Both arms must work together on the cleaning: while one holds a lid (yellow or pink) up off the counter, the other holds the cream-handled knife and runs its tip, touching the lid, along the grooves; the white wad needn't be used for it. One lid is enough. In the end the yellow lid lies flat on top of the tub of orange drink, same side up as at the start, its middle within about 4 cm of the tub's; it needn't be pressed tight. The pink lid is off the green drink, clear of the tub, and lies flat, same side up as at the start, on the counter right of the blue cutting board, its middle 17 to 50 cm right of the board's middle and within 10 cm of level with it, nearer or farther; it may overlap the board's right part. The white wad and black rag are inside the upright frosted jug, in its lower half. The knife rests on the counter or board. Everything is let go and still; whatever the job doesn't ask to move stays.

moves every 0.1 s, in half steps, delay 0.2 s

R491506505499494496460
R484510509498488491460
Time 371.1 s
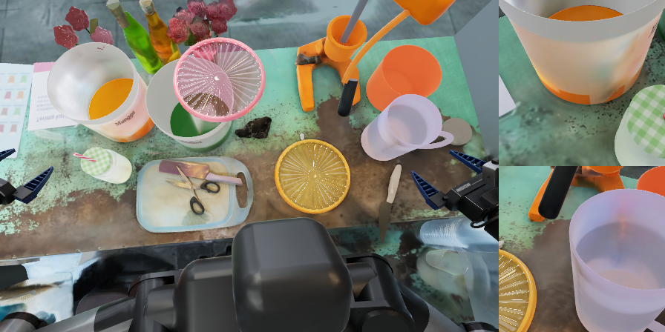C578 R603654288463556574588497547101e621654185 L372658287532560574591501459101e386643191

R464524520497474481460
R448536528495462473460e520454533
R435542534493456470460e524438547
R433550533491454468460
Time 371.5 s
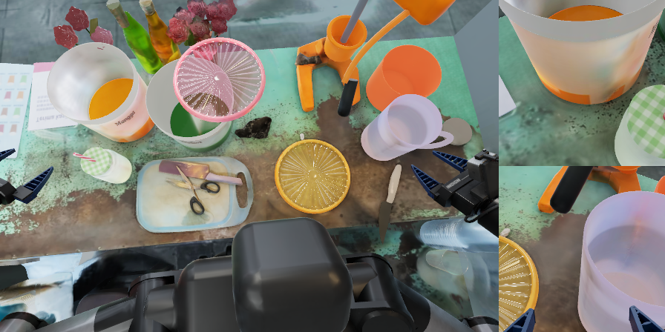C578 R598657291459560568580488558049e623652190 L372658287532560574591501459101e386643191

R432548534493452467474
R432546537493452467492
R433546538494452465500
R436546539494452465500
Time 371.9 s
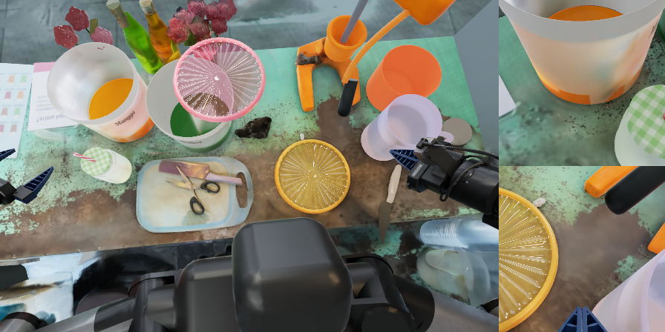C578 R587666296455572553557477579000e628642201 L372658287532560574591501459101e386643191

R439546539493452467500
R443548541493454467500
R447552542494454465500
R450552543496452467500
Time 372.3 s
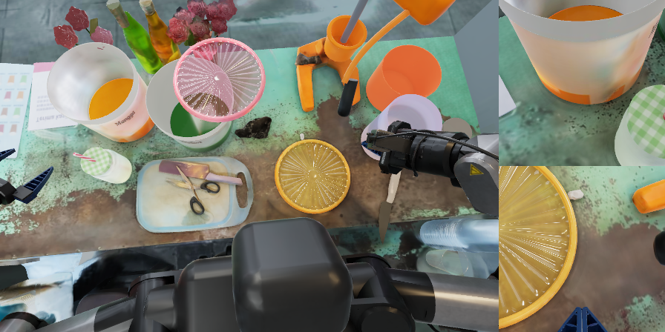C578 R572676305460586533515471595000e628629225 L372658287532560574591501459101e386643191

R452554543494452468500
R455556546493452467500
R456556547494452465500
R457556545496454467500
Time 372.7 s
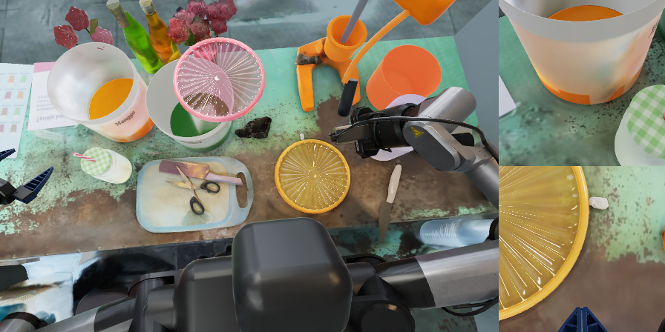C578 R562686314472594518474475593000e619620247 L372658287532560574591501459101e386643191

R467562533495466475500
R480566522496476483500
R493558511498488491500
R497548503
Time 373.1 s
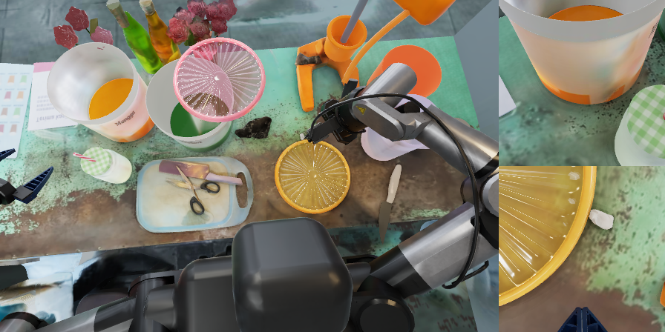C578 R554698322488599510445485582000e605617265 L372658287532560574591501459101e386643191

R502528499
R500512497
hold
hold
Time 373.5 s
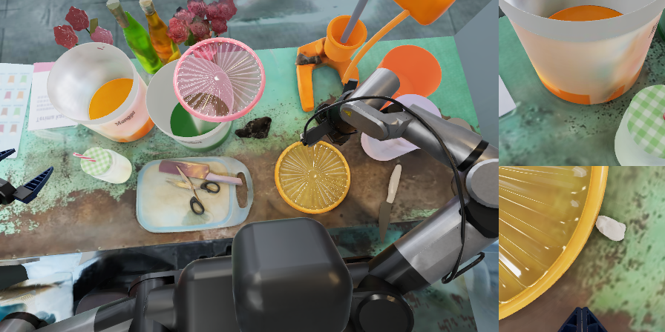C578 R554705323490599509442487580000e602619269 L372658287532560574591501459101e386643191

R503518500
R503536500
R502536490
R499526483
R494512471
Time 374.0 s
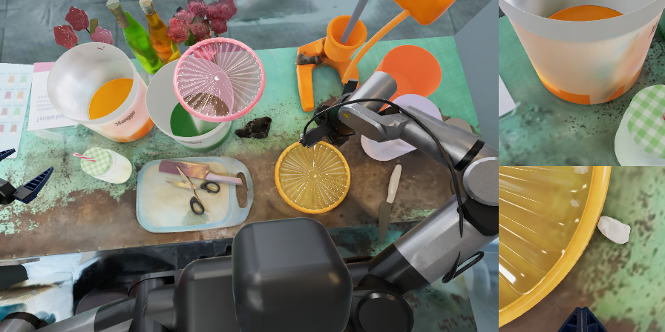C578 R554709323490599509442487580000e603620269 L372658287532560574591501459101e386643191

R494504458
R490498451
R487498448
R487498448
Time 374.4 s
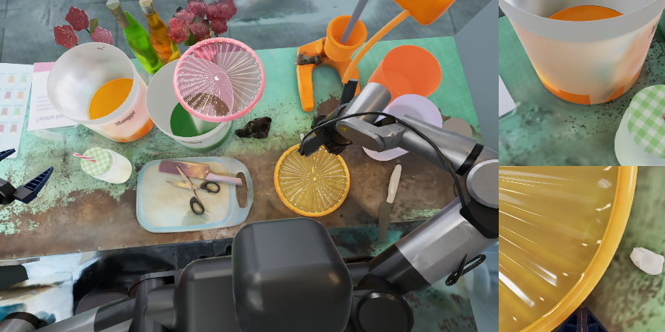C578 R553712318490599508442487580000e604621268 L372658287532560574591501459101e386643191

R487498448
R487498448
R489498447
R489498447
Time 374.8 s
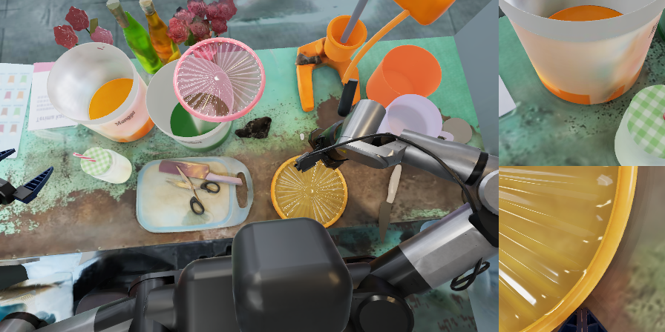C578 R550712306490599508442487581000e607619264 L372658287532560574591501459101e386643191

R489500449
R489500462
R494498474
R498486491
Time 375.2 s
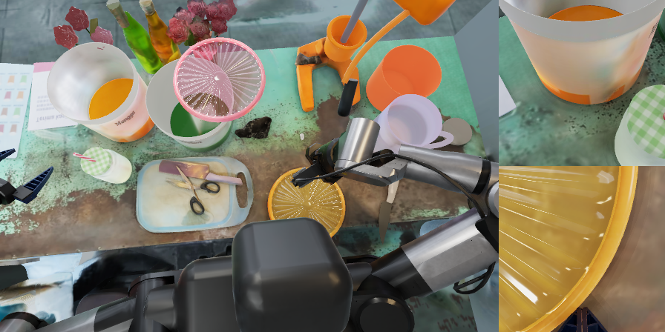C578 R548712296490599508442487580000e609618261 L372658287532560574591501459101e386643191

R500474503
R501466510
R502466512
R501478510
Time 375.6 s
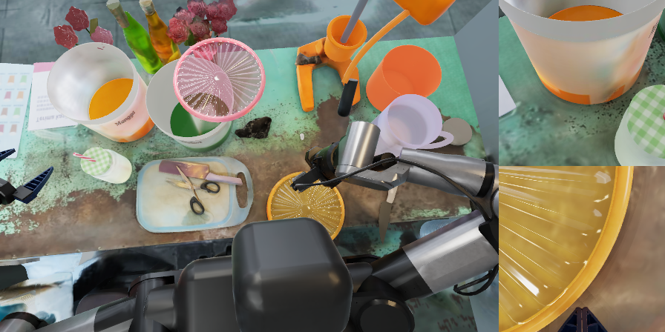C578 R547710293490599508441488580000e610618260 L372658287532560574591501459101e386643191

R500490506
hold
hold
hold
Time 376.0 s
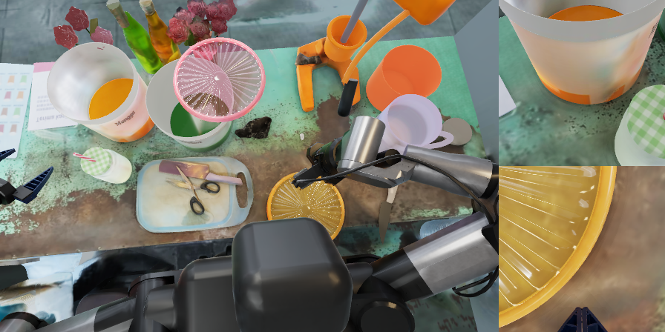C578 R548706295490599509442487580000e610617259 L372658287532560574591501459101e386643191

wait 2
R511490491502498506540 L509492508507496502460
R519480482505494512540 L516482516515494506460
R539458462512486524540 L536464530529488512460
R554438446517480535520 L550448544543482516478e522544439
R568426435519478541507 L565438549549482521490e526546438
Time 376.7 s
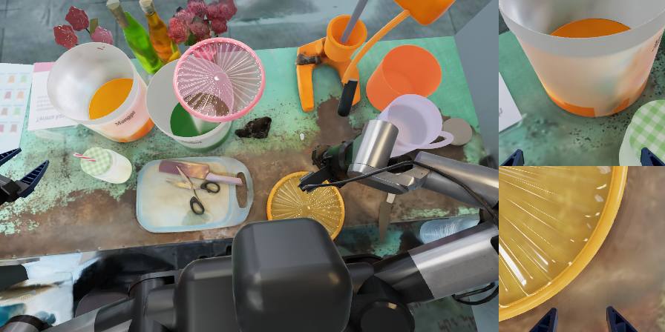C578 R551702292484598511439481577036e616620249 L375655290527555579593507464062e387646187

R574420432522478544500 L565442549549480521500
R568428432523482546500 L576448546549486521500
R562436434523486546500 L582462538548492522500
R547458434523488543500e457576369 L589484524542502522500
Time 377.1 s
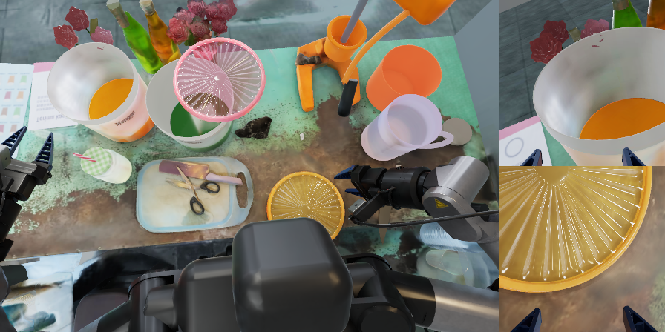C578 R564688278454587517434454559049e628637211 L386642301508525597594530485047e392655177

R535474433528490542500e444560385 L597498515539510522500
R523502425525496539500 L602514503538518520500
R509518424525500539500 L611522495537526521500
R488540424528502539500e404520395 L614544483529534522500
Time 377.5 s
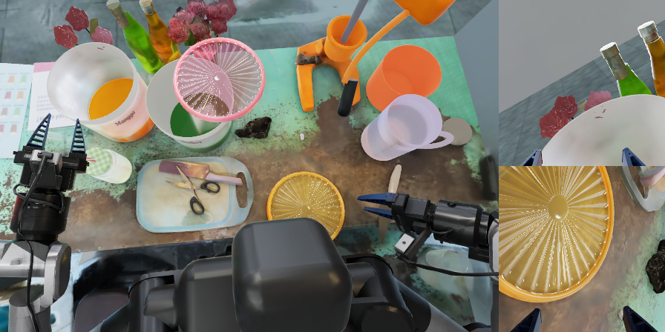C578 R573680263428565524446426540049e620653184 L404638305508494600587548496047e395661173

R477560420525508539500e400492404 L619562473525540526500
R464578418524512540500 L628586465521546532500e464394535
R457588418524514540500 L631592460521550532500e462446564
R452586425522512539500e461488473 L622582462520546530500
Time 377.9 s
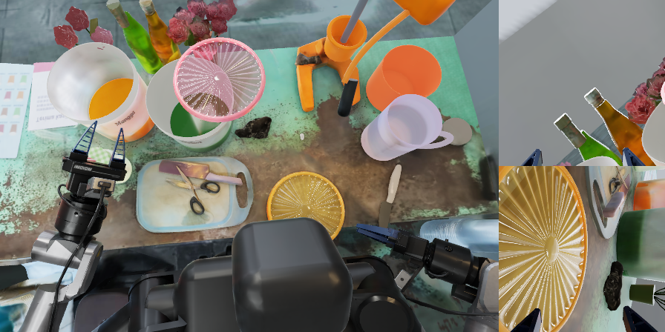C578 R571687250415541535465409522049e604659166 L423641302529476592578563492047e395654171

R452582431518512537500e500490497 L621570466523544530500
R452566459510508528500 L621566466523546530500
R451552486506506519500 L621564466525546529500
R454530520508502509500 L619562465526546531500
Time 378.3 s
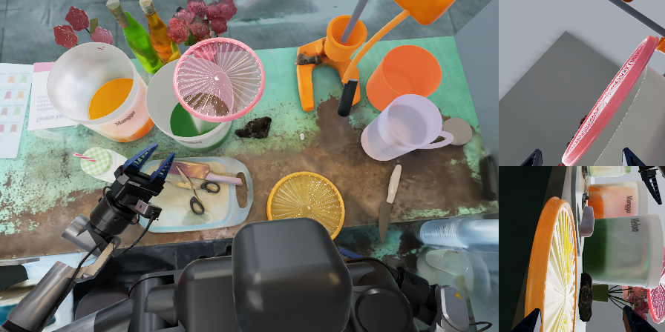C578 R561705234412508547493400503049e594659160 L453660293568473569553583481047e387648188

R454518539e521516516 L622558465527546529500
R461510541e532500520 L621558466527546529500
R465508527 L621558466527546529500
R482504516 L615556468527544529500e517530606
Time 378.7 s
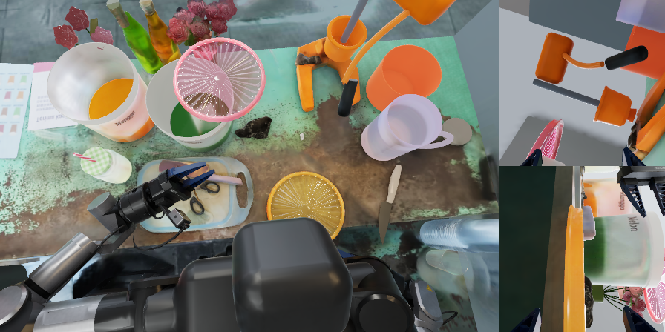C578 R553711238413501550499400500049e594666162 L474672286589480542530594483047e384656203

R493500504 L610554469526542528500e522496625
Re516488507 L580538477520530520500
Re519486507 L551524483512520514500
R497502497 L523514493505510506500
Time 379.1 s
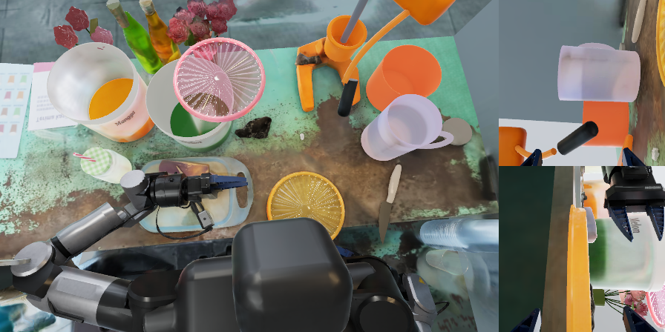C578 R549712241413500549499400500049e596666163 L498684279599495510506600495047e388663225

L507504499
hold
hold
hold
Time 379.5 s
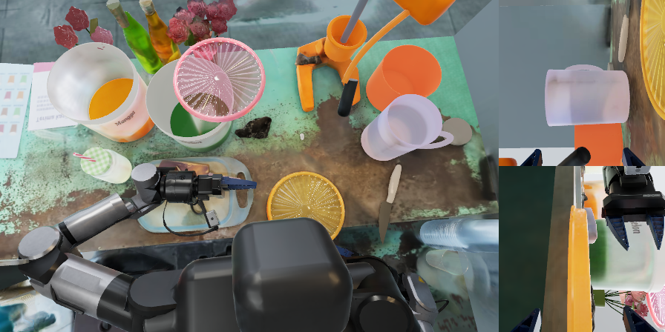C578 R549712241413500549499400500049e599665164 L504687277600500501500600500047e390662233

R494500502
R487502506
R482502507
R482502510
R490500506500500500460
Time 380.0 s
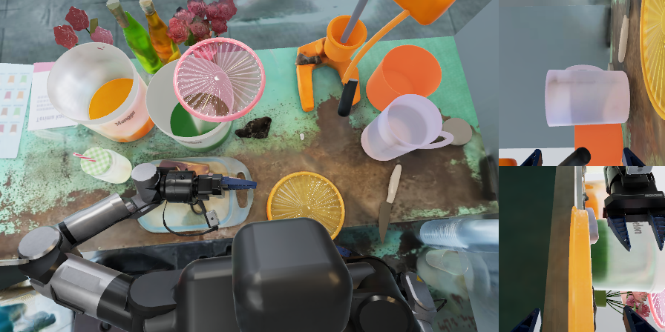C578 R547712242413501549499400500049e598665164 L504687277600500500500600500047e390662233

R496500501500500500460
R499502498500500500463
R499502498500500500483
R500502500500500500488
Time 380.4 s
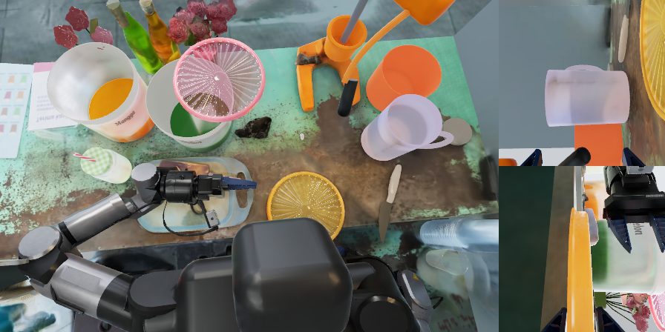C578 R546712243413501549499400500015e598666164 L504687277600500500500600500047e390662233

R500502500500500500488
R500502500500500500488
R502470509
R506436516500496500490
R505410537500484500490e549456524
R502406556500474497490
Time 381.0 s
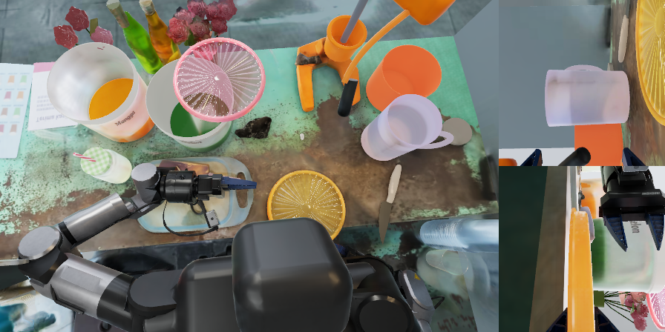C578 R546708244413500549500400500012e600664165 L504687277600500500500600500047e390662233

R490416556503474497490
R480432548504478499490
R463460531503486500490
R450480519503494500490
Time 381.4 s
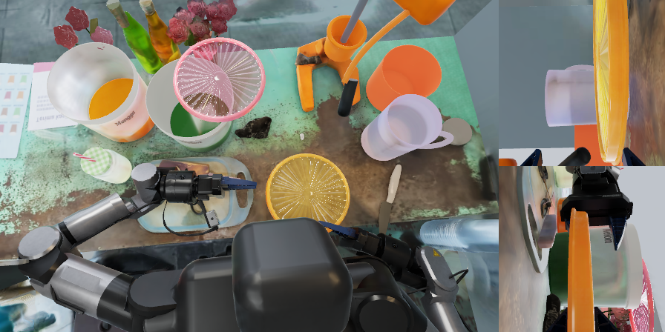C578 R546692254407501536500400501012e610658172 L504687277600500500500600500047e390662233

R453490506
R460494502
R477498501
R492498499
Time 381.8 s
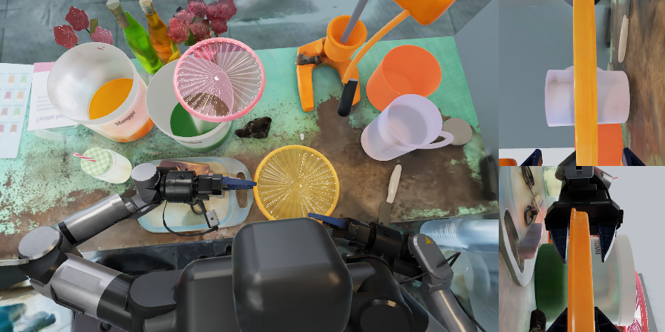C578 R538688258405501532500400500012e614660177 L504687277600500500500600500047e390662233

hold
hold
L500504500
L500506503
L501504502500500500460
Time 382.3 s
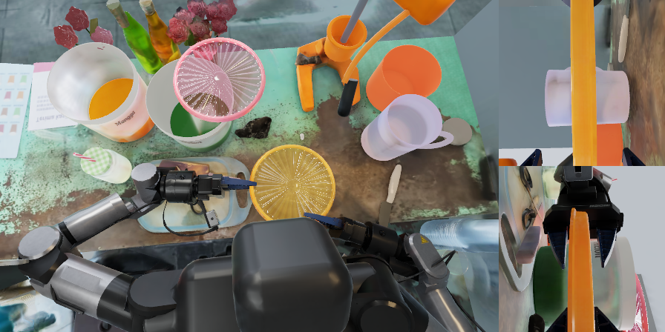C578 R536688258405500532500400500012e614660178 L504688277600500500500600500047e390661233

L502500499500500500460e500492506
L502500499500500500467e500490506
L502500499498500501487
L502500499500500500489
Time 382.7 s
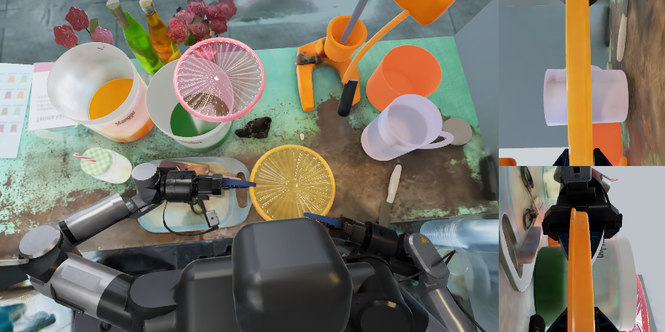C578 R536688258405501532500400500012e614660178 L504688277600500501500600501012e390661234

L502500499500500500489
L502500499499500498489
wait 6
R499498498500498500531
R499498498500498500531
R500502500500500497525
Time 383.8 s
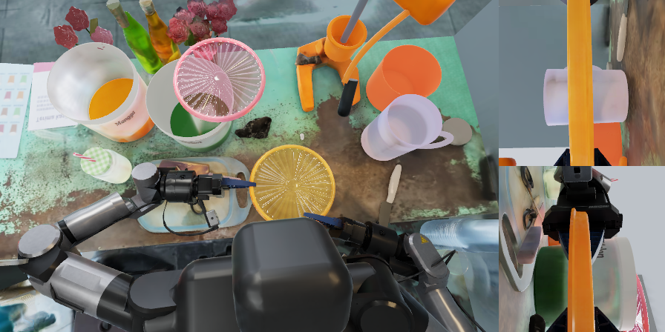C578 R536688258405500532500400500012e614660178 L504688277600500501500600500012e390660234

R501506502500502497506
R503506503
R503508503
R504508502
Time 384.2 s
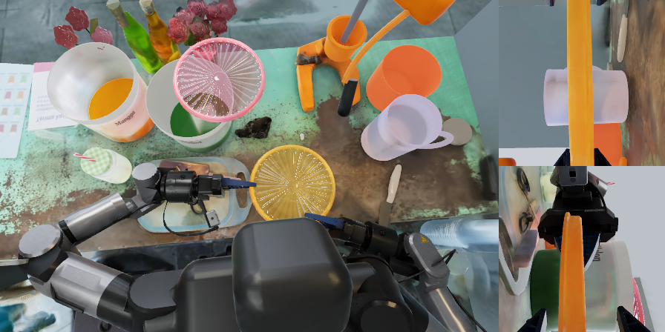C578 R535687258405500531500400500042e614659177 L504688277600500501500600500012e390661234

R527508482
R553508463
R577516474489502481500
R589524490482500466500
R590526508477496451500
R590528523475496445500
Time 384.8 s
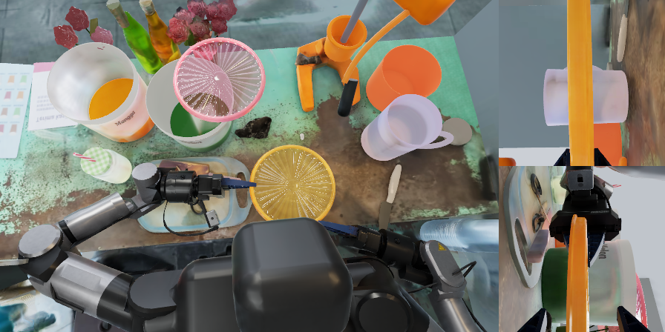C578 R544687253405504531497400502042e613654174 L504688277600500501500600500012e390661234

R588526530475496443500e521422540
R590526529475496440500e519432544
R590522529477494441500
R590522529475494443500
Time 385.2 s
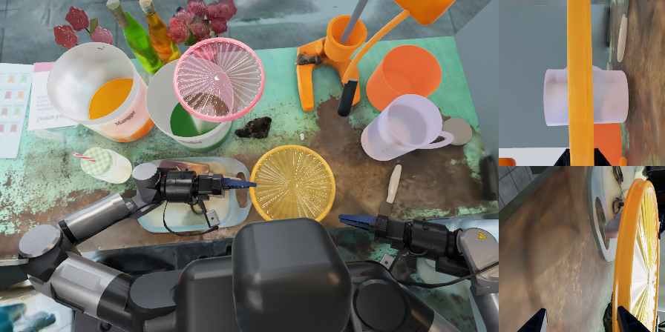C578 R561691256412541523463409519042e617637180 L504688277600500501500600500012e390661234

R591522530475494443500
R591520530476494444500
R591518530476494444500
R590518532476494444500
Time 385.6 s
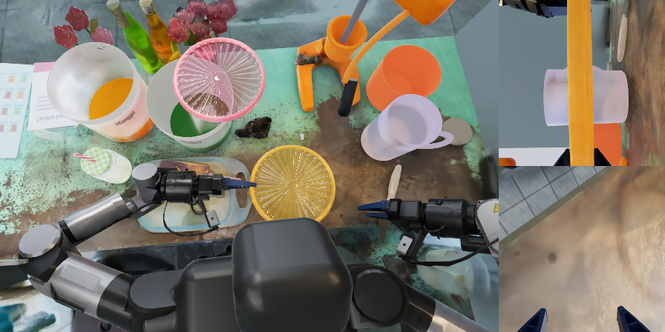C578 R578695261435575509430436531042e621624192 L504688277600500501500600500012e390661234

R588516533476494444500
R588516533475494445500
R570524533481494456500
R551534533486496468500
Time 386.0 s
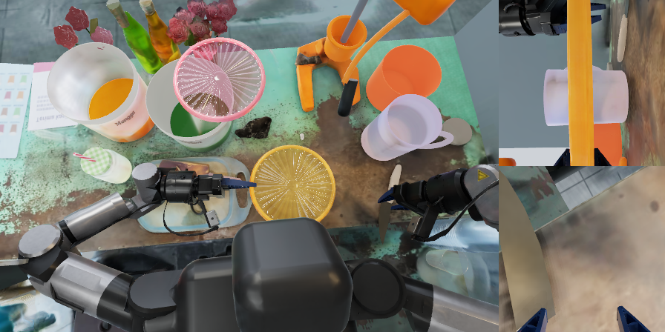C578 R599699267474596488409480537042e624619211 L504688277600500501500600500012e390661234

R528540524493498482500
R510540518
R505524509
R507510505
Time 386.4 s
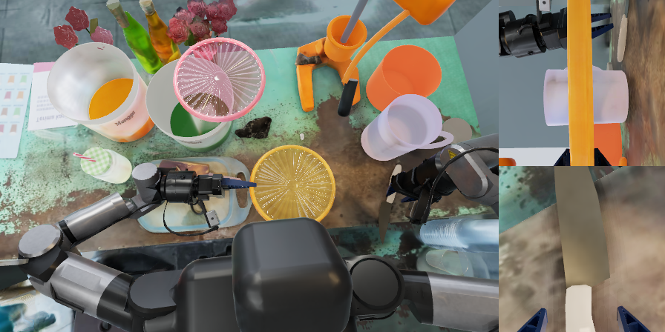C578 R606704272492597479406500535042e625620224 L504688277600500501500600500012e390661234

R507502505
R507502505
R505502503
R505502503
R505502503
R507502505
R507502505
R504502502
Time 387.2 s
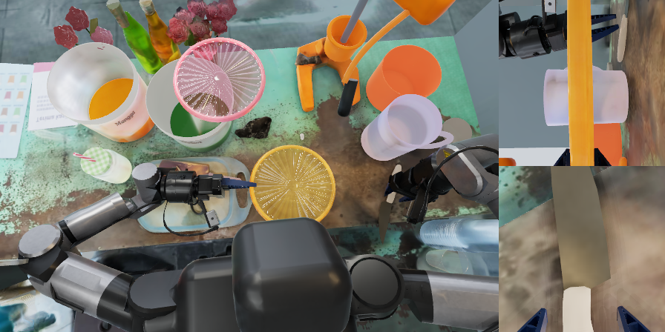C578 R607707272493597479406500535042e626621226 L504688277600500501500600500012e390661234

R504502502
R503500503
R503500503
R504500502
R504500502
R504500502
R504500502
R503500503
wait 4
R502512499500498500500
R502524496
R502526493
R500524494
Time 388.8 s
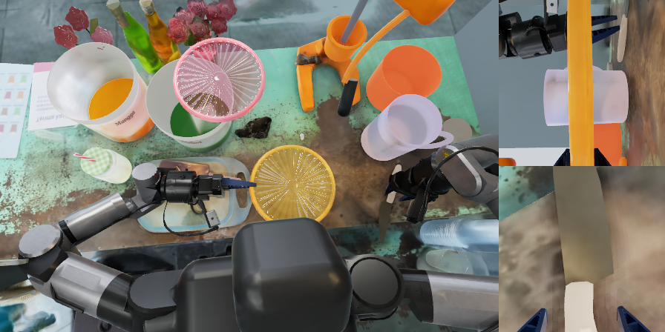C578 R607708273493598480406501535042e626621226 L504688277600500501500600500012e390661234

R500514497500498500460
R499506498498498501460
R499500498500498500471
R499500498500500500478
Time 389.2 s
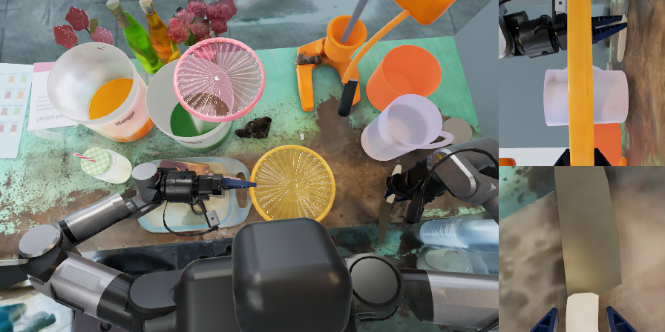C578 R607712272493598479406501534025e626622227 L504688277600500501500600500012e390661234

R499500498500500500478
R500500500500500500478
R500490500
R500480500
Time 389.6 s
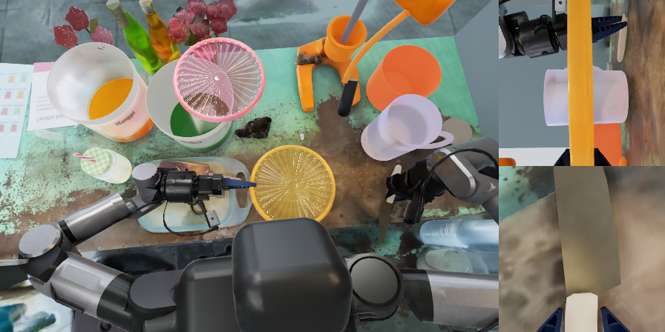C578 R607712272493598479406501534022e626622227 L504688277600500501500600500012e390661234

R498474501
R498474501
R498484501
R500494503
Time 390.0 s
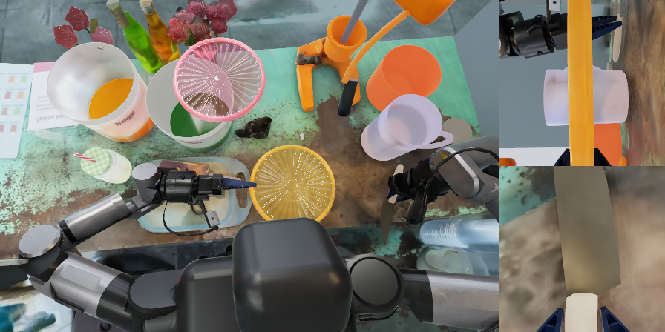C578 R607709272494598479406501533022e626621226 L504688277600500501500600500012e390661234

hold
hold
hold
hold
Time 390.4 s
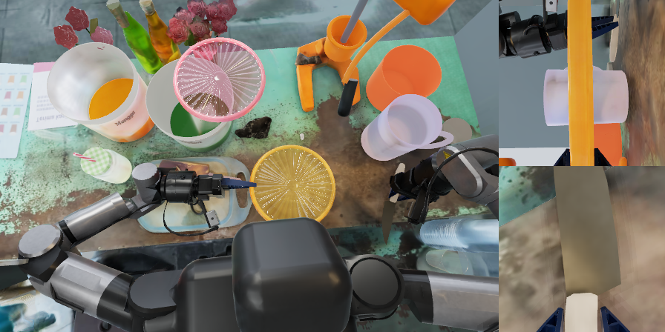C578 R607708272494598479406501534022e626621225 L504688277600500501500600500012e390659233

R492486472500502503490 L489490496498498507490
R488472445501504504490 L481480493496496514490
R443456467503516513490 L459452482494492526490
R399446504502526521490 L441430471490490537490
R380442525504526523490 L432420469491490542490e498330402
R379442527504526520490 L433422470492490543490e518360388
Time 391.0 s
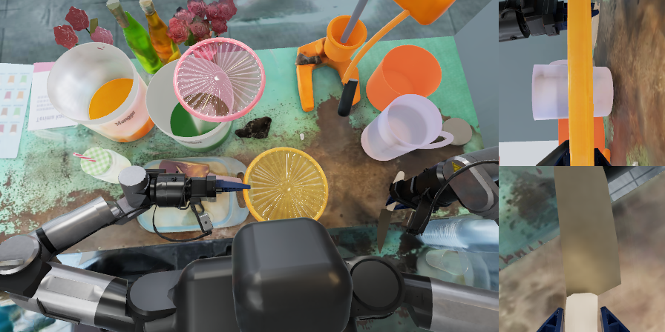C578 R599701266485597481410494543022e625619218 L498682274599514504487599493012e387646227

R386442536503530513490 L451440479496492532490
R393440544502532506490 L471460488502496521490
R400438556499536496490 L485486492498498513490
R407436566497540487490 L493498498
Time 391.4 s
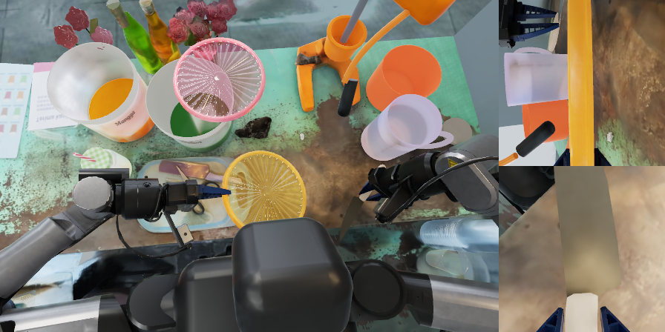C578 R575689272470594487424484563022e625620224 L487669269592538509464592485012e389622209

R413434576495540478490
R415432579492542475490
R426454558489530475490e403408593
R432466550488534471490e391398576
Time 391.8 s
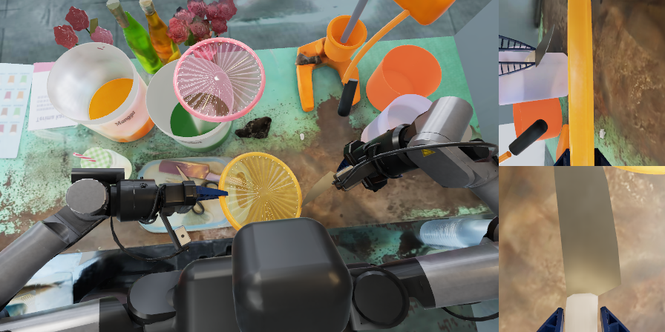C578 R557678285474596492446492584022e620621244 L485668268591541509461591484012e390618207

R439484536498528476490e412416551
R455508515504514486490e446448522
R477520498
R489522493 Le507486502
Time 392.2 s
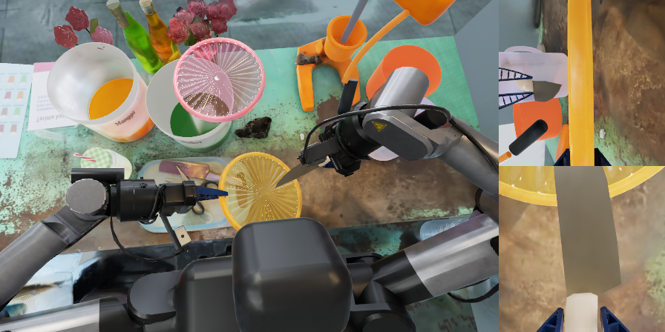C578 R545675291484598490459503591022e607610257 L485668268591541509461591484012e390618207

R495512497 Le507488502
R499508498
hold
hold
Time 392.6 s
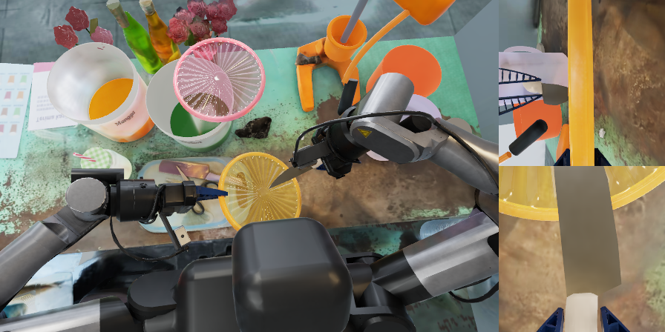C578 R543678291485598491460502592022e605608258 L485668268591541509460590485012e391616207

R509508511
R517516523
R527522535500500497490
R531524539
R532526541
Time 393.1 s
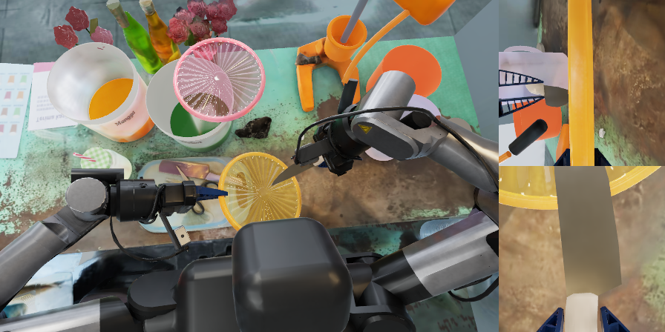C578 R545680294485598491459502591022e605609258 L485668268591541509460590485012e391616207

R532526541500502497490e491496508
R533524524e497494497
R534518506
R530512483500500497490
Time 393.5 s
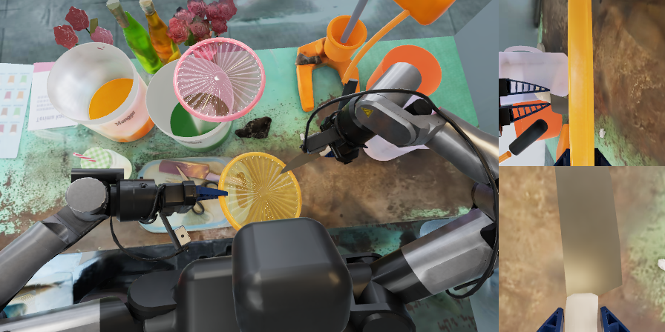C578 R550684301487599491459503591022e605610260 L485668268591541509460591484012e391617207

R524508467
R496494464502500499490
R473484468503500497490
R457478471
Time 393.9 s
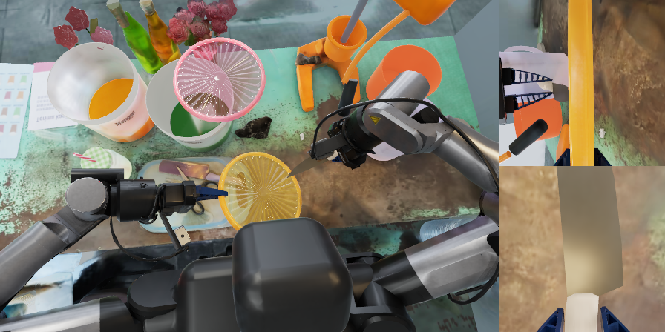C578 R556687298488599491460503592022e608610256 L485668268591541509460591484012e391617207

R451478470e475468498
R456480469502498499490e473466496
R466480469
R499498480502498496490
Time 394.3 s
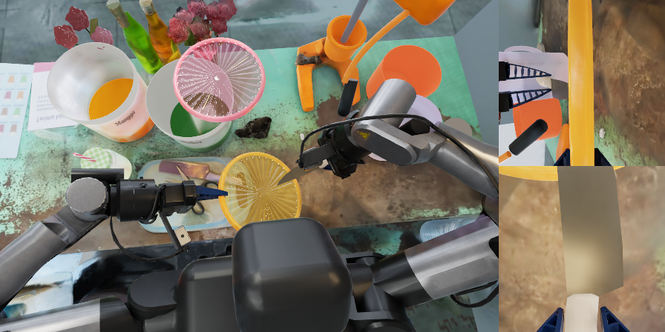C578 R549684292489599492460503592022e606607256 L485668268591541509460591484012e391617207

R529514494
R548526504
R552528506500502497490
R552528506
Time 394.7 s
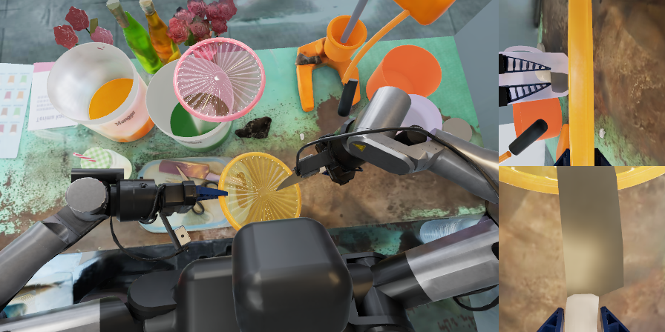C578 R548683288491599493459503591022e606605254 L485668268591541509460591484012e391617207

R551528504
R538520486500500497490e522510476
R525510468e521506472
R502498465
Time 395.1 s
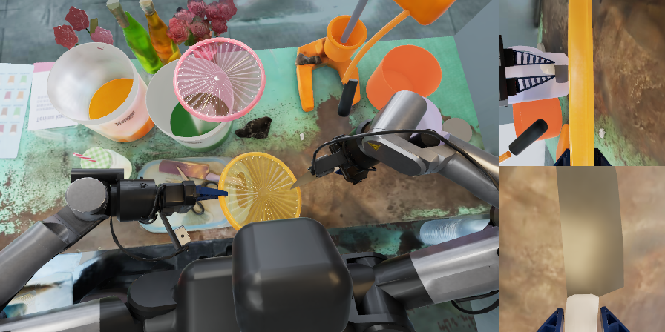C578 R559689289493600494460503591022e612610250 L485668268591541509460591484012e391617207

R490492467502500499490
R469486485
R453482500502498499490
R447480511503498497490
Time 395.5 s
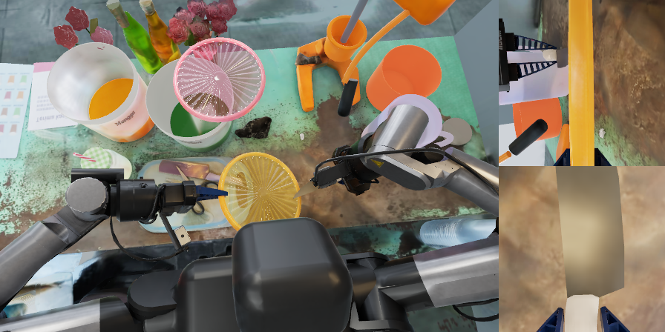C578 R559689283494600494460503592022e613610247 L485668268591541509460591484012e391617207

R447482511
R452484509500500497490
R460486508e453466513
R478494505e473478505
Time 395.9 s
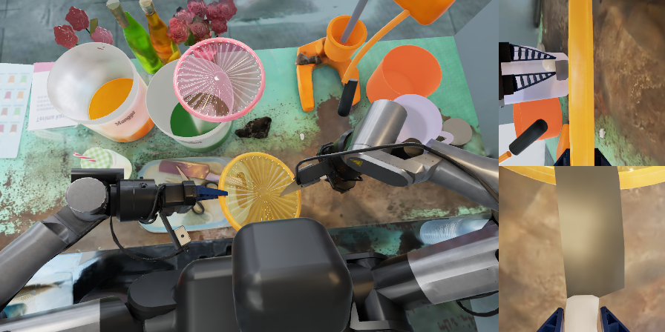C578 R550686284495600495460503591022e606604251 L485668268591541509460591484012e391617207

R495496504
hold
hold
hold
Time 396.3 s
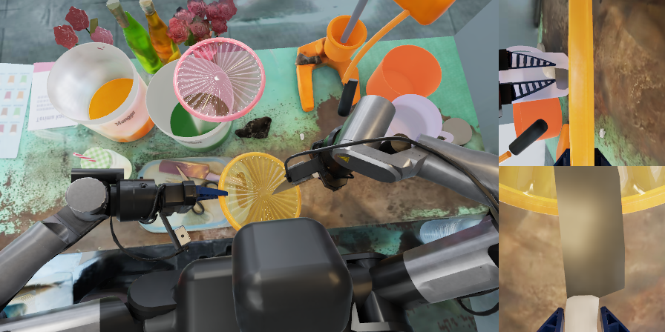C578 R545684285496600495460503591022e601600253 L485668268591541509460591484012e391617207

hold
R516488500
R531476500
R561476495502500499490
R586484490500500497490
R606506483499502496490 L499484498
R617524477498502494490 L497466497
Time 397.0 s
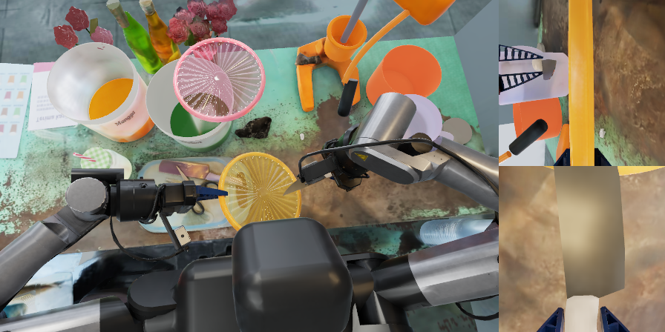C578 R552680285498600495459504591022e605602250 L485668268591541509460591484012e391617207

R621534476498500494490 L489428496e541434468
R618536481502498496490 L483398496e558418457
R633540487507496496490e500458385 L458402509503492500490
R657554488509494498490e482438374 L437412519506486498490
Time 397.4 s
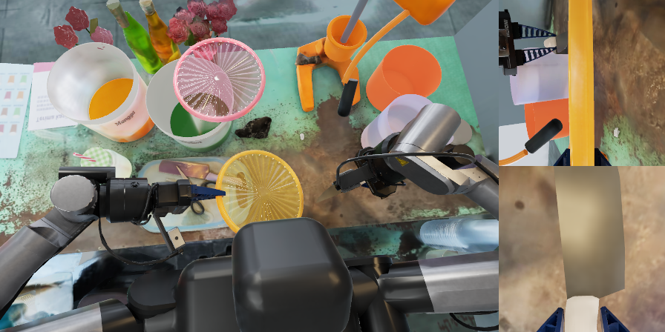C578 R575684280503600492460508591022e618611238 L484657267591540509461591484012e395610202

R686562481512496498490e474438370 L409430535509478495490
R705566479513500500490e477454380 L390444543512472492490
R708564476514502498490e484474404 L378456548512470492490e521486475
R697562472513502497490e493490436 L377460549509470492490e515490490
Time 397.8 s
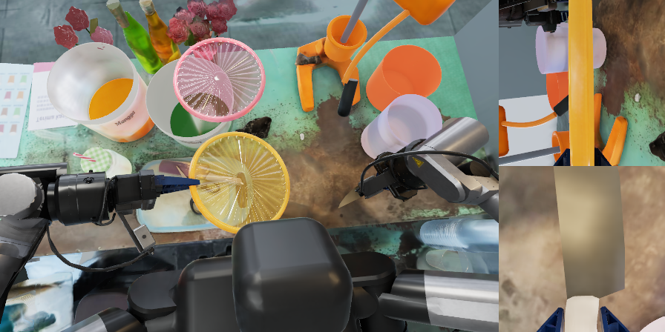C578 R589690280505600494454507588022e617605228 L473641271591538518464592485012e403601193

R640558476507504496490 L376474555506468495490
R585552486 L376482555506468495490
R536550496 L377490556506470495490
R513550497 L377498559506470495490
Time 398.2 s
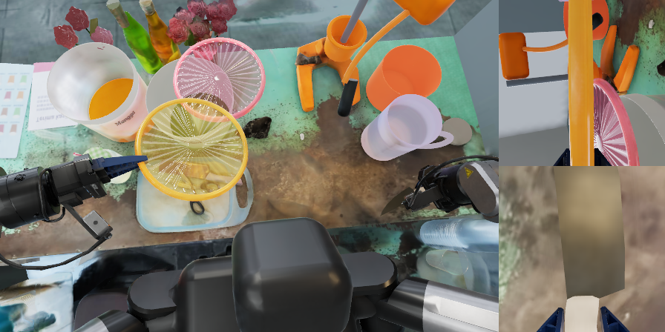C578 R623702277506600502453501588022e615603216 L448633281586531539472595485012e405600190

R500540497 L380506562505468496490
R499530496 L378512564502468496490
R499514498500498500518 L378514564502468496490
R497506497500498500518 L377516565503468497490e475524539
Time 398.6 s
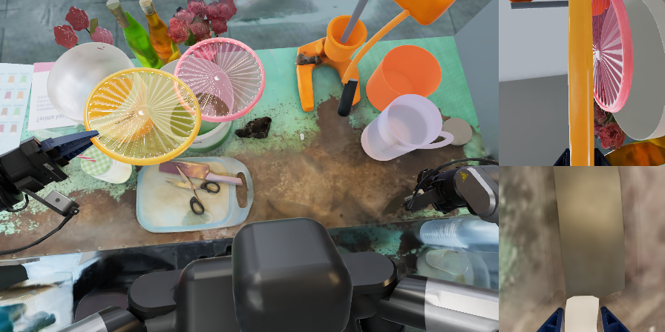C578 R628711277506600502454501589022e618606219 L424631293577526559479597485012e401603194

R499488498500498500516 L380518562503470497490e475528542
R502472499 L384520561503470497490
R501462502 L405534552502478496490
R500462503 L424546543502488499490
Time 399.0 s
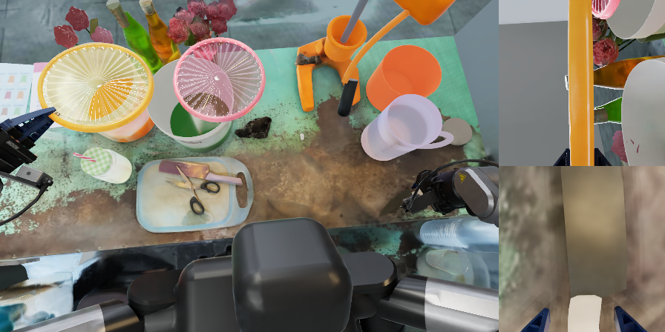C578 R628711276506600502453501588039e618605219 L396634308560522577486598483012e395610203

R500476503 L451546531
R500492503 L470534520
L488516508
L497504503
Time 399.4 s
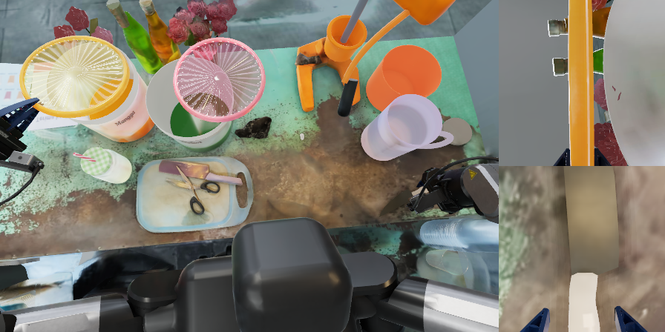C578 R628705276506600503453501588039e616604217 L382642316554521582488598483012e389621209

hold
hold
hold
R480470501501500502500 L498512501
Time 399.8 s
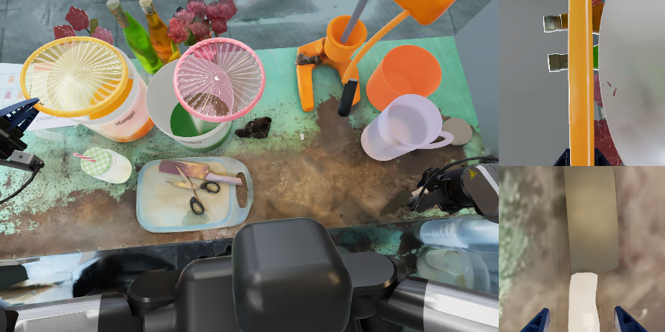C578 R628705276506600503453501588039e616604217 L381644317554521582488598483012e388624210

R460440502503498503500 L497526503
R423434526516492516500 L495536504
R394448545528486526500 L493540504
R382454553533484533500 L493544501491500505514
R381454551533484533500 L493548495482500510509
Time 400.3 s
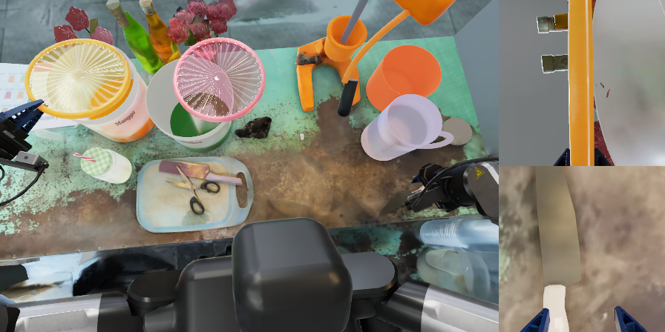C578 R616695279498600509450491586039e614602211 L381648318554520582488598484012e387626211

R381454551533484533500 L497538497483500511513
R381456551531484534500 L500532500485500510506
R381456551531484534500 L503530503486500509509
R378456551531484534500e518522506 L503524503491500508505
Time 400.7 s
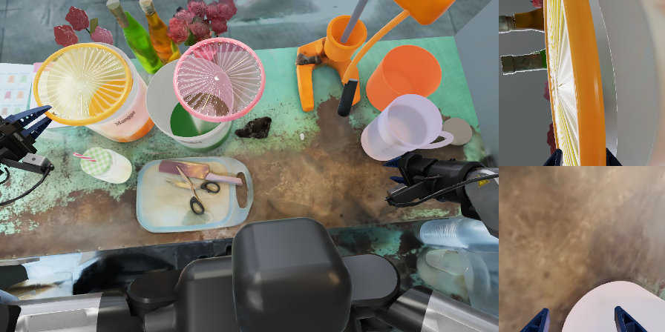C578 R592686290473591530447460575039e616605205 L380657317552533579482595473024e387628212

R378456548531484534500e519524516 L504516502494500505505
R378460545530484532500 L503512500495500504500
R377460544530486532500 L494504490
R375458541530486532500 L486498478
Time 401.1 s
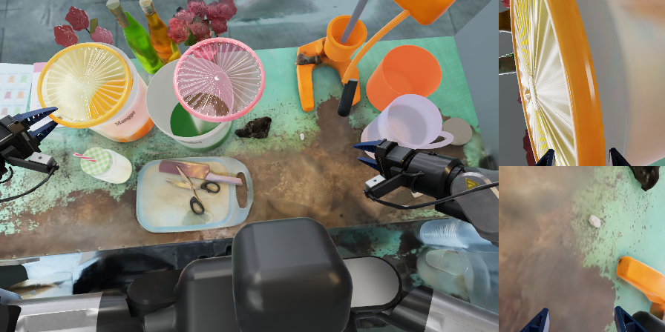C578 R567677301449573545453432556039e619611207 L380662317550540577478592467032e387628213

R374458536531488531500 L475492461498500501522
R372460532531490531500 L470490449497500500522
R370462526531492531500 L469476442497498500512
R369464525531492531500 L474468438
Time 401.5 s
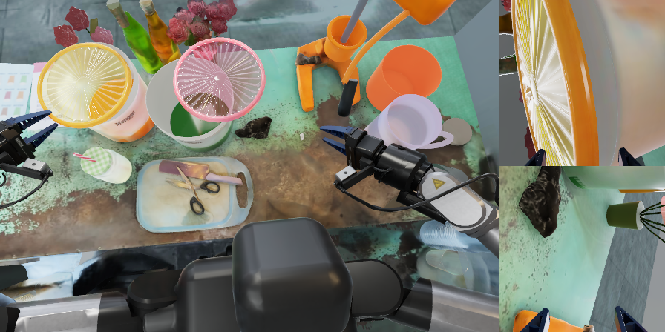C578 R543668310431548554467412535039e624618217 L377659312551540576477592467048e387625211

R369466525530492529500 L479470450
R364460528534492531500e461522656 L483482465
R390480522529492531500e453530639 L492496481
R432512521516496525500 L496502493
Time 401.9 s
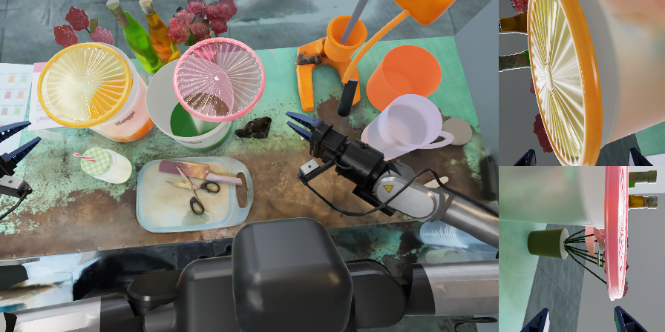C578 R518660317422519560486402512039e625626238 L373653302551540576478592467054e389620208

R473518518508500512500 L497506497
R491514505 L499504498
R501504502 L499504498
hold
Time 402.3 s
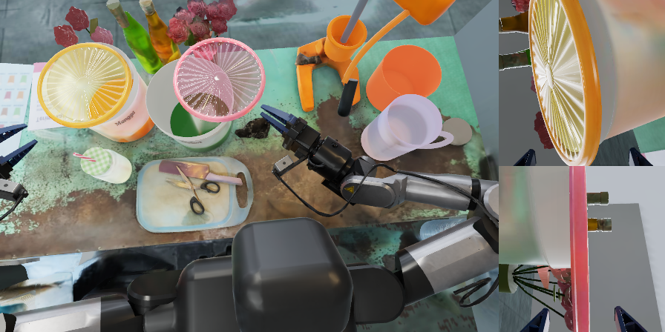C578 R506660320419500559500400500039e618631257 L373652301551540576477591467054e390619208

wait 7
R492500506
R482500513
R468498521
R458496528
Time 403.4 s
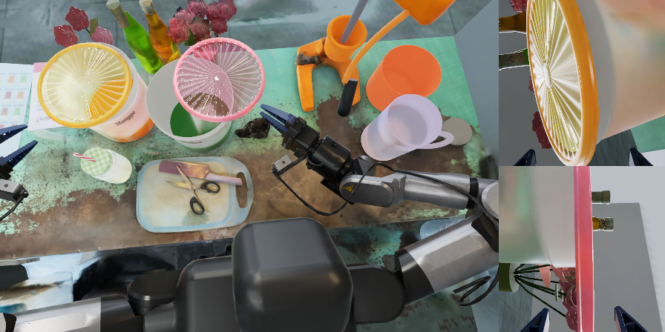C578 R506660321420501559499400500039e617632258 L372653301550541576477591466054e390619208

R463494524
R473494518
R486494509500500500460
R494496502500500500460
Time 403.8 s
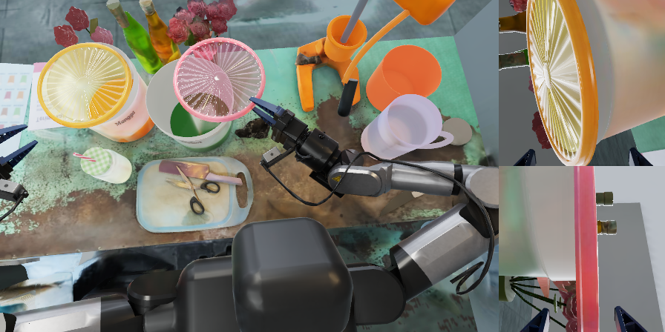C578 R498661326420501559499400500039e612633265 L372653301550541576477591466054e390619208

R497496500500500500474
R499498498500498500488
R499500498498498501488e503508497
R500502500500500500488
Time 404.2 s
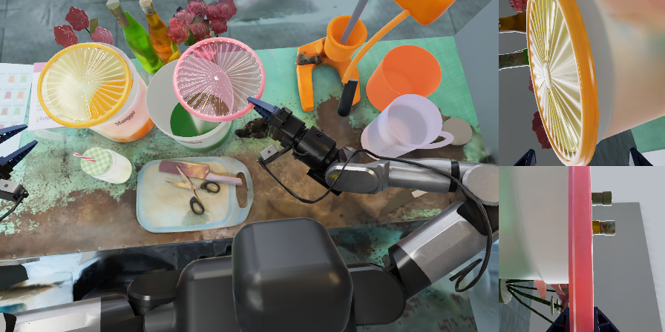C578 R497660327420501560499400500012e610632266 L372653301550541576477591466054e390619208

R506488498
R509476495
R509466492
R508462491
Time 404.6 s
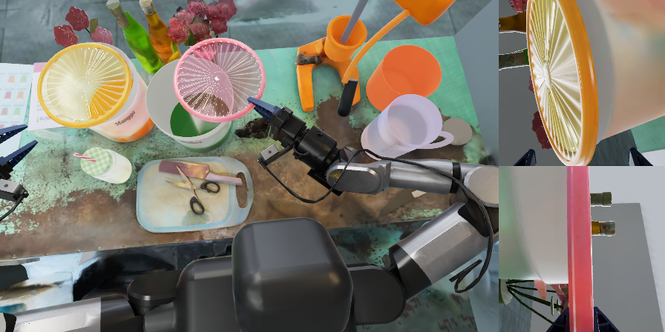C578 R498660327420501559499400500012e611633266 L372653301550541576477591466054e390619208

R505476493
R500488497
R499496498
R499496498
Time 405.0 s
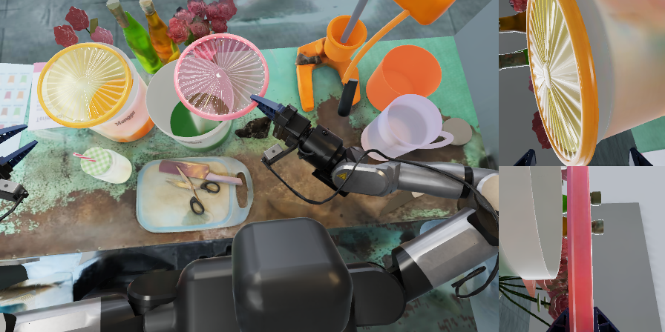C578 R499654326420501560499400500012e613630262 L372653301550541576477591466054e390619208

R499496498
R499496498
R499496498
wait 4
R514498488498498501490
R527496480500496503490
R559492458504494505490
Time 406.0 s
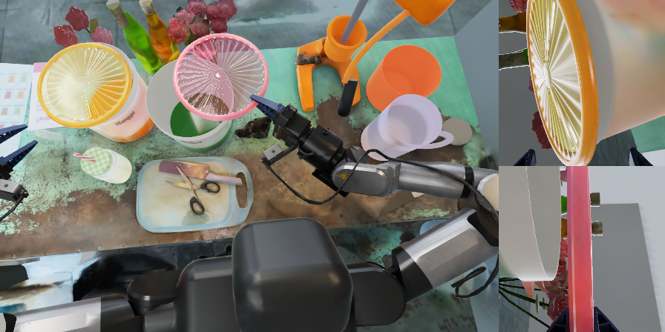C578 R499653325419500559500400500012e614630261 L372653301550541576477591466054e390619208

R585490439504492505490
R602494429503492503490
R607498428504490505490
R609512424501488502490
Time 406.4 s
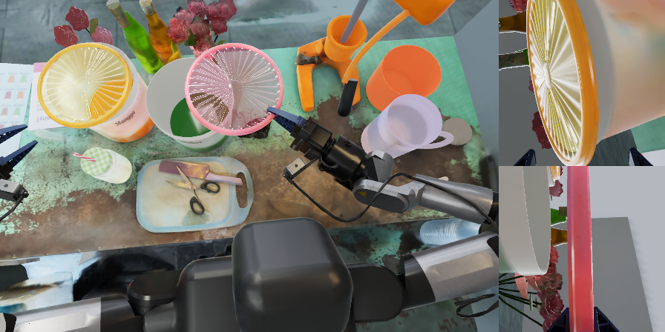C578 R509651316416496554504400498012e622629249 L372653301550541576477591466054e390619208

R611528417499486496490e503454380
R609550418495486488490e490450401
R598570427493488482490
R585584436492486481490
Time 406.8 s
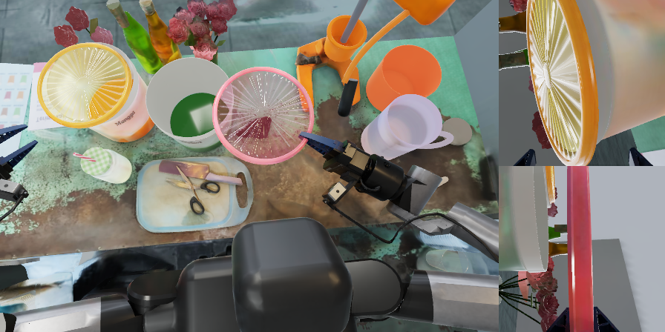C578 R530652299410494544505400497012e626622224 L372653301550541576477591466054e390619208

R578594437489484478490
R575602437489484475490
R573602438489484475490
R567598443489486478490
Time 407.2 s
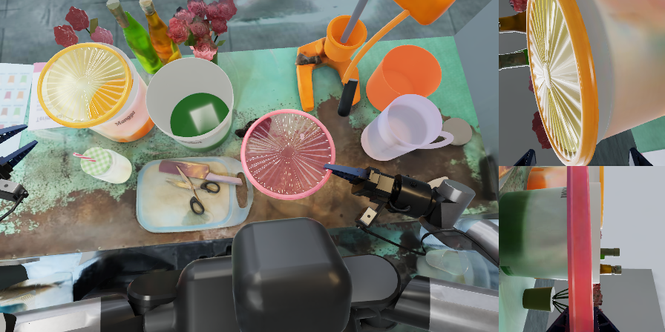C578 R547668284406509532490400501012e624616217 L372653301550541576477591466054e390619208

R558594448490488479490e500500531
R537582463493492485490e504508539
R522574476494496492490
R509558489
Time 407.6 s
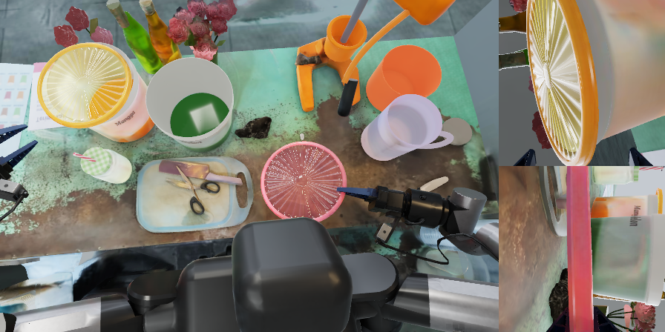C578 R558685275406524523476403503012e624616220 L372653301550541576477591466054e390619208

R503548495
R503540497494500487514
R505538496492500475512
R503530497494500471518
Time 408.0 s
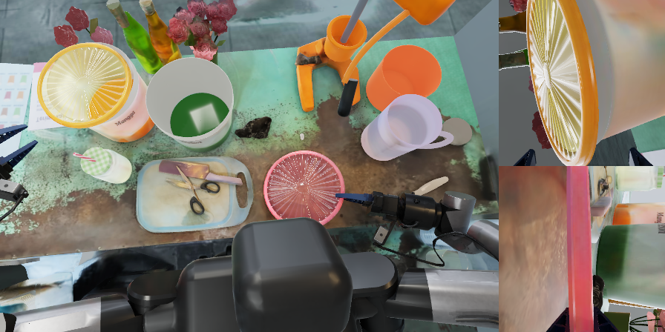C578 R561698272407530521471404506013e625620226 L372653301550541576477591466054e390619208

R500526497494500474510
R499522498496500477512e487472503
R499520498497498481508e486476512
R500518494495500488507
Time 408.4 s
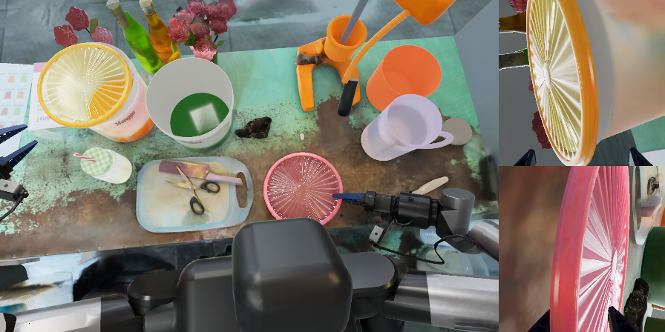C578 R561704272413546519455411510031e624617223 L372653301550541576477591466054e390619208

R500514494496500493500
R518506493
R533502490
R545504488
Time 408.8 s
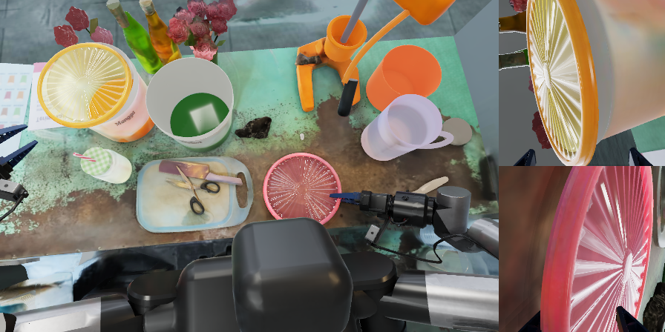C578 R561706272418554518447416511041e622613224 L372653301550541576477591466054e390619208

R545504488e493490516
R529504491e493490516
R513506494
R503502497
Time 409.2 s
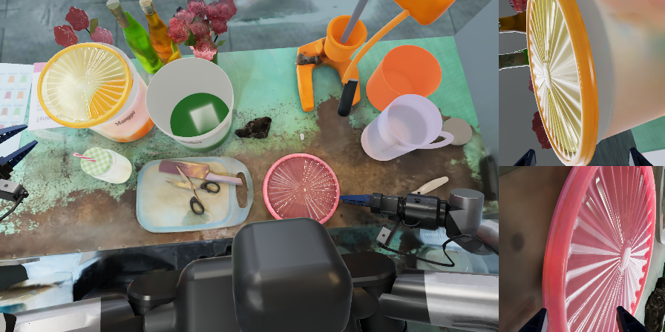C578 R568706271418554518447416510041e622612225 L372653301550541576477591466054e390619208

hold
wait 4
R501468502
R503434503497500500500
R478418529480510498538
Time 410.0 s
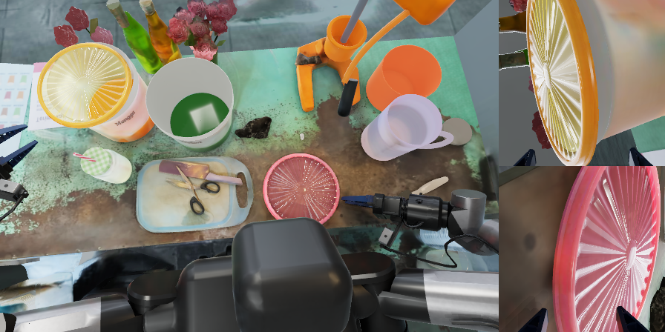C578 R570707270418555518446416511041e621612226 L372653301550541576477591466054e390619208

R450418553465518498538e445432512
R431436567459522498525e449446535
R426464565452524499507
R422490569455528499500
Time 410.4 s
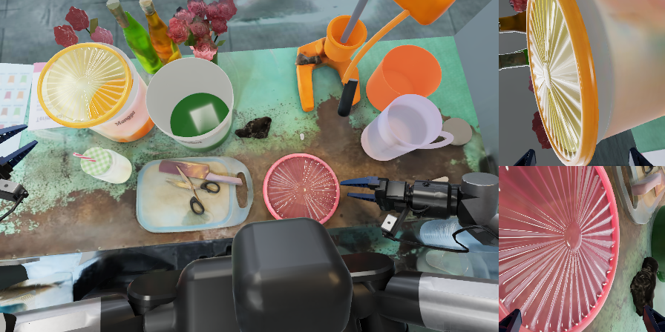C578 R565691276419557517449419528073e614601224 L372653301550541576477591466054e390619208

R422508572456532501500
R421516567456534503500
R422520566454534502500e462500585
R423520567456532501500e443496593
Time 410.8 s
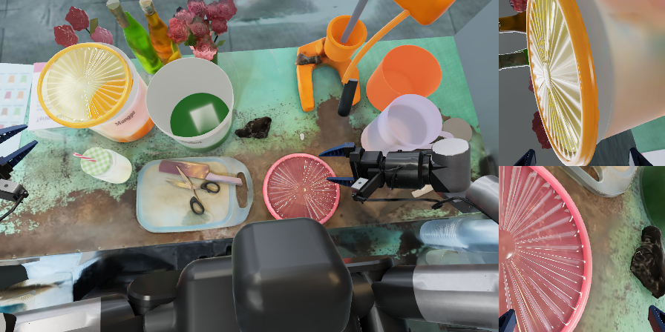C578 R548688292423563514462438569080e607597237 L372653301550541576477591466054e390619208

R423526567455532499500
R423524567453534500500
R423524567453534500500
R428524564457532499500
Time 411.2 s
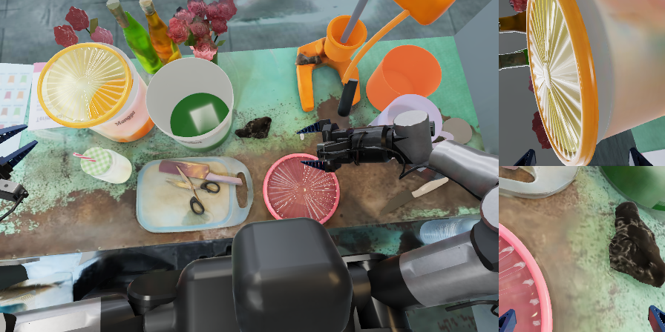C578 R532691307425565512485465593080e596597254 L372653301550541576477591466054e390619208

R431524561460530500500
R451518544472520500500
R469512529482510500500
R488506513492506499500
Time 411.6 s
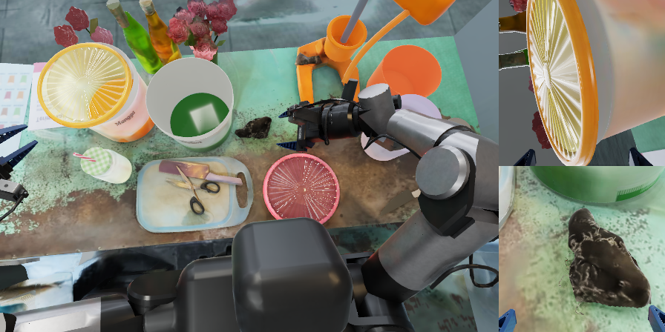C578 R519694319427568510507493600080e580599267 L372653301550541576477591466054e390619208

R495502504
hold
hold
hold
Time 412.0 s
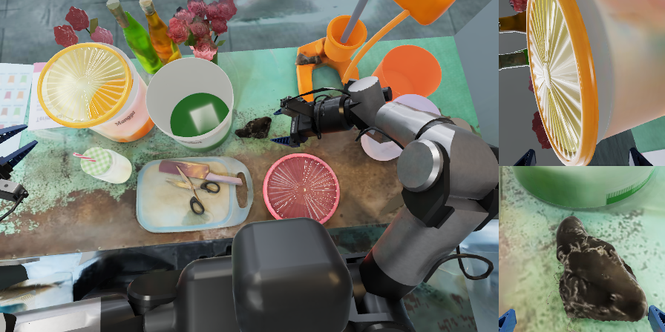C578 R516695323428569508512501599080e574601271 L372653301550541576477591466054e390619208

R483508504500500500505
R464516510500500500505
R431534514
R409548519
R427560510
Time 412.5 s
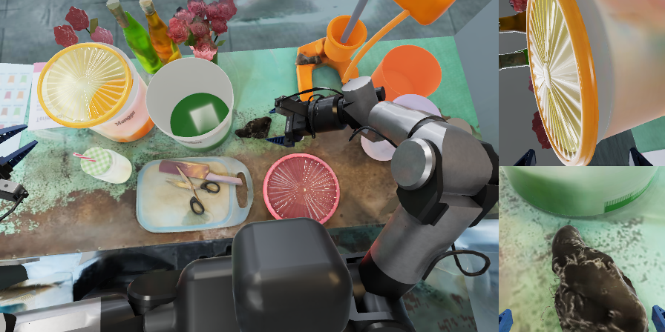C578 R512696324428569508512501599084e573602272 L372653301550541576477591466054e390619208

R456564503
R483552501e511542525
R492538499e520532517
R497516500500500503460
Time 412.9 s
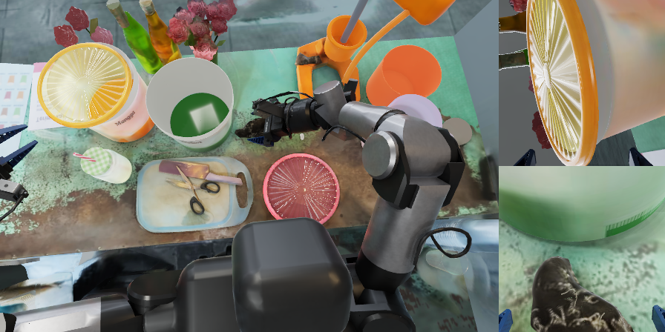C578 R498708327428569508512500599084e565610279 L372653301550541576477591466054e390619208

R499506498500500500460
R500502500500500500460
R500502500500500500460
R500502497500500500460
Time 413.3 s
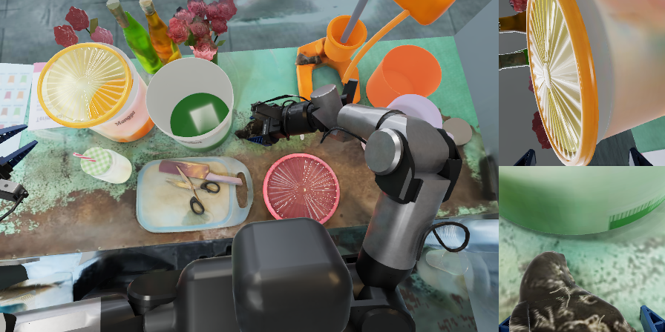C578 R498711327428568508512500599069e567614281 L372653301550541576477591466054e390619208

R500502497500500500460
R504490499
R510480499500504500490
R518456500500508500490
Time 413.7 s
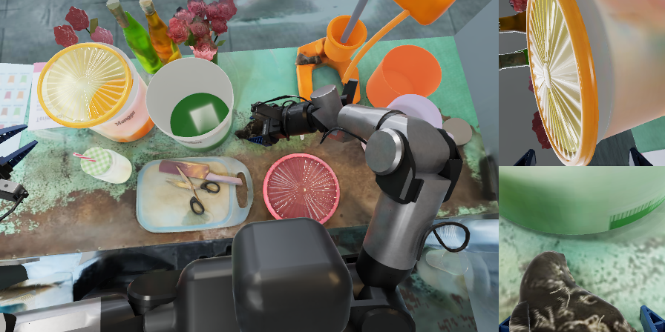C578 R498711327428568509512500599069e568614281 L372653301550541576477591466054e390619208

R524438501500512500490
R520444502502510499460
R513460500502506499460
R507482499500502500472
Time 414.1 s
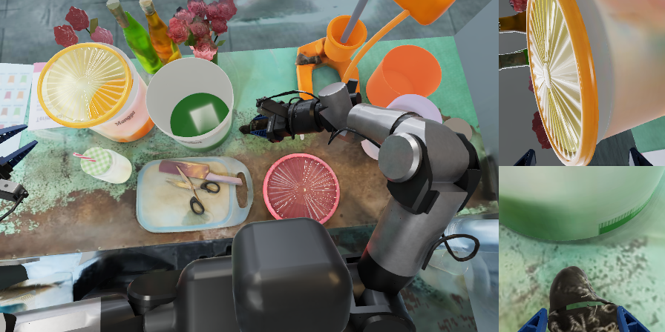C578 R501702327428568513518501598035e570607276 L372653301550541576477591466054e390619208

R503494500500500500488
hold
hold
hold
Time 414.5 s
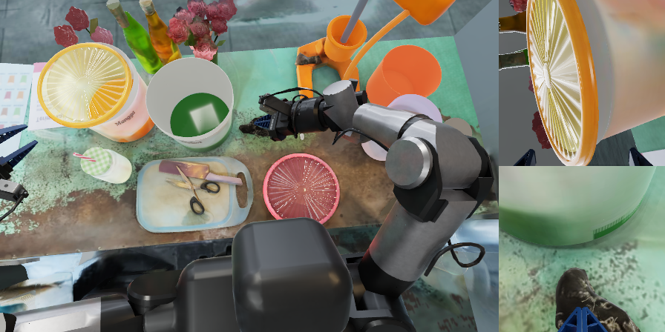C578 R503699327429569514520501598000e571604274 L372653301550541576477591466054e390619208

hold
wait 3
R500500500500500500540
R500500500500500500540
R500500500500500500540
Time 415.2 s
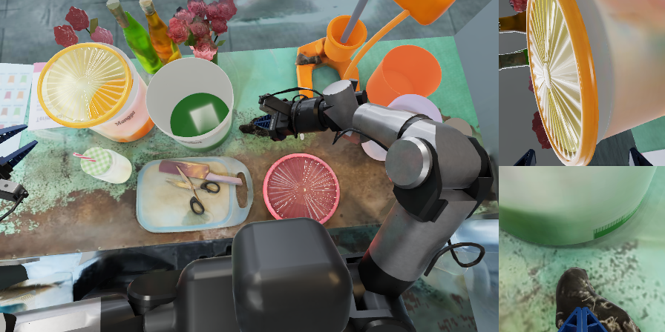C578 R503699327429569514520501598005e571604274 L372653301550541576477591466054e390619208

R500500500500500500540
R500500500500500500540
R500500500500500500535
R500500500500500500518
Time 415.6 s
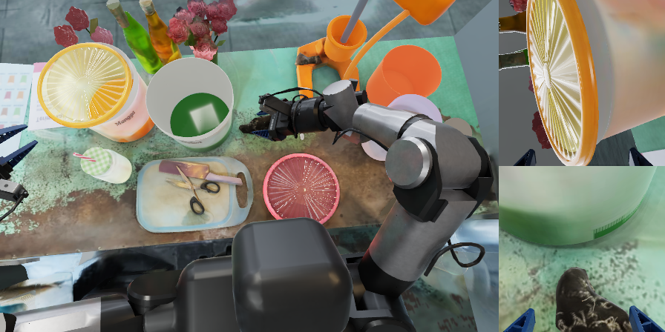C578 R503699327429569514520501598057e571604274 L372653301550541576477591466054e390619208

R500500500500500500506
hold
hold
hold
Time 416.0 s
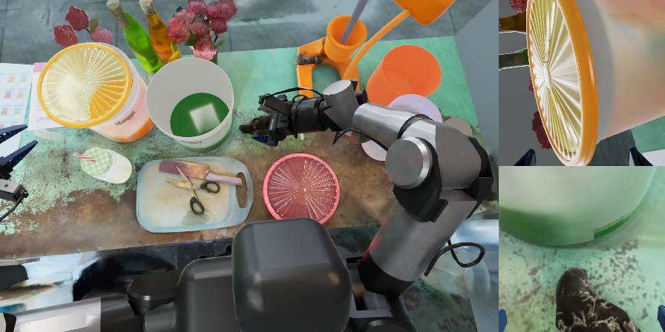C578 R503699327429569514520501598091e571604274 L372653301550541576477591466054e390619208

R507514505500496494500
R513528512499492490500
R514550514497494490500
R512566511498496491500
R507558502
R504540499
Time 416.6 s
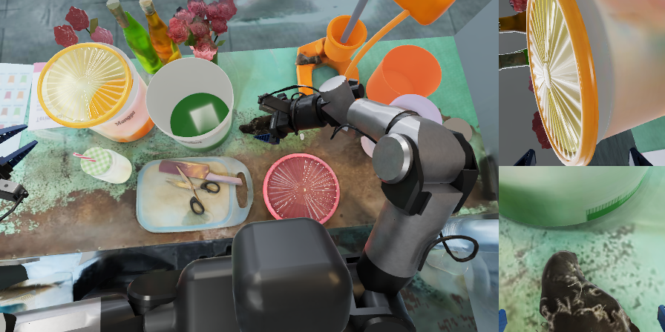C578 R504703329432572511516500599091e567606276 L372653301550541576477591466054e390619208

R500518500500500500460
R500506500498500501460
R498500501500500500460
R500504500500500500460
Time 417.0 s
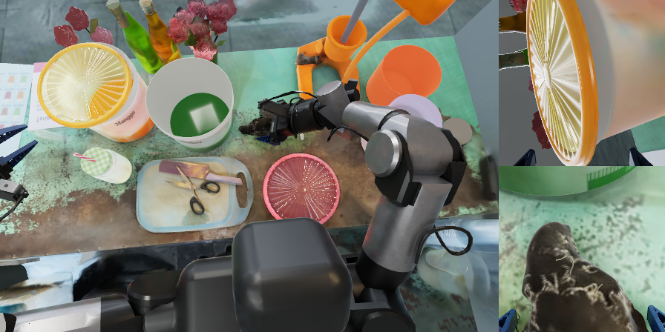C578 R505712329433574510515500599078e567611279 L372653301550541576477591466054e390619208

R500504500500500500460
R502502499500502500460
hold
hold
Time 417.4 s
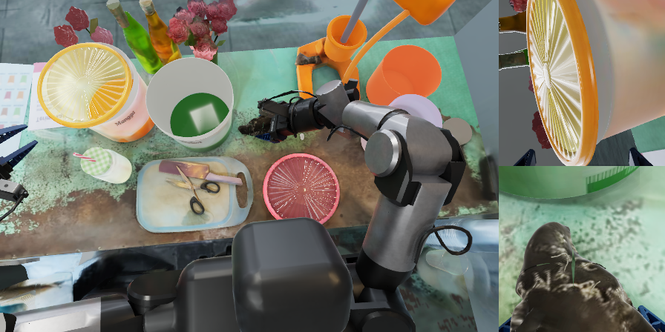C578 R505712329433573510515500599067e567611280 L372653301550541576477591466054e390619208

hold
hold
hold
R500504500
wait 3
R500506500
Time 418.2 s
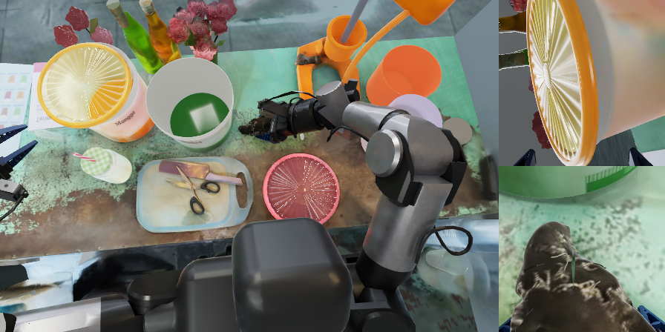C578 R505712329433573510515500599066e567611279 L372653301550541576477591466054e390619208

R500506500
R502506499
R502504499
R502504499
R502504499
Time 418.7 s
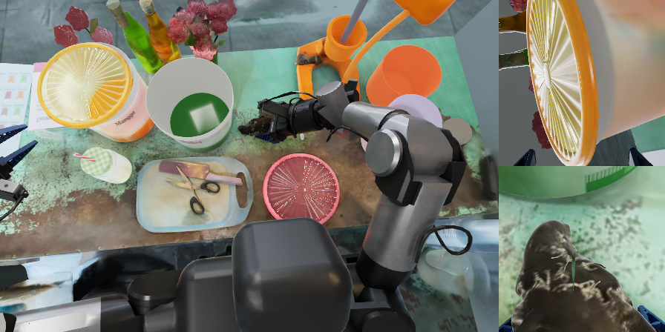C578 R505712329433573510515500599066e567612280 L372653301550541576477591466054e390619208

R502506499
R502506499
R500500500
hold
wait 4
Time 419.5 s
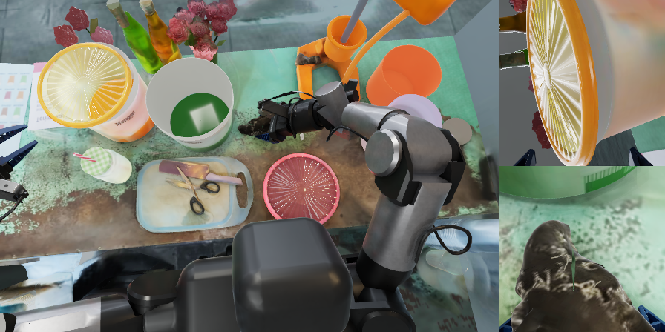C578 R505712329433573510516500599066e567612280 L372653301550541576477591466054e390619208

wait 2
R500496500500500500506
R500492500
R500488500
R497484500
R497482500
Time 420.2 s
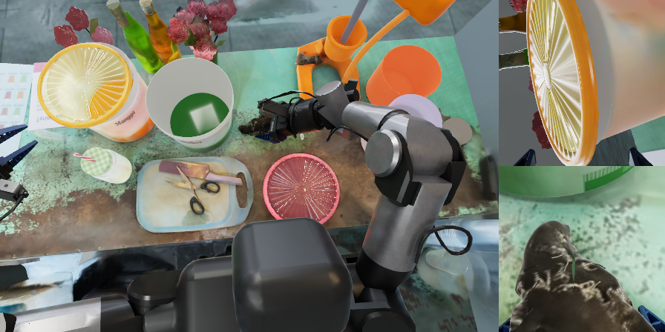C578 R505712329433574510516500599067e567611279 L372653301550541576477591466054e390619208

R497482500
R497482500
R497482503
R497486503
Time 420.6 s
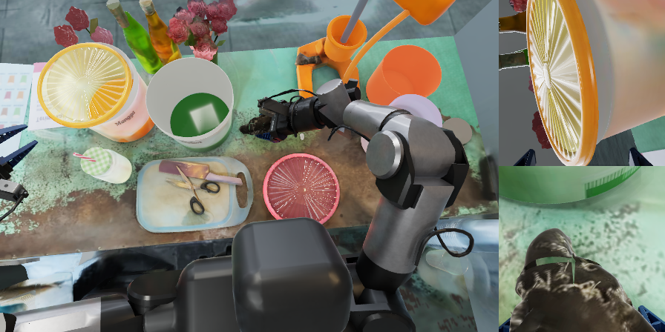C578 R505709329433574510516500599067e566610278 L372653301550541576477591466054e390619208

R497492503
R497494500
R497496500
R498496501
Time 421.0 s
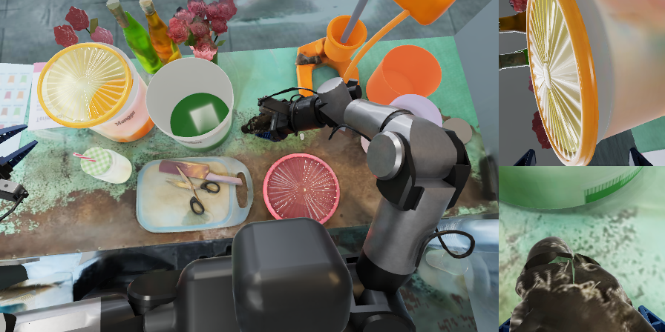C578 R505708329433574510516500599067e566609278 L372653301550541576477591466054e390619208

R497496503
R497496503
R497496503
R498496501
R498496501
R498496501
R498496501
R498496501
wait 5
R508472494506496500500
R517446486512492498500
R544414478517488496500
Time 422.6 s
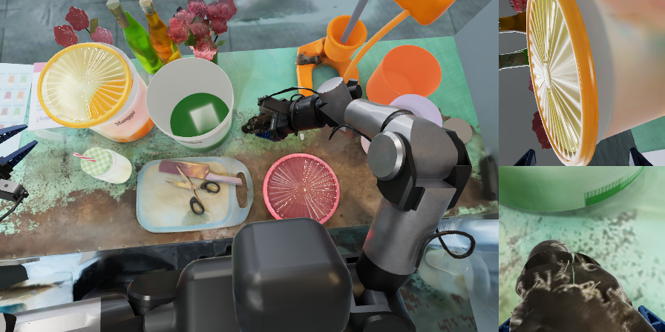C578 R505707329433573510515500599067e567607277 L372653301550541576477591466054e390619208

R569398473520484493500
R590396476523484491500
R600402479524484488500
R604406480522484489500e528448416
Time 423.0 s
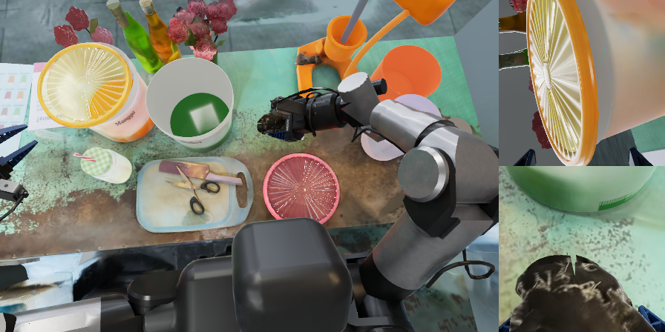C578 R516690324435575513505488599067e573596266 L372653301550541576477591466054e390619208

R604406480522484489500e524458417
R609410481524486488500
R609410484522486489500
R612422487515488487500
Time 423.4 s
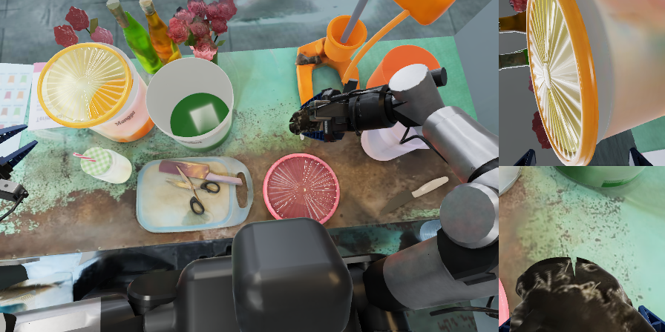C578 R534674320439577515492475596067e579587251 L372653301550541576477591466054e390619208

R617434493511490485500
R623452500504490483500
R629464504499492483500e508512528
R637484510490496479500e502524556
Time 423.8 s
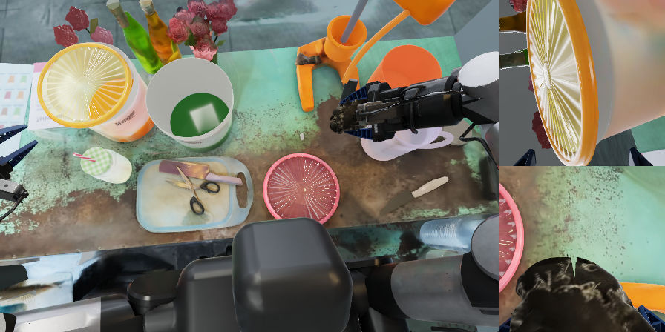C578 R556659316444581518479466592067e585584241 L372653301550541576477591466054e390619208

R642496513485498476500
R641506515485498476500
R634508515483498477500
R598510511489498483500
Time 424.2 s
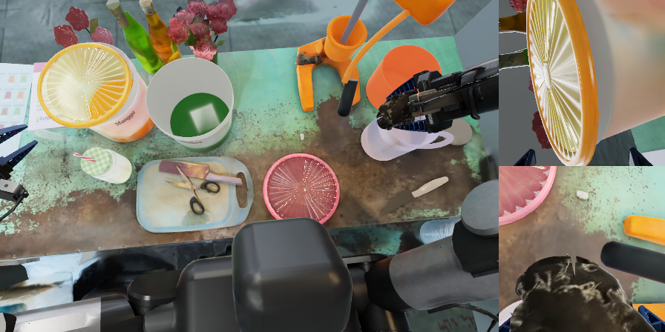C578 R586653317457590509469475592067e589591252 L372653301550541576477591466054e390619208

R567512508492500488500
R532508504495502494500
R513506502
hold
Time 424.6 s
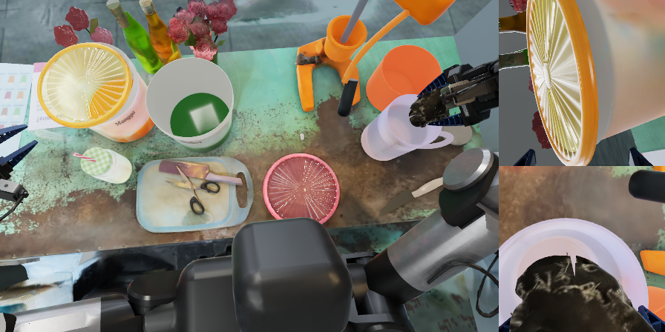C578 R603653319465594503466484593067e593604264 L372653301550541576477591466054e390619208

hold
hold
hold
R499518498498500494500
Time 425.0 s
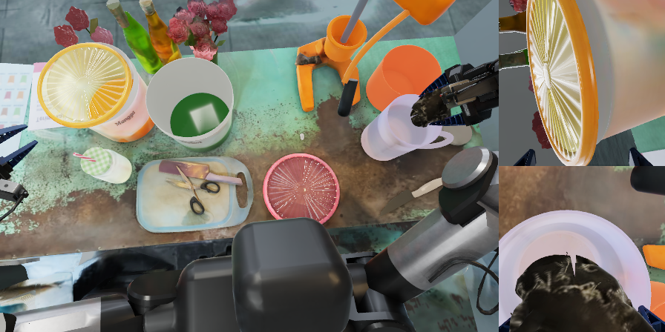C578 R604654319466594503466485593067e594605265 L372653301550541576477591466054e390619208

R497536497497502490500
R492554494496500485500
R491566492494500481500
R488572492495502478500e430466504
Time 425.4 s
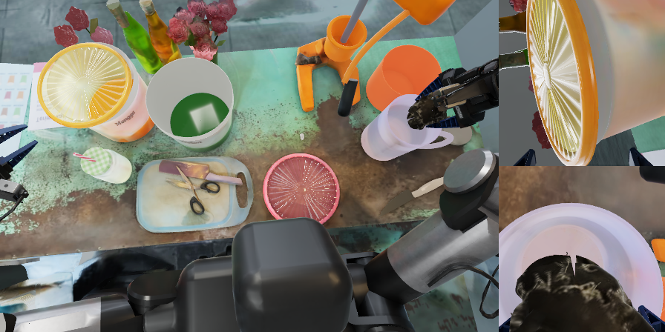C578 R604659319472596501467489594067e591601263 L372653301550541576477591466054e390619208

R489574491493502477500e422476516
R501562489492504478500
R496550493494502487500
R497526497498500494514
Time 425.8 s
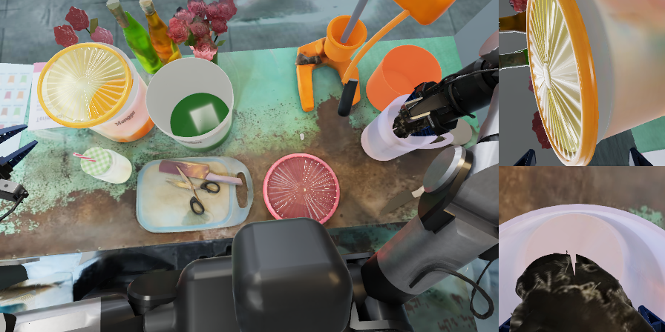C578 R603674318486599498467497594067e581595263 L372653301550541576477591466054e390619208

R499508496499500498511
R500500500502500499506
hold
hold
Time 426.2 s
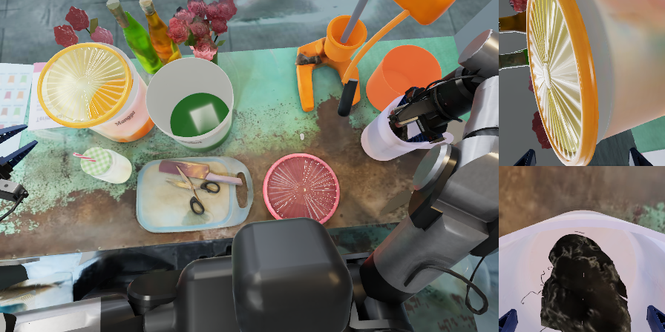C578 R602678317490599496467500594078e577595264 L372653301550541576477591466054e390619208

hold
hold
hold
hold
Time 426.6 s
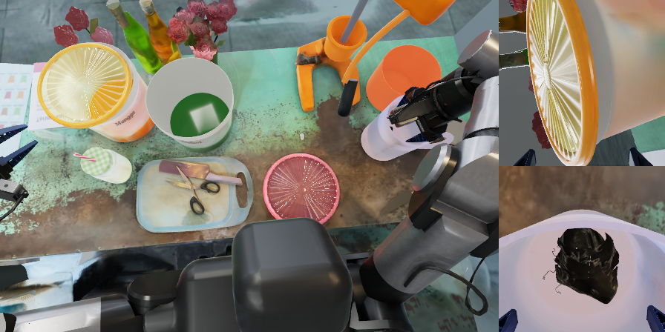C578 R602678317491600497467500594078e577595264 L372653301550541576477591466054e390619208

hold
R500484500501506504460
R501468502504512507460
R503434503510522512473
R500410503513530518492
R472418500518534527500
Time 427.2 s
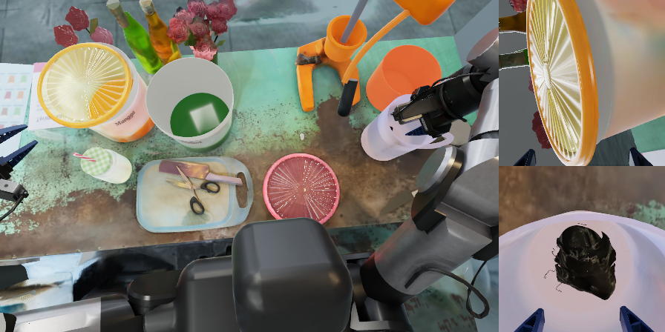C578 R602675317488599498471498596045e578594263 L372653301550541576477591466054e390619208

R445442494519534531500
R406474488519534539500
R383498489521534543500
R375526501516536541500
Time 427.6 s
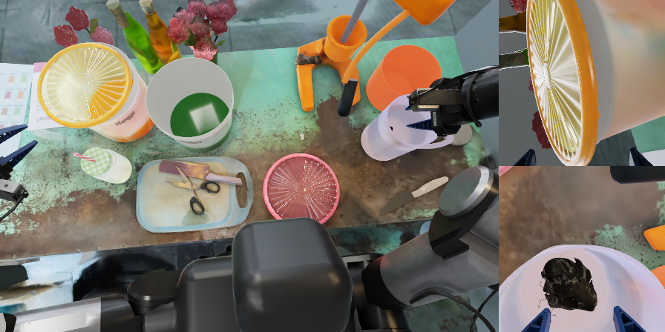C578 R594661317470594516500483599038e580587251 L372653301550541576477591466054e390619208

R380542515514540538500e479480460
R385560522506542532500e477488482
R390572522499544524500
R395580518494542518500
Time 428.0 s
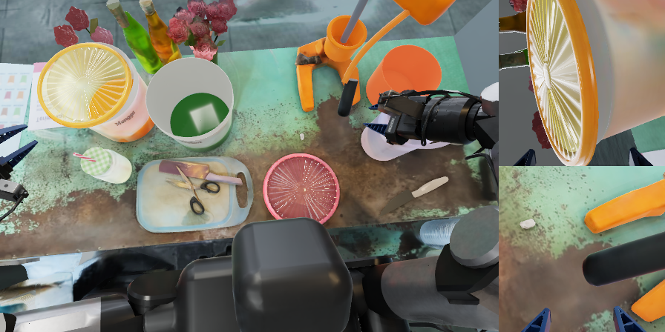C578 R573665319454581536529475592038e578582240 L372653301550541576477591466054e390619208

R401582510489542512500
R418580502484542506500
R428574498483540501500
R448560497482542494500
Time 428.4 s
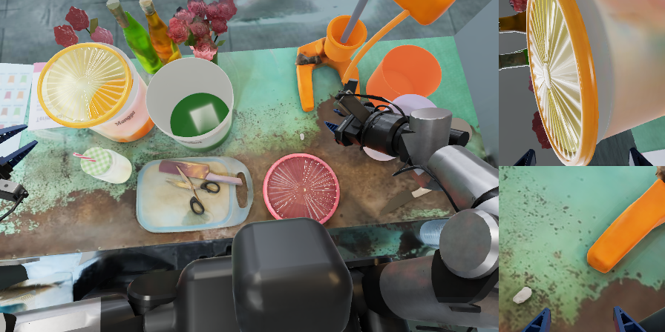C578 R552681325461577551564483575038e573581242 L372653301550541576477591466054e390619208

R459548492478544492500
R475536492473542489500
R489528493468542487500
R477524475452548502500e603562572
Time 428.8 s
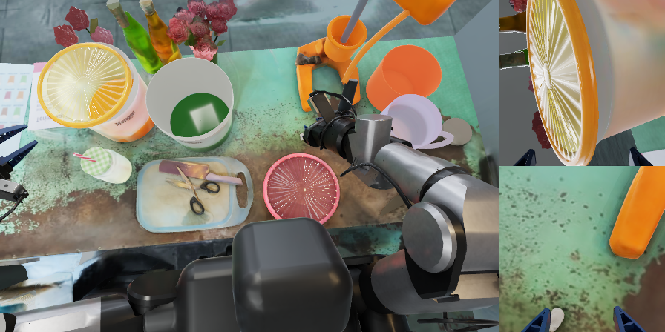C578 R544692326480584551584488553038e566583249 L372653301550541576477591466054e390619208

R464522470444544508500e548560575
R467536483461528510500
R483554496478516505500
R496556495490508501500
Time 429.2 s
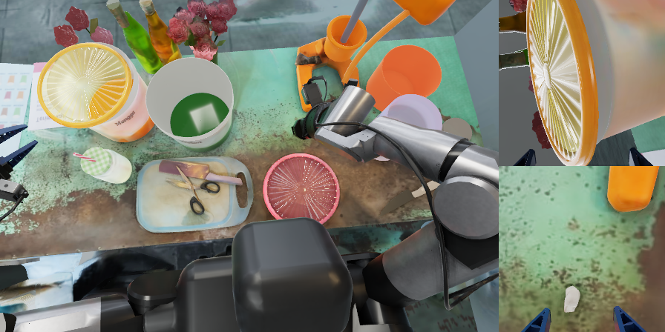C578 R541697323494595529596497529038e578592260 L372653301550541576477591466054e390619208

R499548498
R502526499e506518516
R503512497e513514510
R496502498
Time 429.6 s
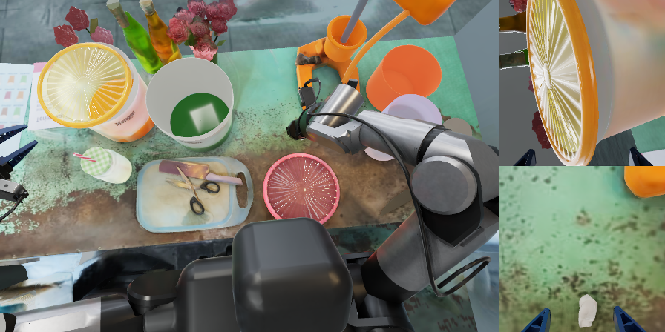C578 R540706323494597524597500524038e575596266 L372653301550541576477591466054e390619208

hold
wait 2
R502514499
R503526497
R505530496
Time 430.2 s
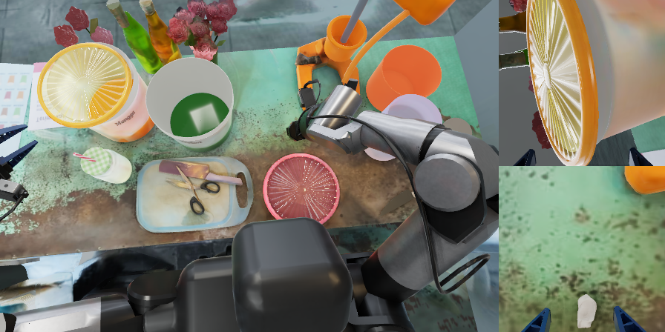C578 R539707323494597524597500524038e576598267 L372653301550541576477591466054e390619208

R503526497
R502516499497500500469e505512509
R500506500497500500469e508508506
R498500504501500502481
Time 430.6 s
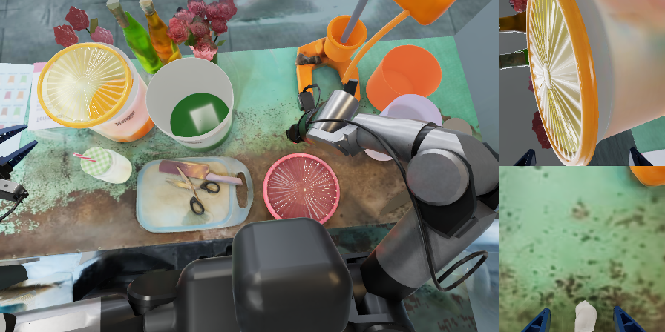C578 R540712322494597523597500524032e575599269 L372653301550541576477591466054e390619208

hold
hold
hold
R500484500
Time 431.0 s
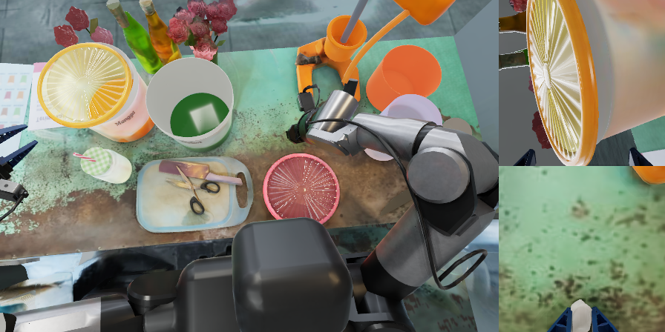C578 R540713322494597523597500524011e576600270 L372653301550541576477591466054e390619208

R500470500
R498460501
R497460503
R497474503
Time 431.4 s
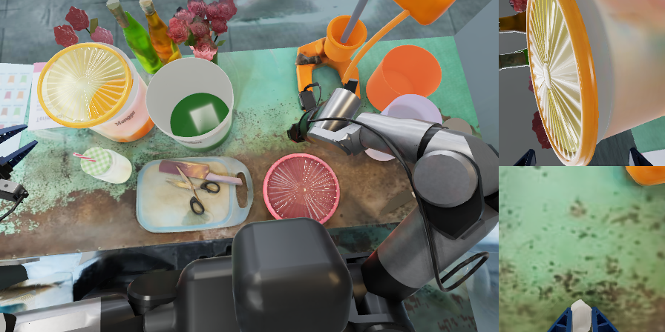C578 R540709322494597523597500525011e577599268 L372653301550541576477591466054e390619208

R497490503
hold
hold
hold
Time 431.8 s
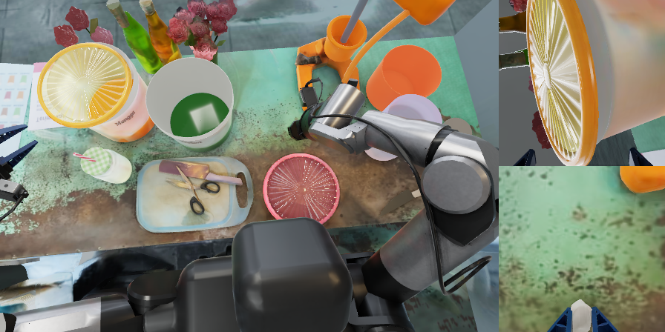C578 R540705323494597523597500525011e579598266 L372653301550541576477591466054e390619208

R510486499
R523474499503500500490
R548442498508500504490
R570420496510498505504
R582402498512498508500
R585396499515498508500
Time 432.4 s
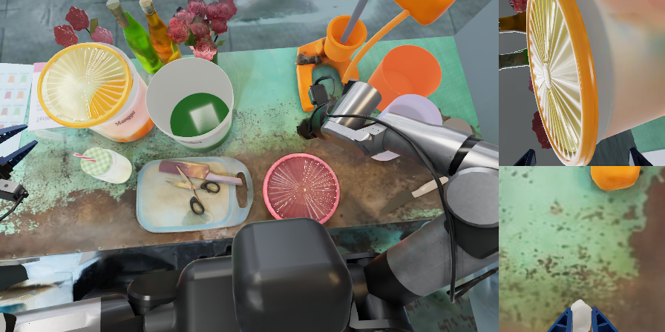C578 R547697322493596526597500525011e587597260 L372653301550541576477591466054e390619208

R585394499515500508490
R584392500515500508490
R585390501516498510504e587578445
R584390500516498510500e574586461
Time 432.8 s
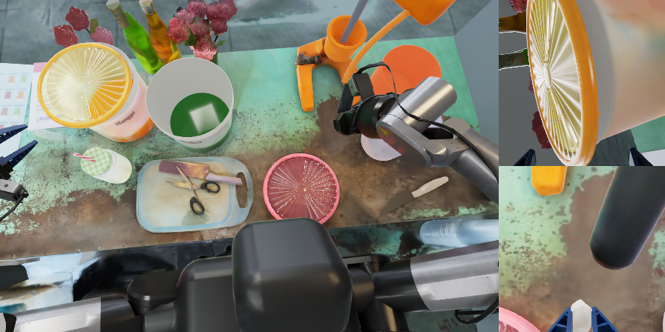C578 R563680321489594532596502527011e606600246 L372653301550541576477591466054e390619208

R584402500516498510500
R585412501518498509490
R592464501519496510490
R598508498522496510504
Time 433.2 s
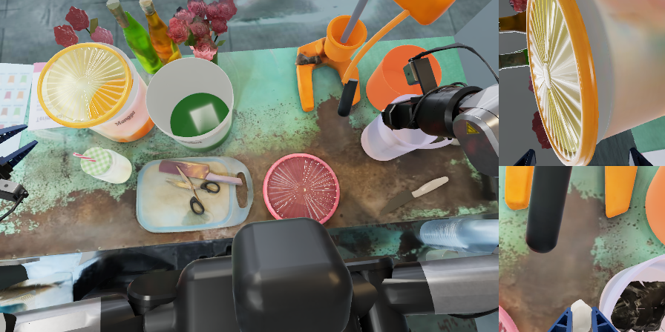C578 R584658320484590541596503529011e622618236 L372653301550541576477591466054e390619208

R593540492514500507500e531578447
R569542489507502505500e518546453
R527542498496500498490
R508548504488504495490
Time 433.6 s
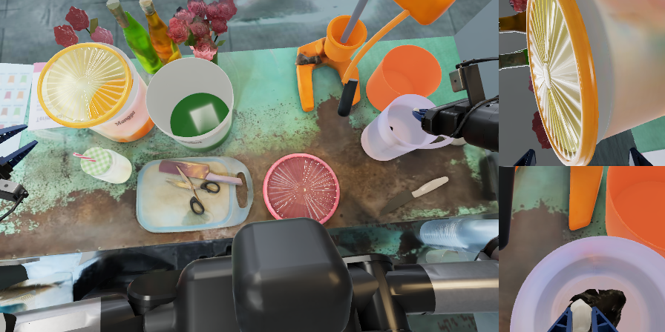C578 R601658320478583552594504533011e628633231 L372653301550541576477591466054e390619208

R498564510478504490504
R499580511471502488500
R498586510468502487500
R499586511470504486490
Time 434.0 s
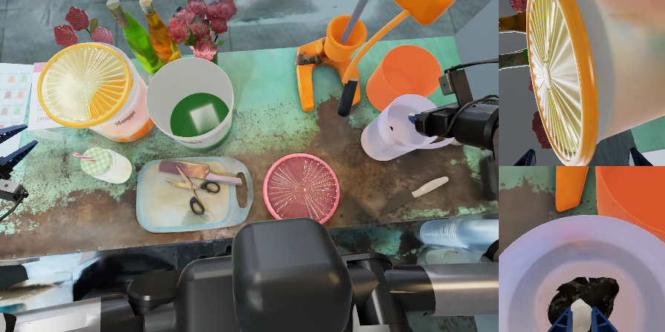C578 R603668321483588544595503531011e627630232 L372653301550541576477591466054e390619208

R499572508475504489490
R501560504479504491504
R504532502488502495500
R504512499
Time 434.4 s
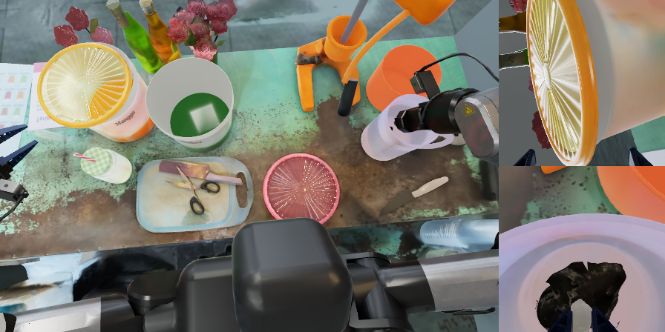C578 R602683323490596527596502529011e622620240 L372653301550541576477591466054e390619208

R502502499500500500490
hold
R500502500500500500504
hold
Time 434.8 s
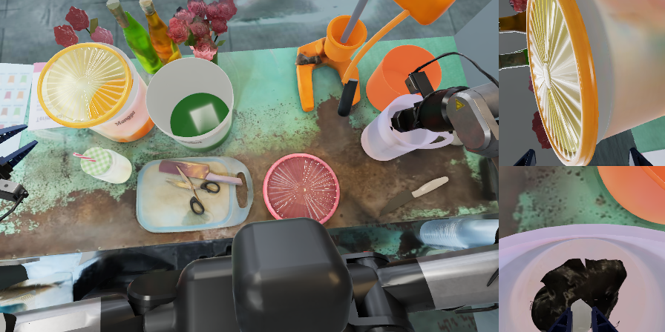C578 R602686323492597524596501528011e620618243 L372653301550541576477591466054e390619208

hold
R501500502500500500519
R501500502500500500519
R500502500500500500514
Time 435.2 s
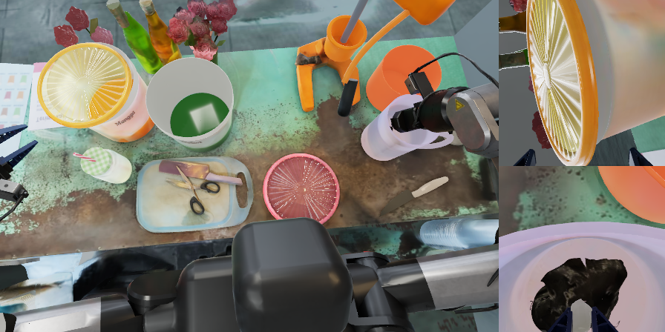C578 R602686323492597524596501528013e620618243 L372653301550541576477591466054e390619208

hold
hold
hold
hold
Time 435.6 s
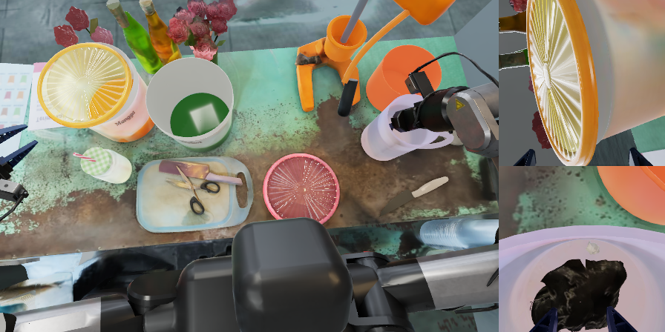C578 R602686323492597524596501528029e620618243 L372653301550541576477591466054e390619208

R500484497506500500500
R502468496511500504500
R500432494522496510500
R501408492530496514500
R498394491536496514500
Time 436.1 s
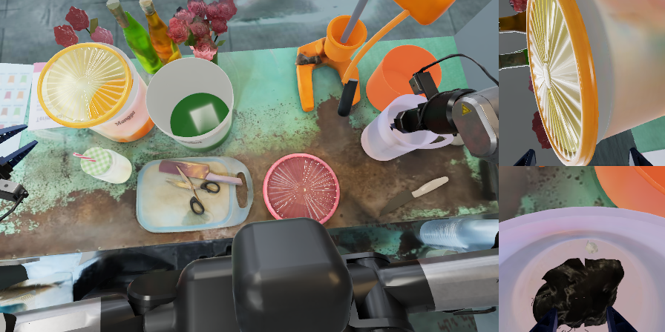C578 R602684323491596527596501528030e622620241 L372653301550541576477591466054e390619208

R499392490536496514500
R500398482527496511530
R504408473519498507530
R501430476510498502518
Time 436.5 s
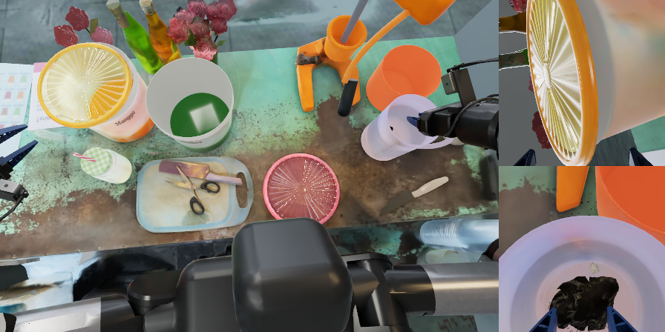C578 R603665320482587546595504531030e628632231 L372653301550541576477591466054e390619208

R506458476
R505486488
R505500496
hold
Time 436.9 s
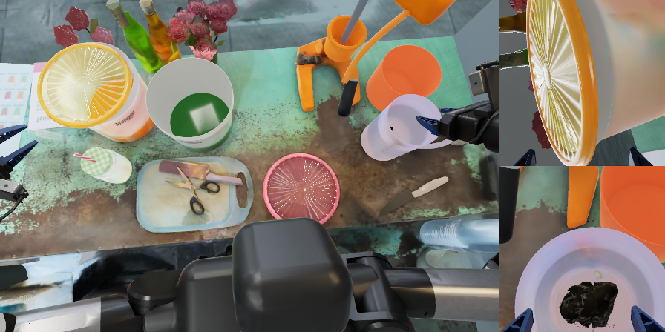C578 R603650315478582553594504533059e628629226 L372653301550541576477591466054e390619208

hold
hold
hold
hold
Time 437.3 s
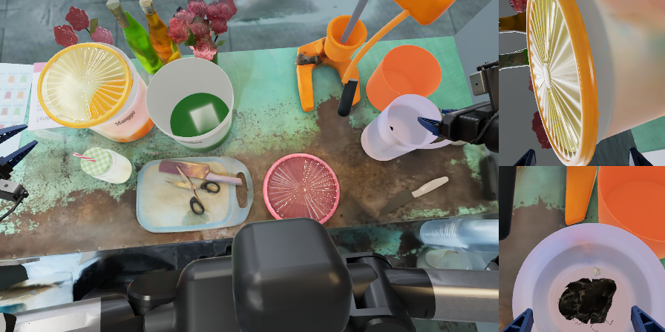C578 R604650315479582553594503533059e628628226 L372653301550541576477591466054e390619208

hold
hold
hold
hold
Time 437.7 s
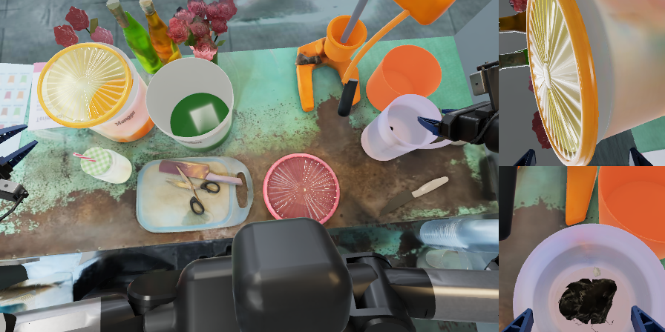C578 R604650315479582553594503533059e628628226 L372653301550541576477591466054e390619208

hold
hold
hold
hold
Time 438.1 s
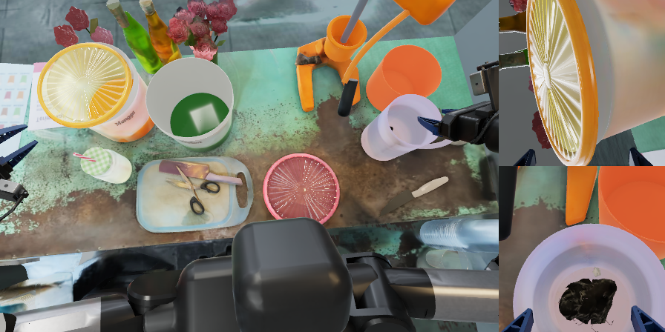C578 R604650315479582553594503533059e628628226 L372653301550541576477591466054e390619208

hold
hold
hold
hold
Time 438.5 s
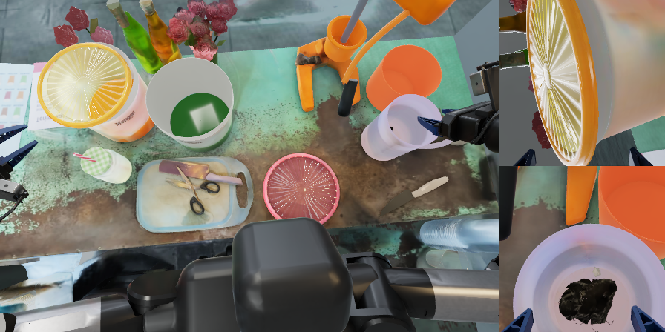C578 R604650315479582553594503533059e628628226 L372653301550541576477591466054e390619208

done
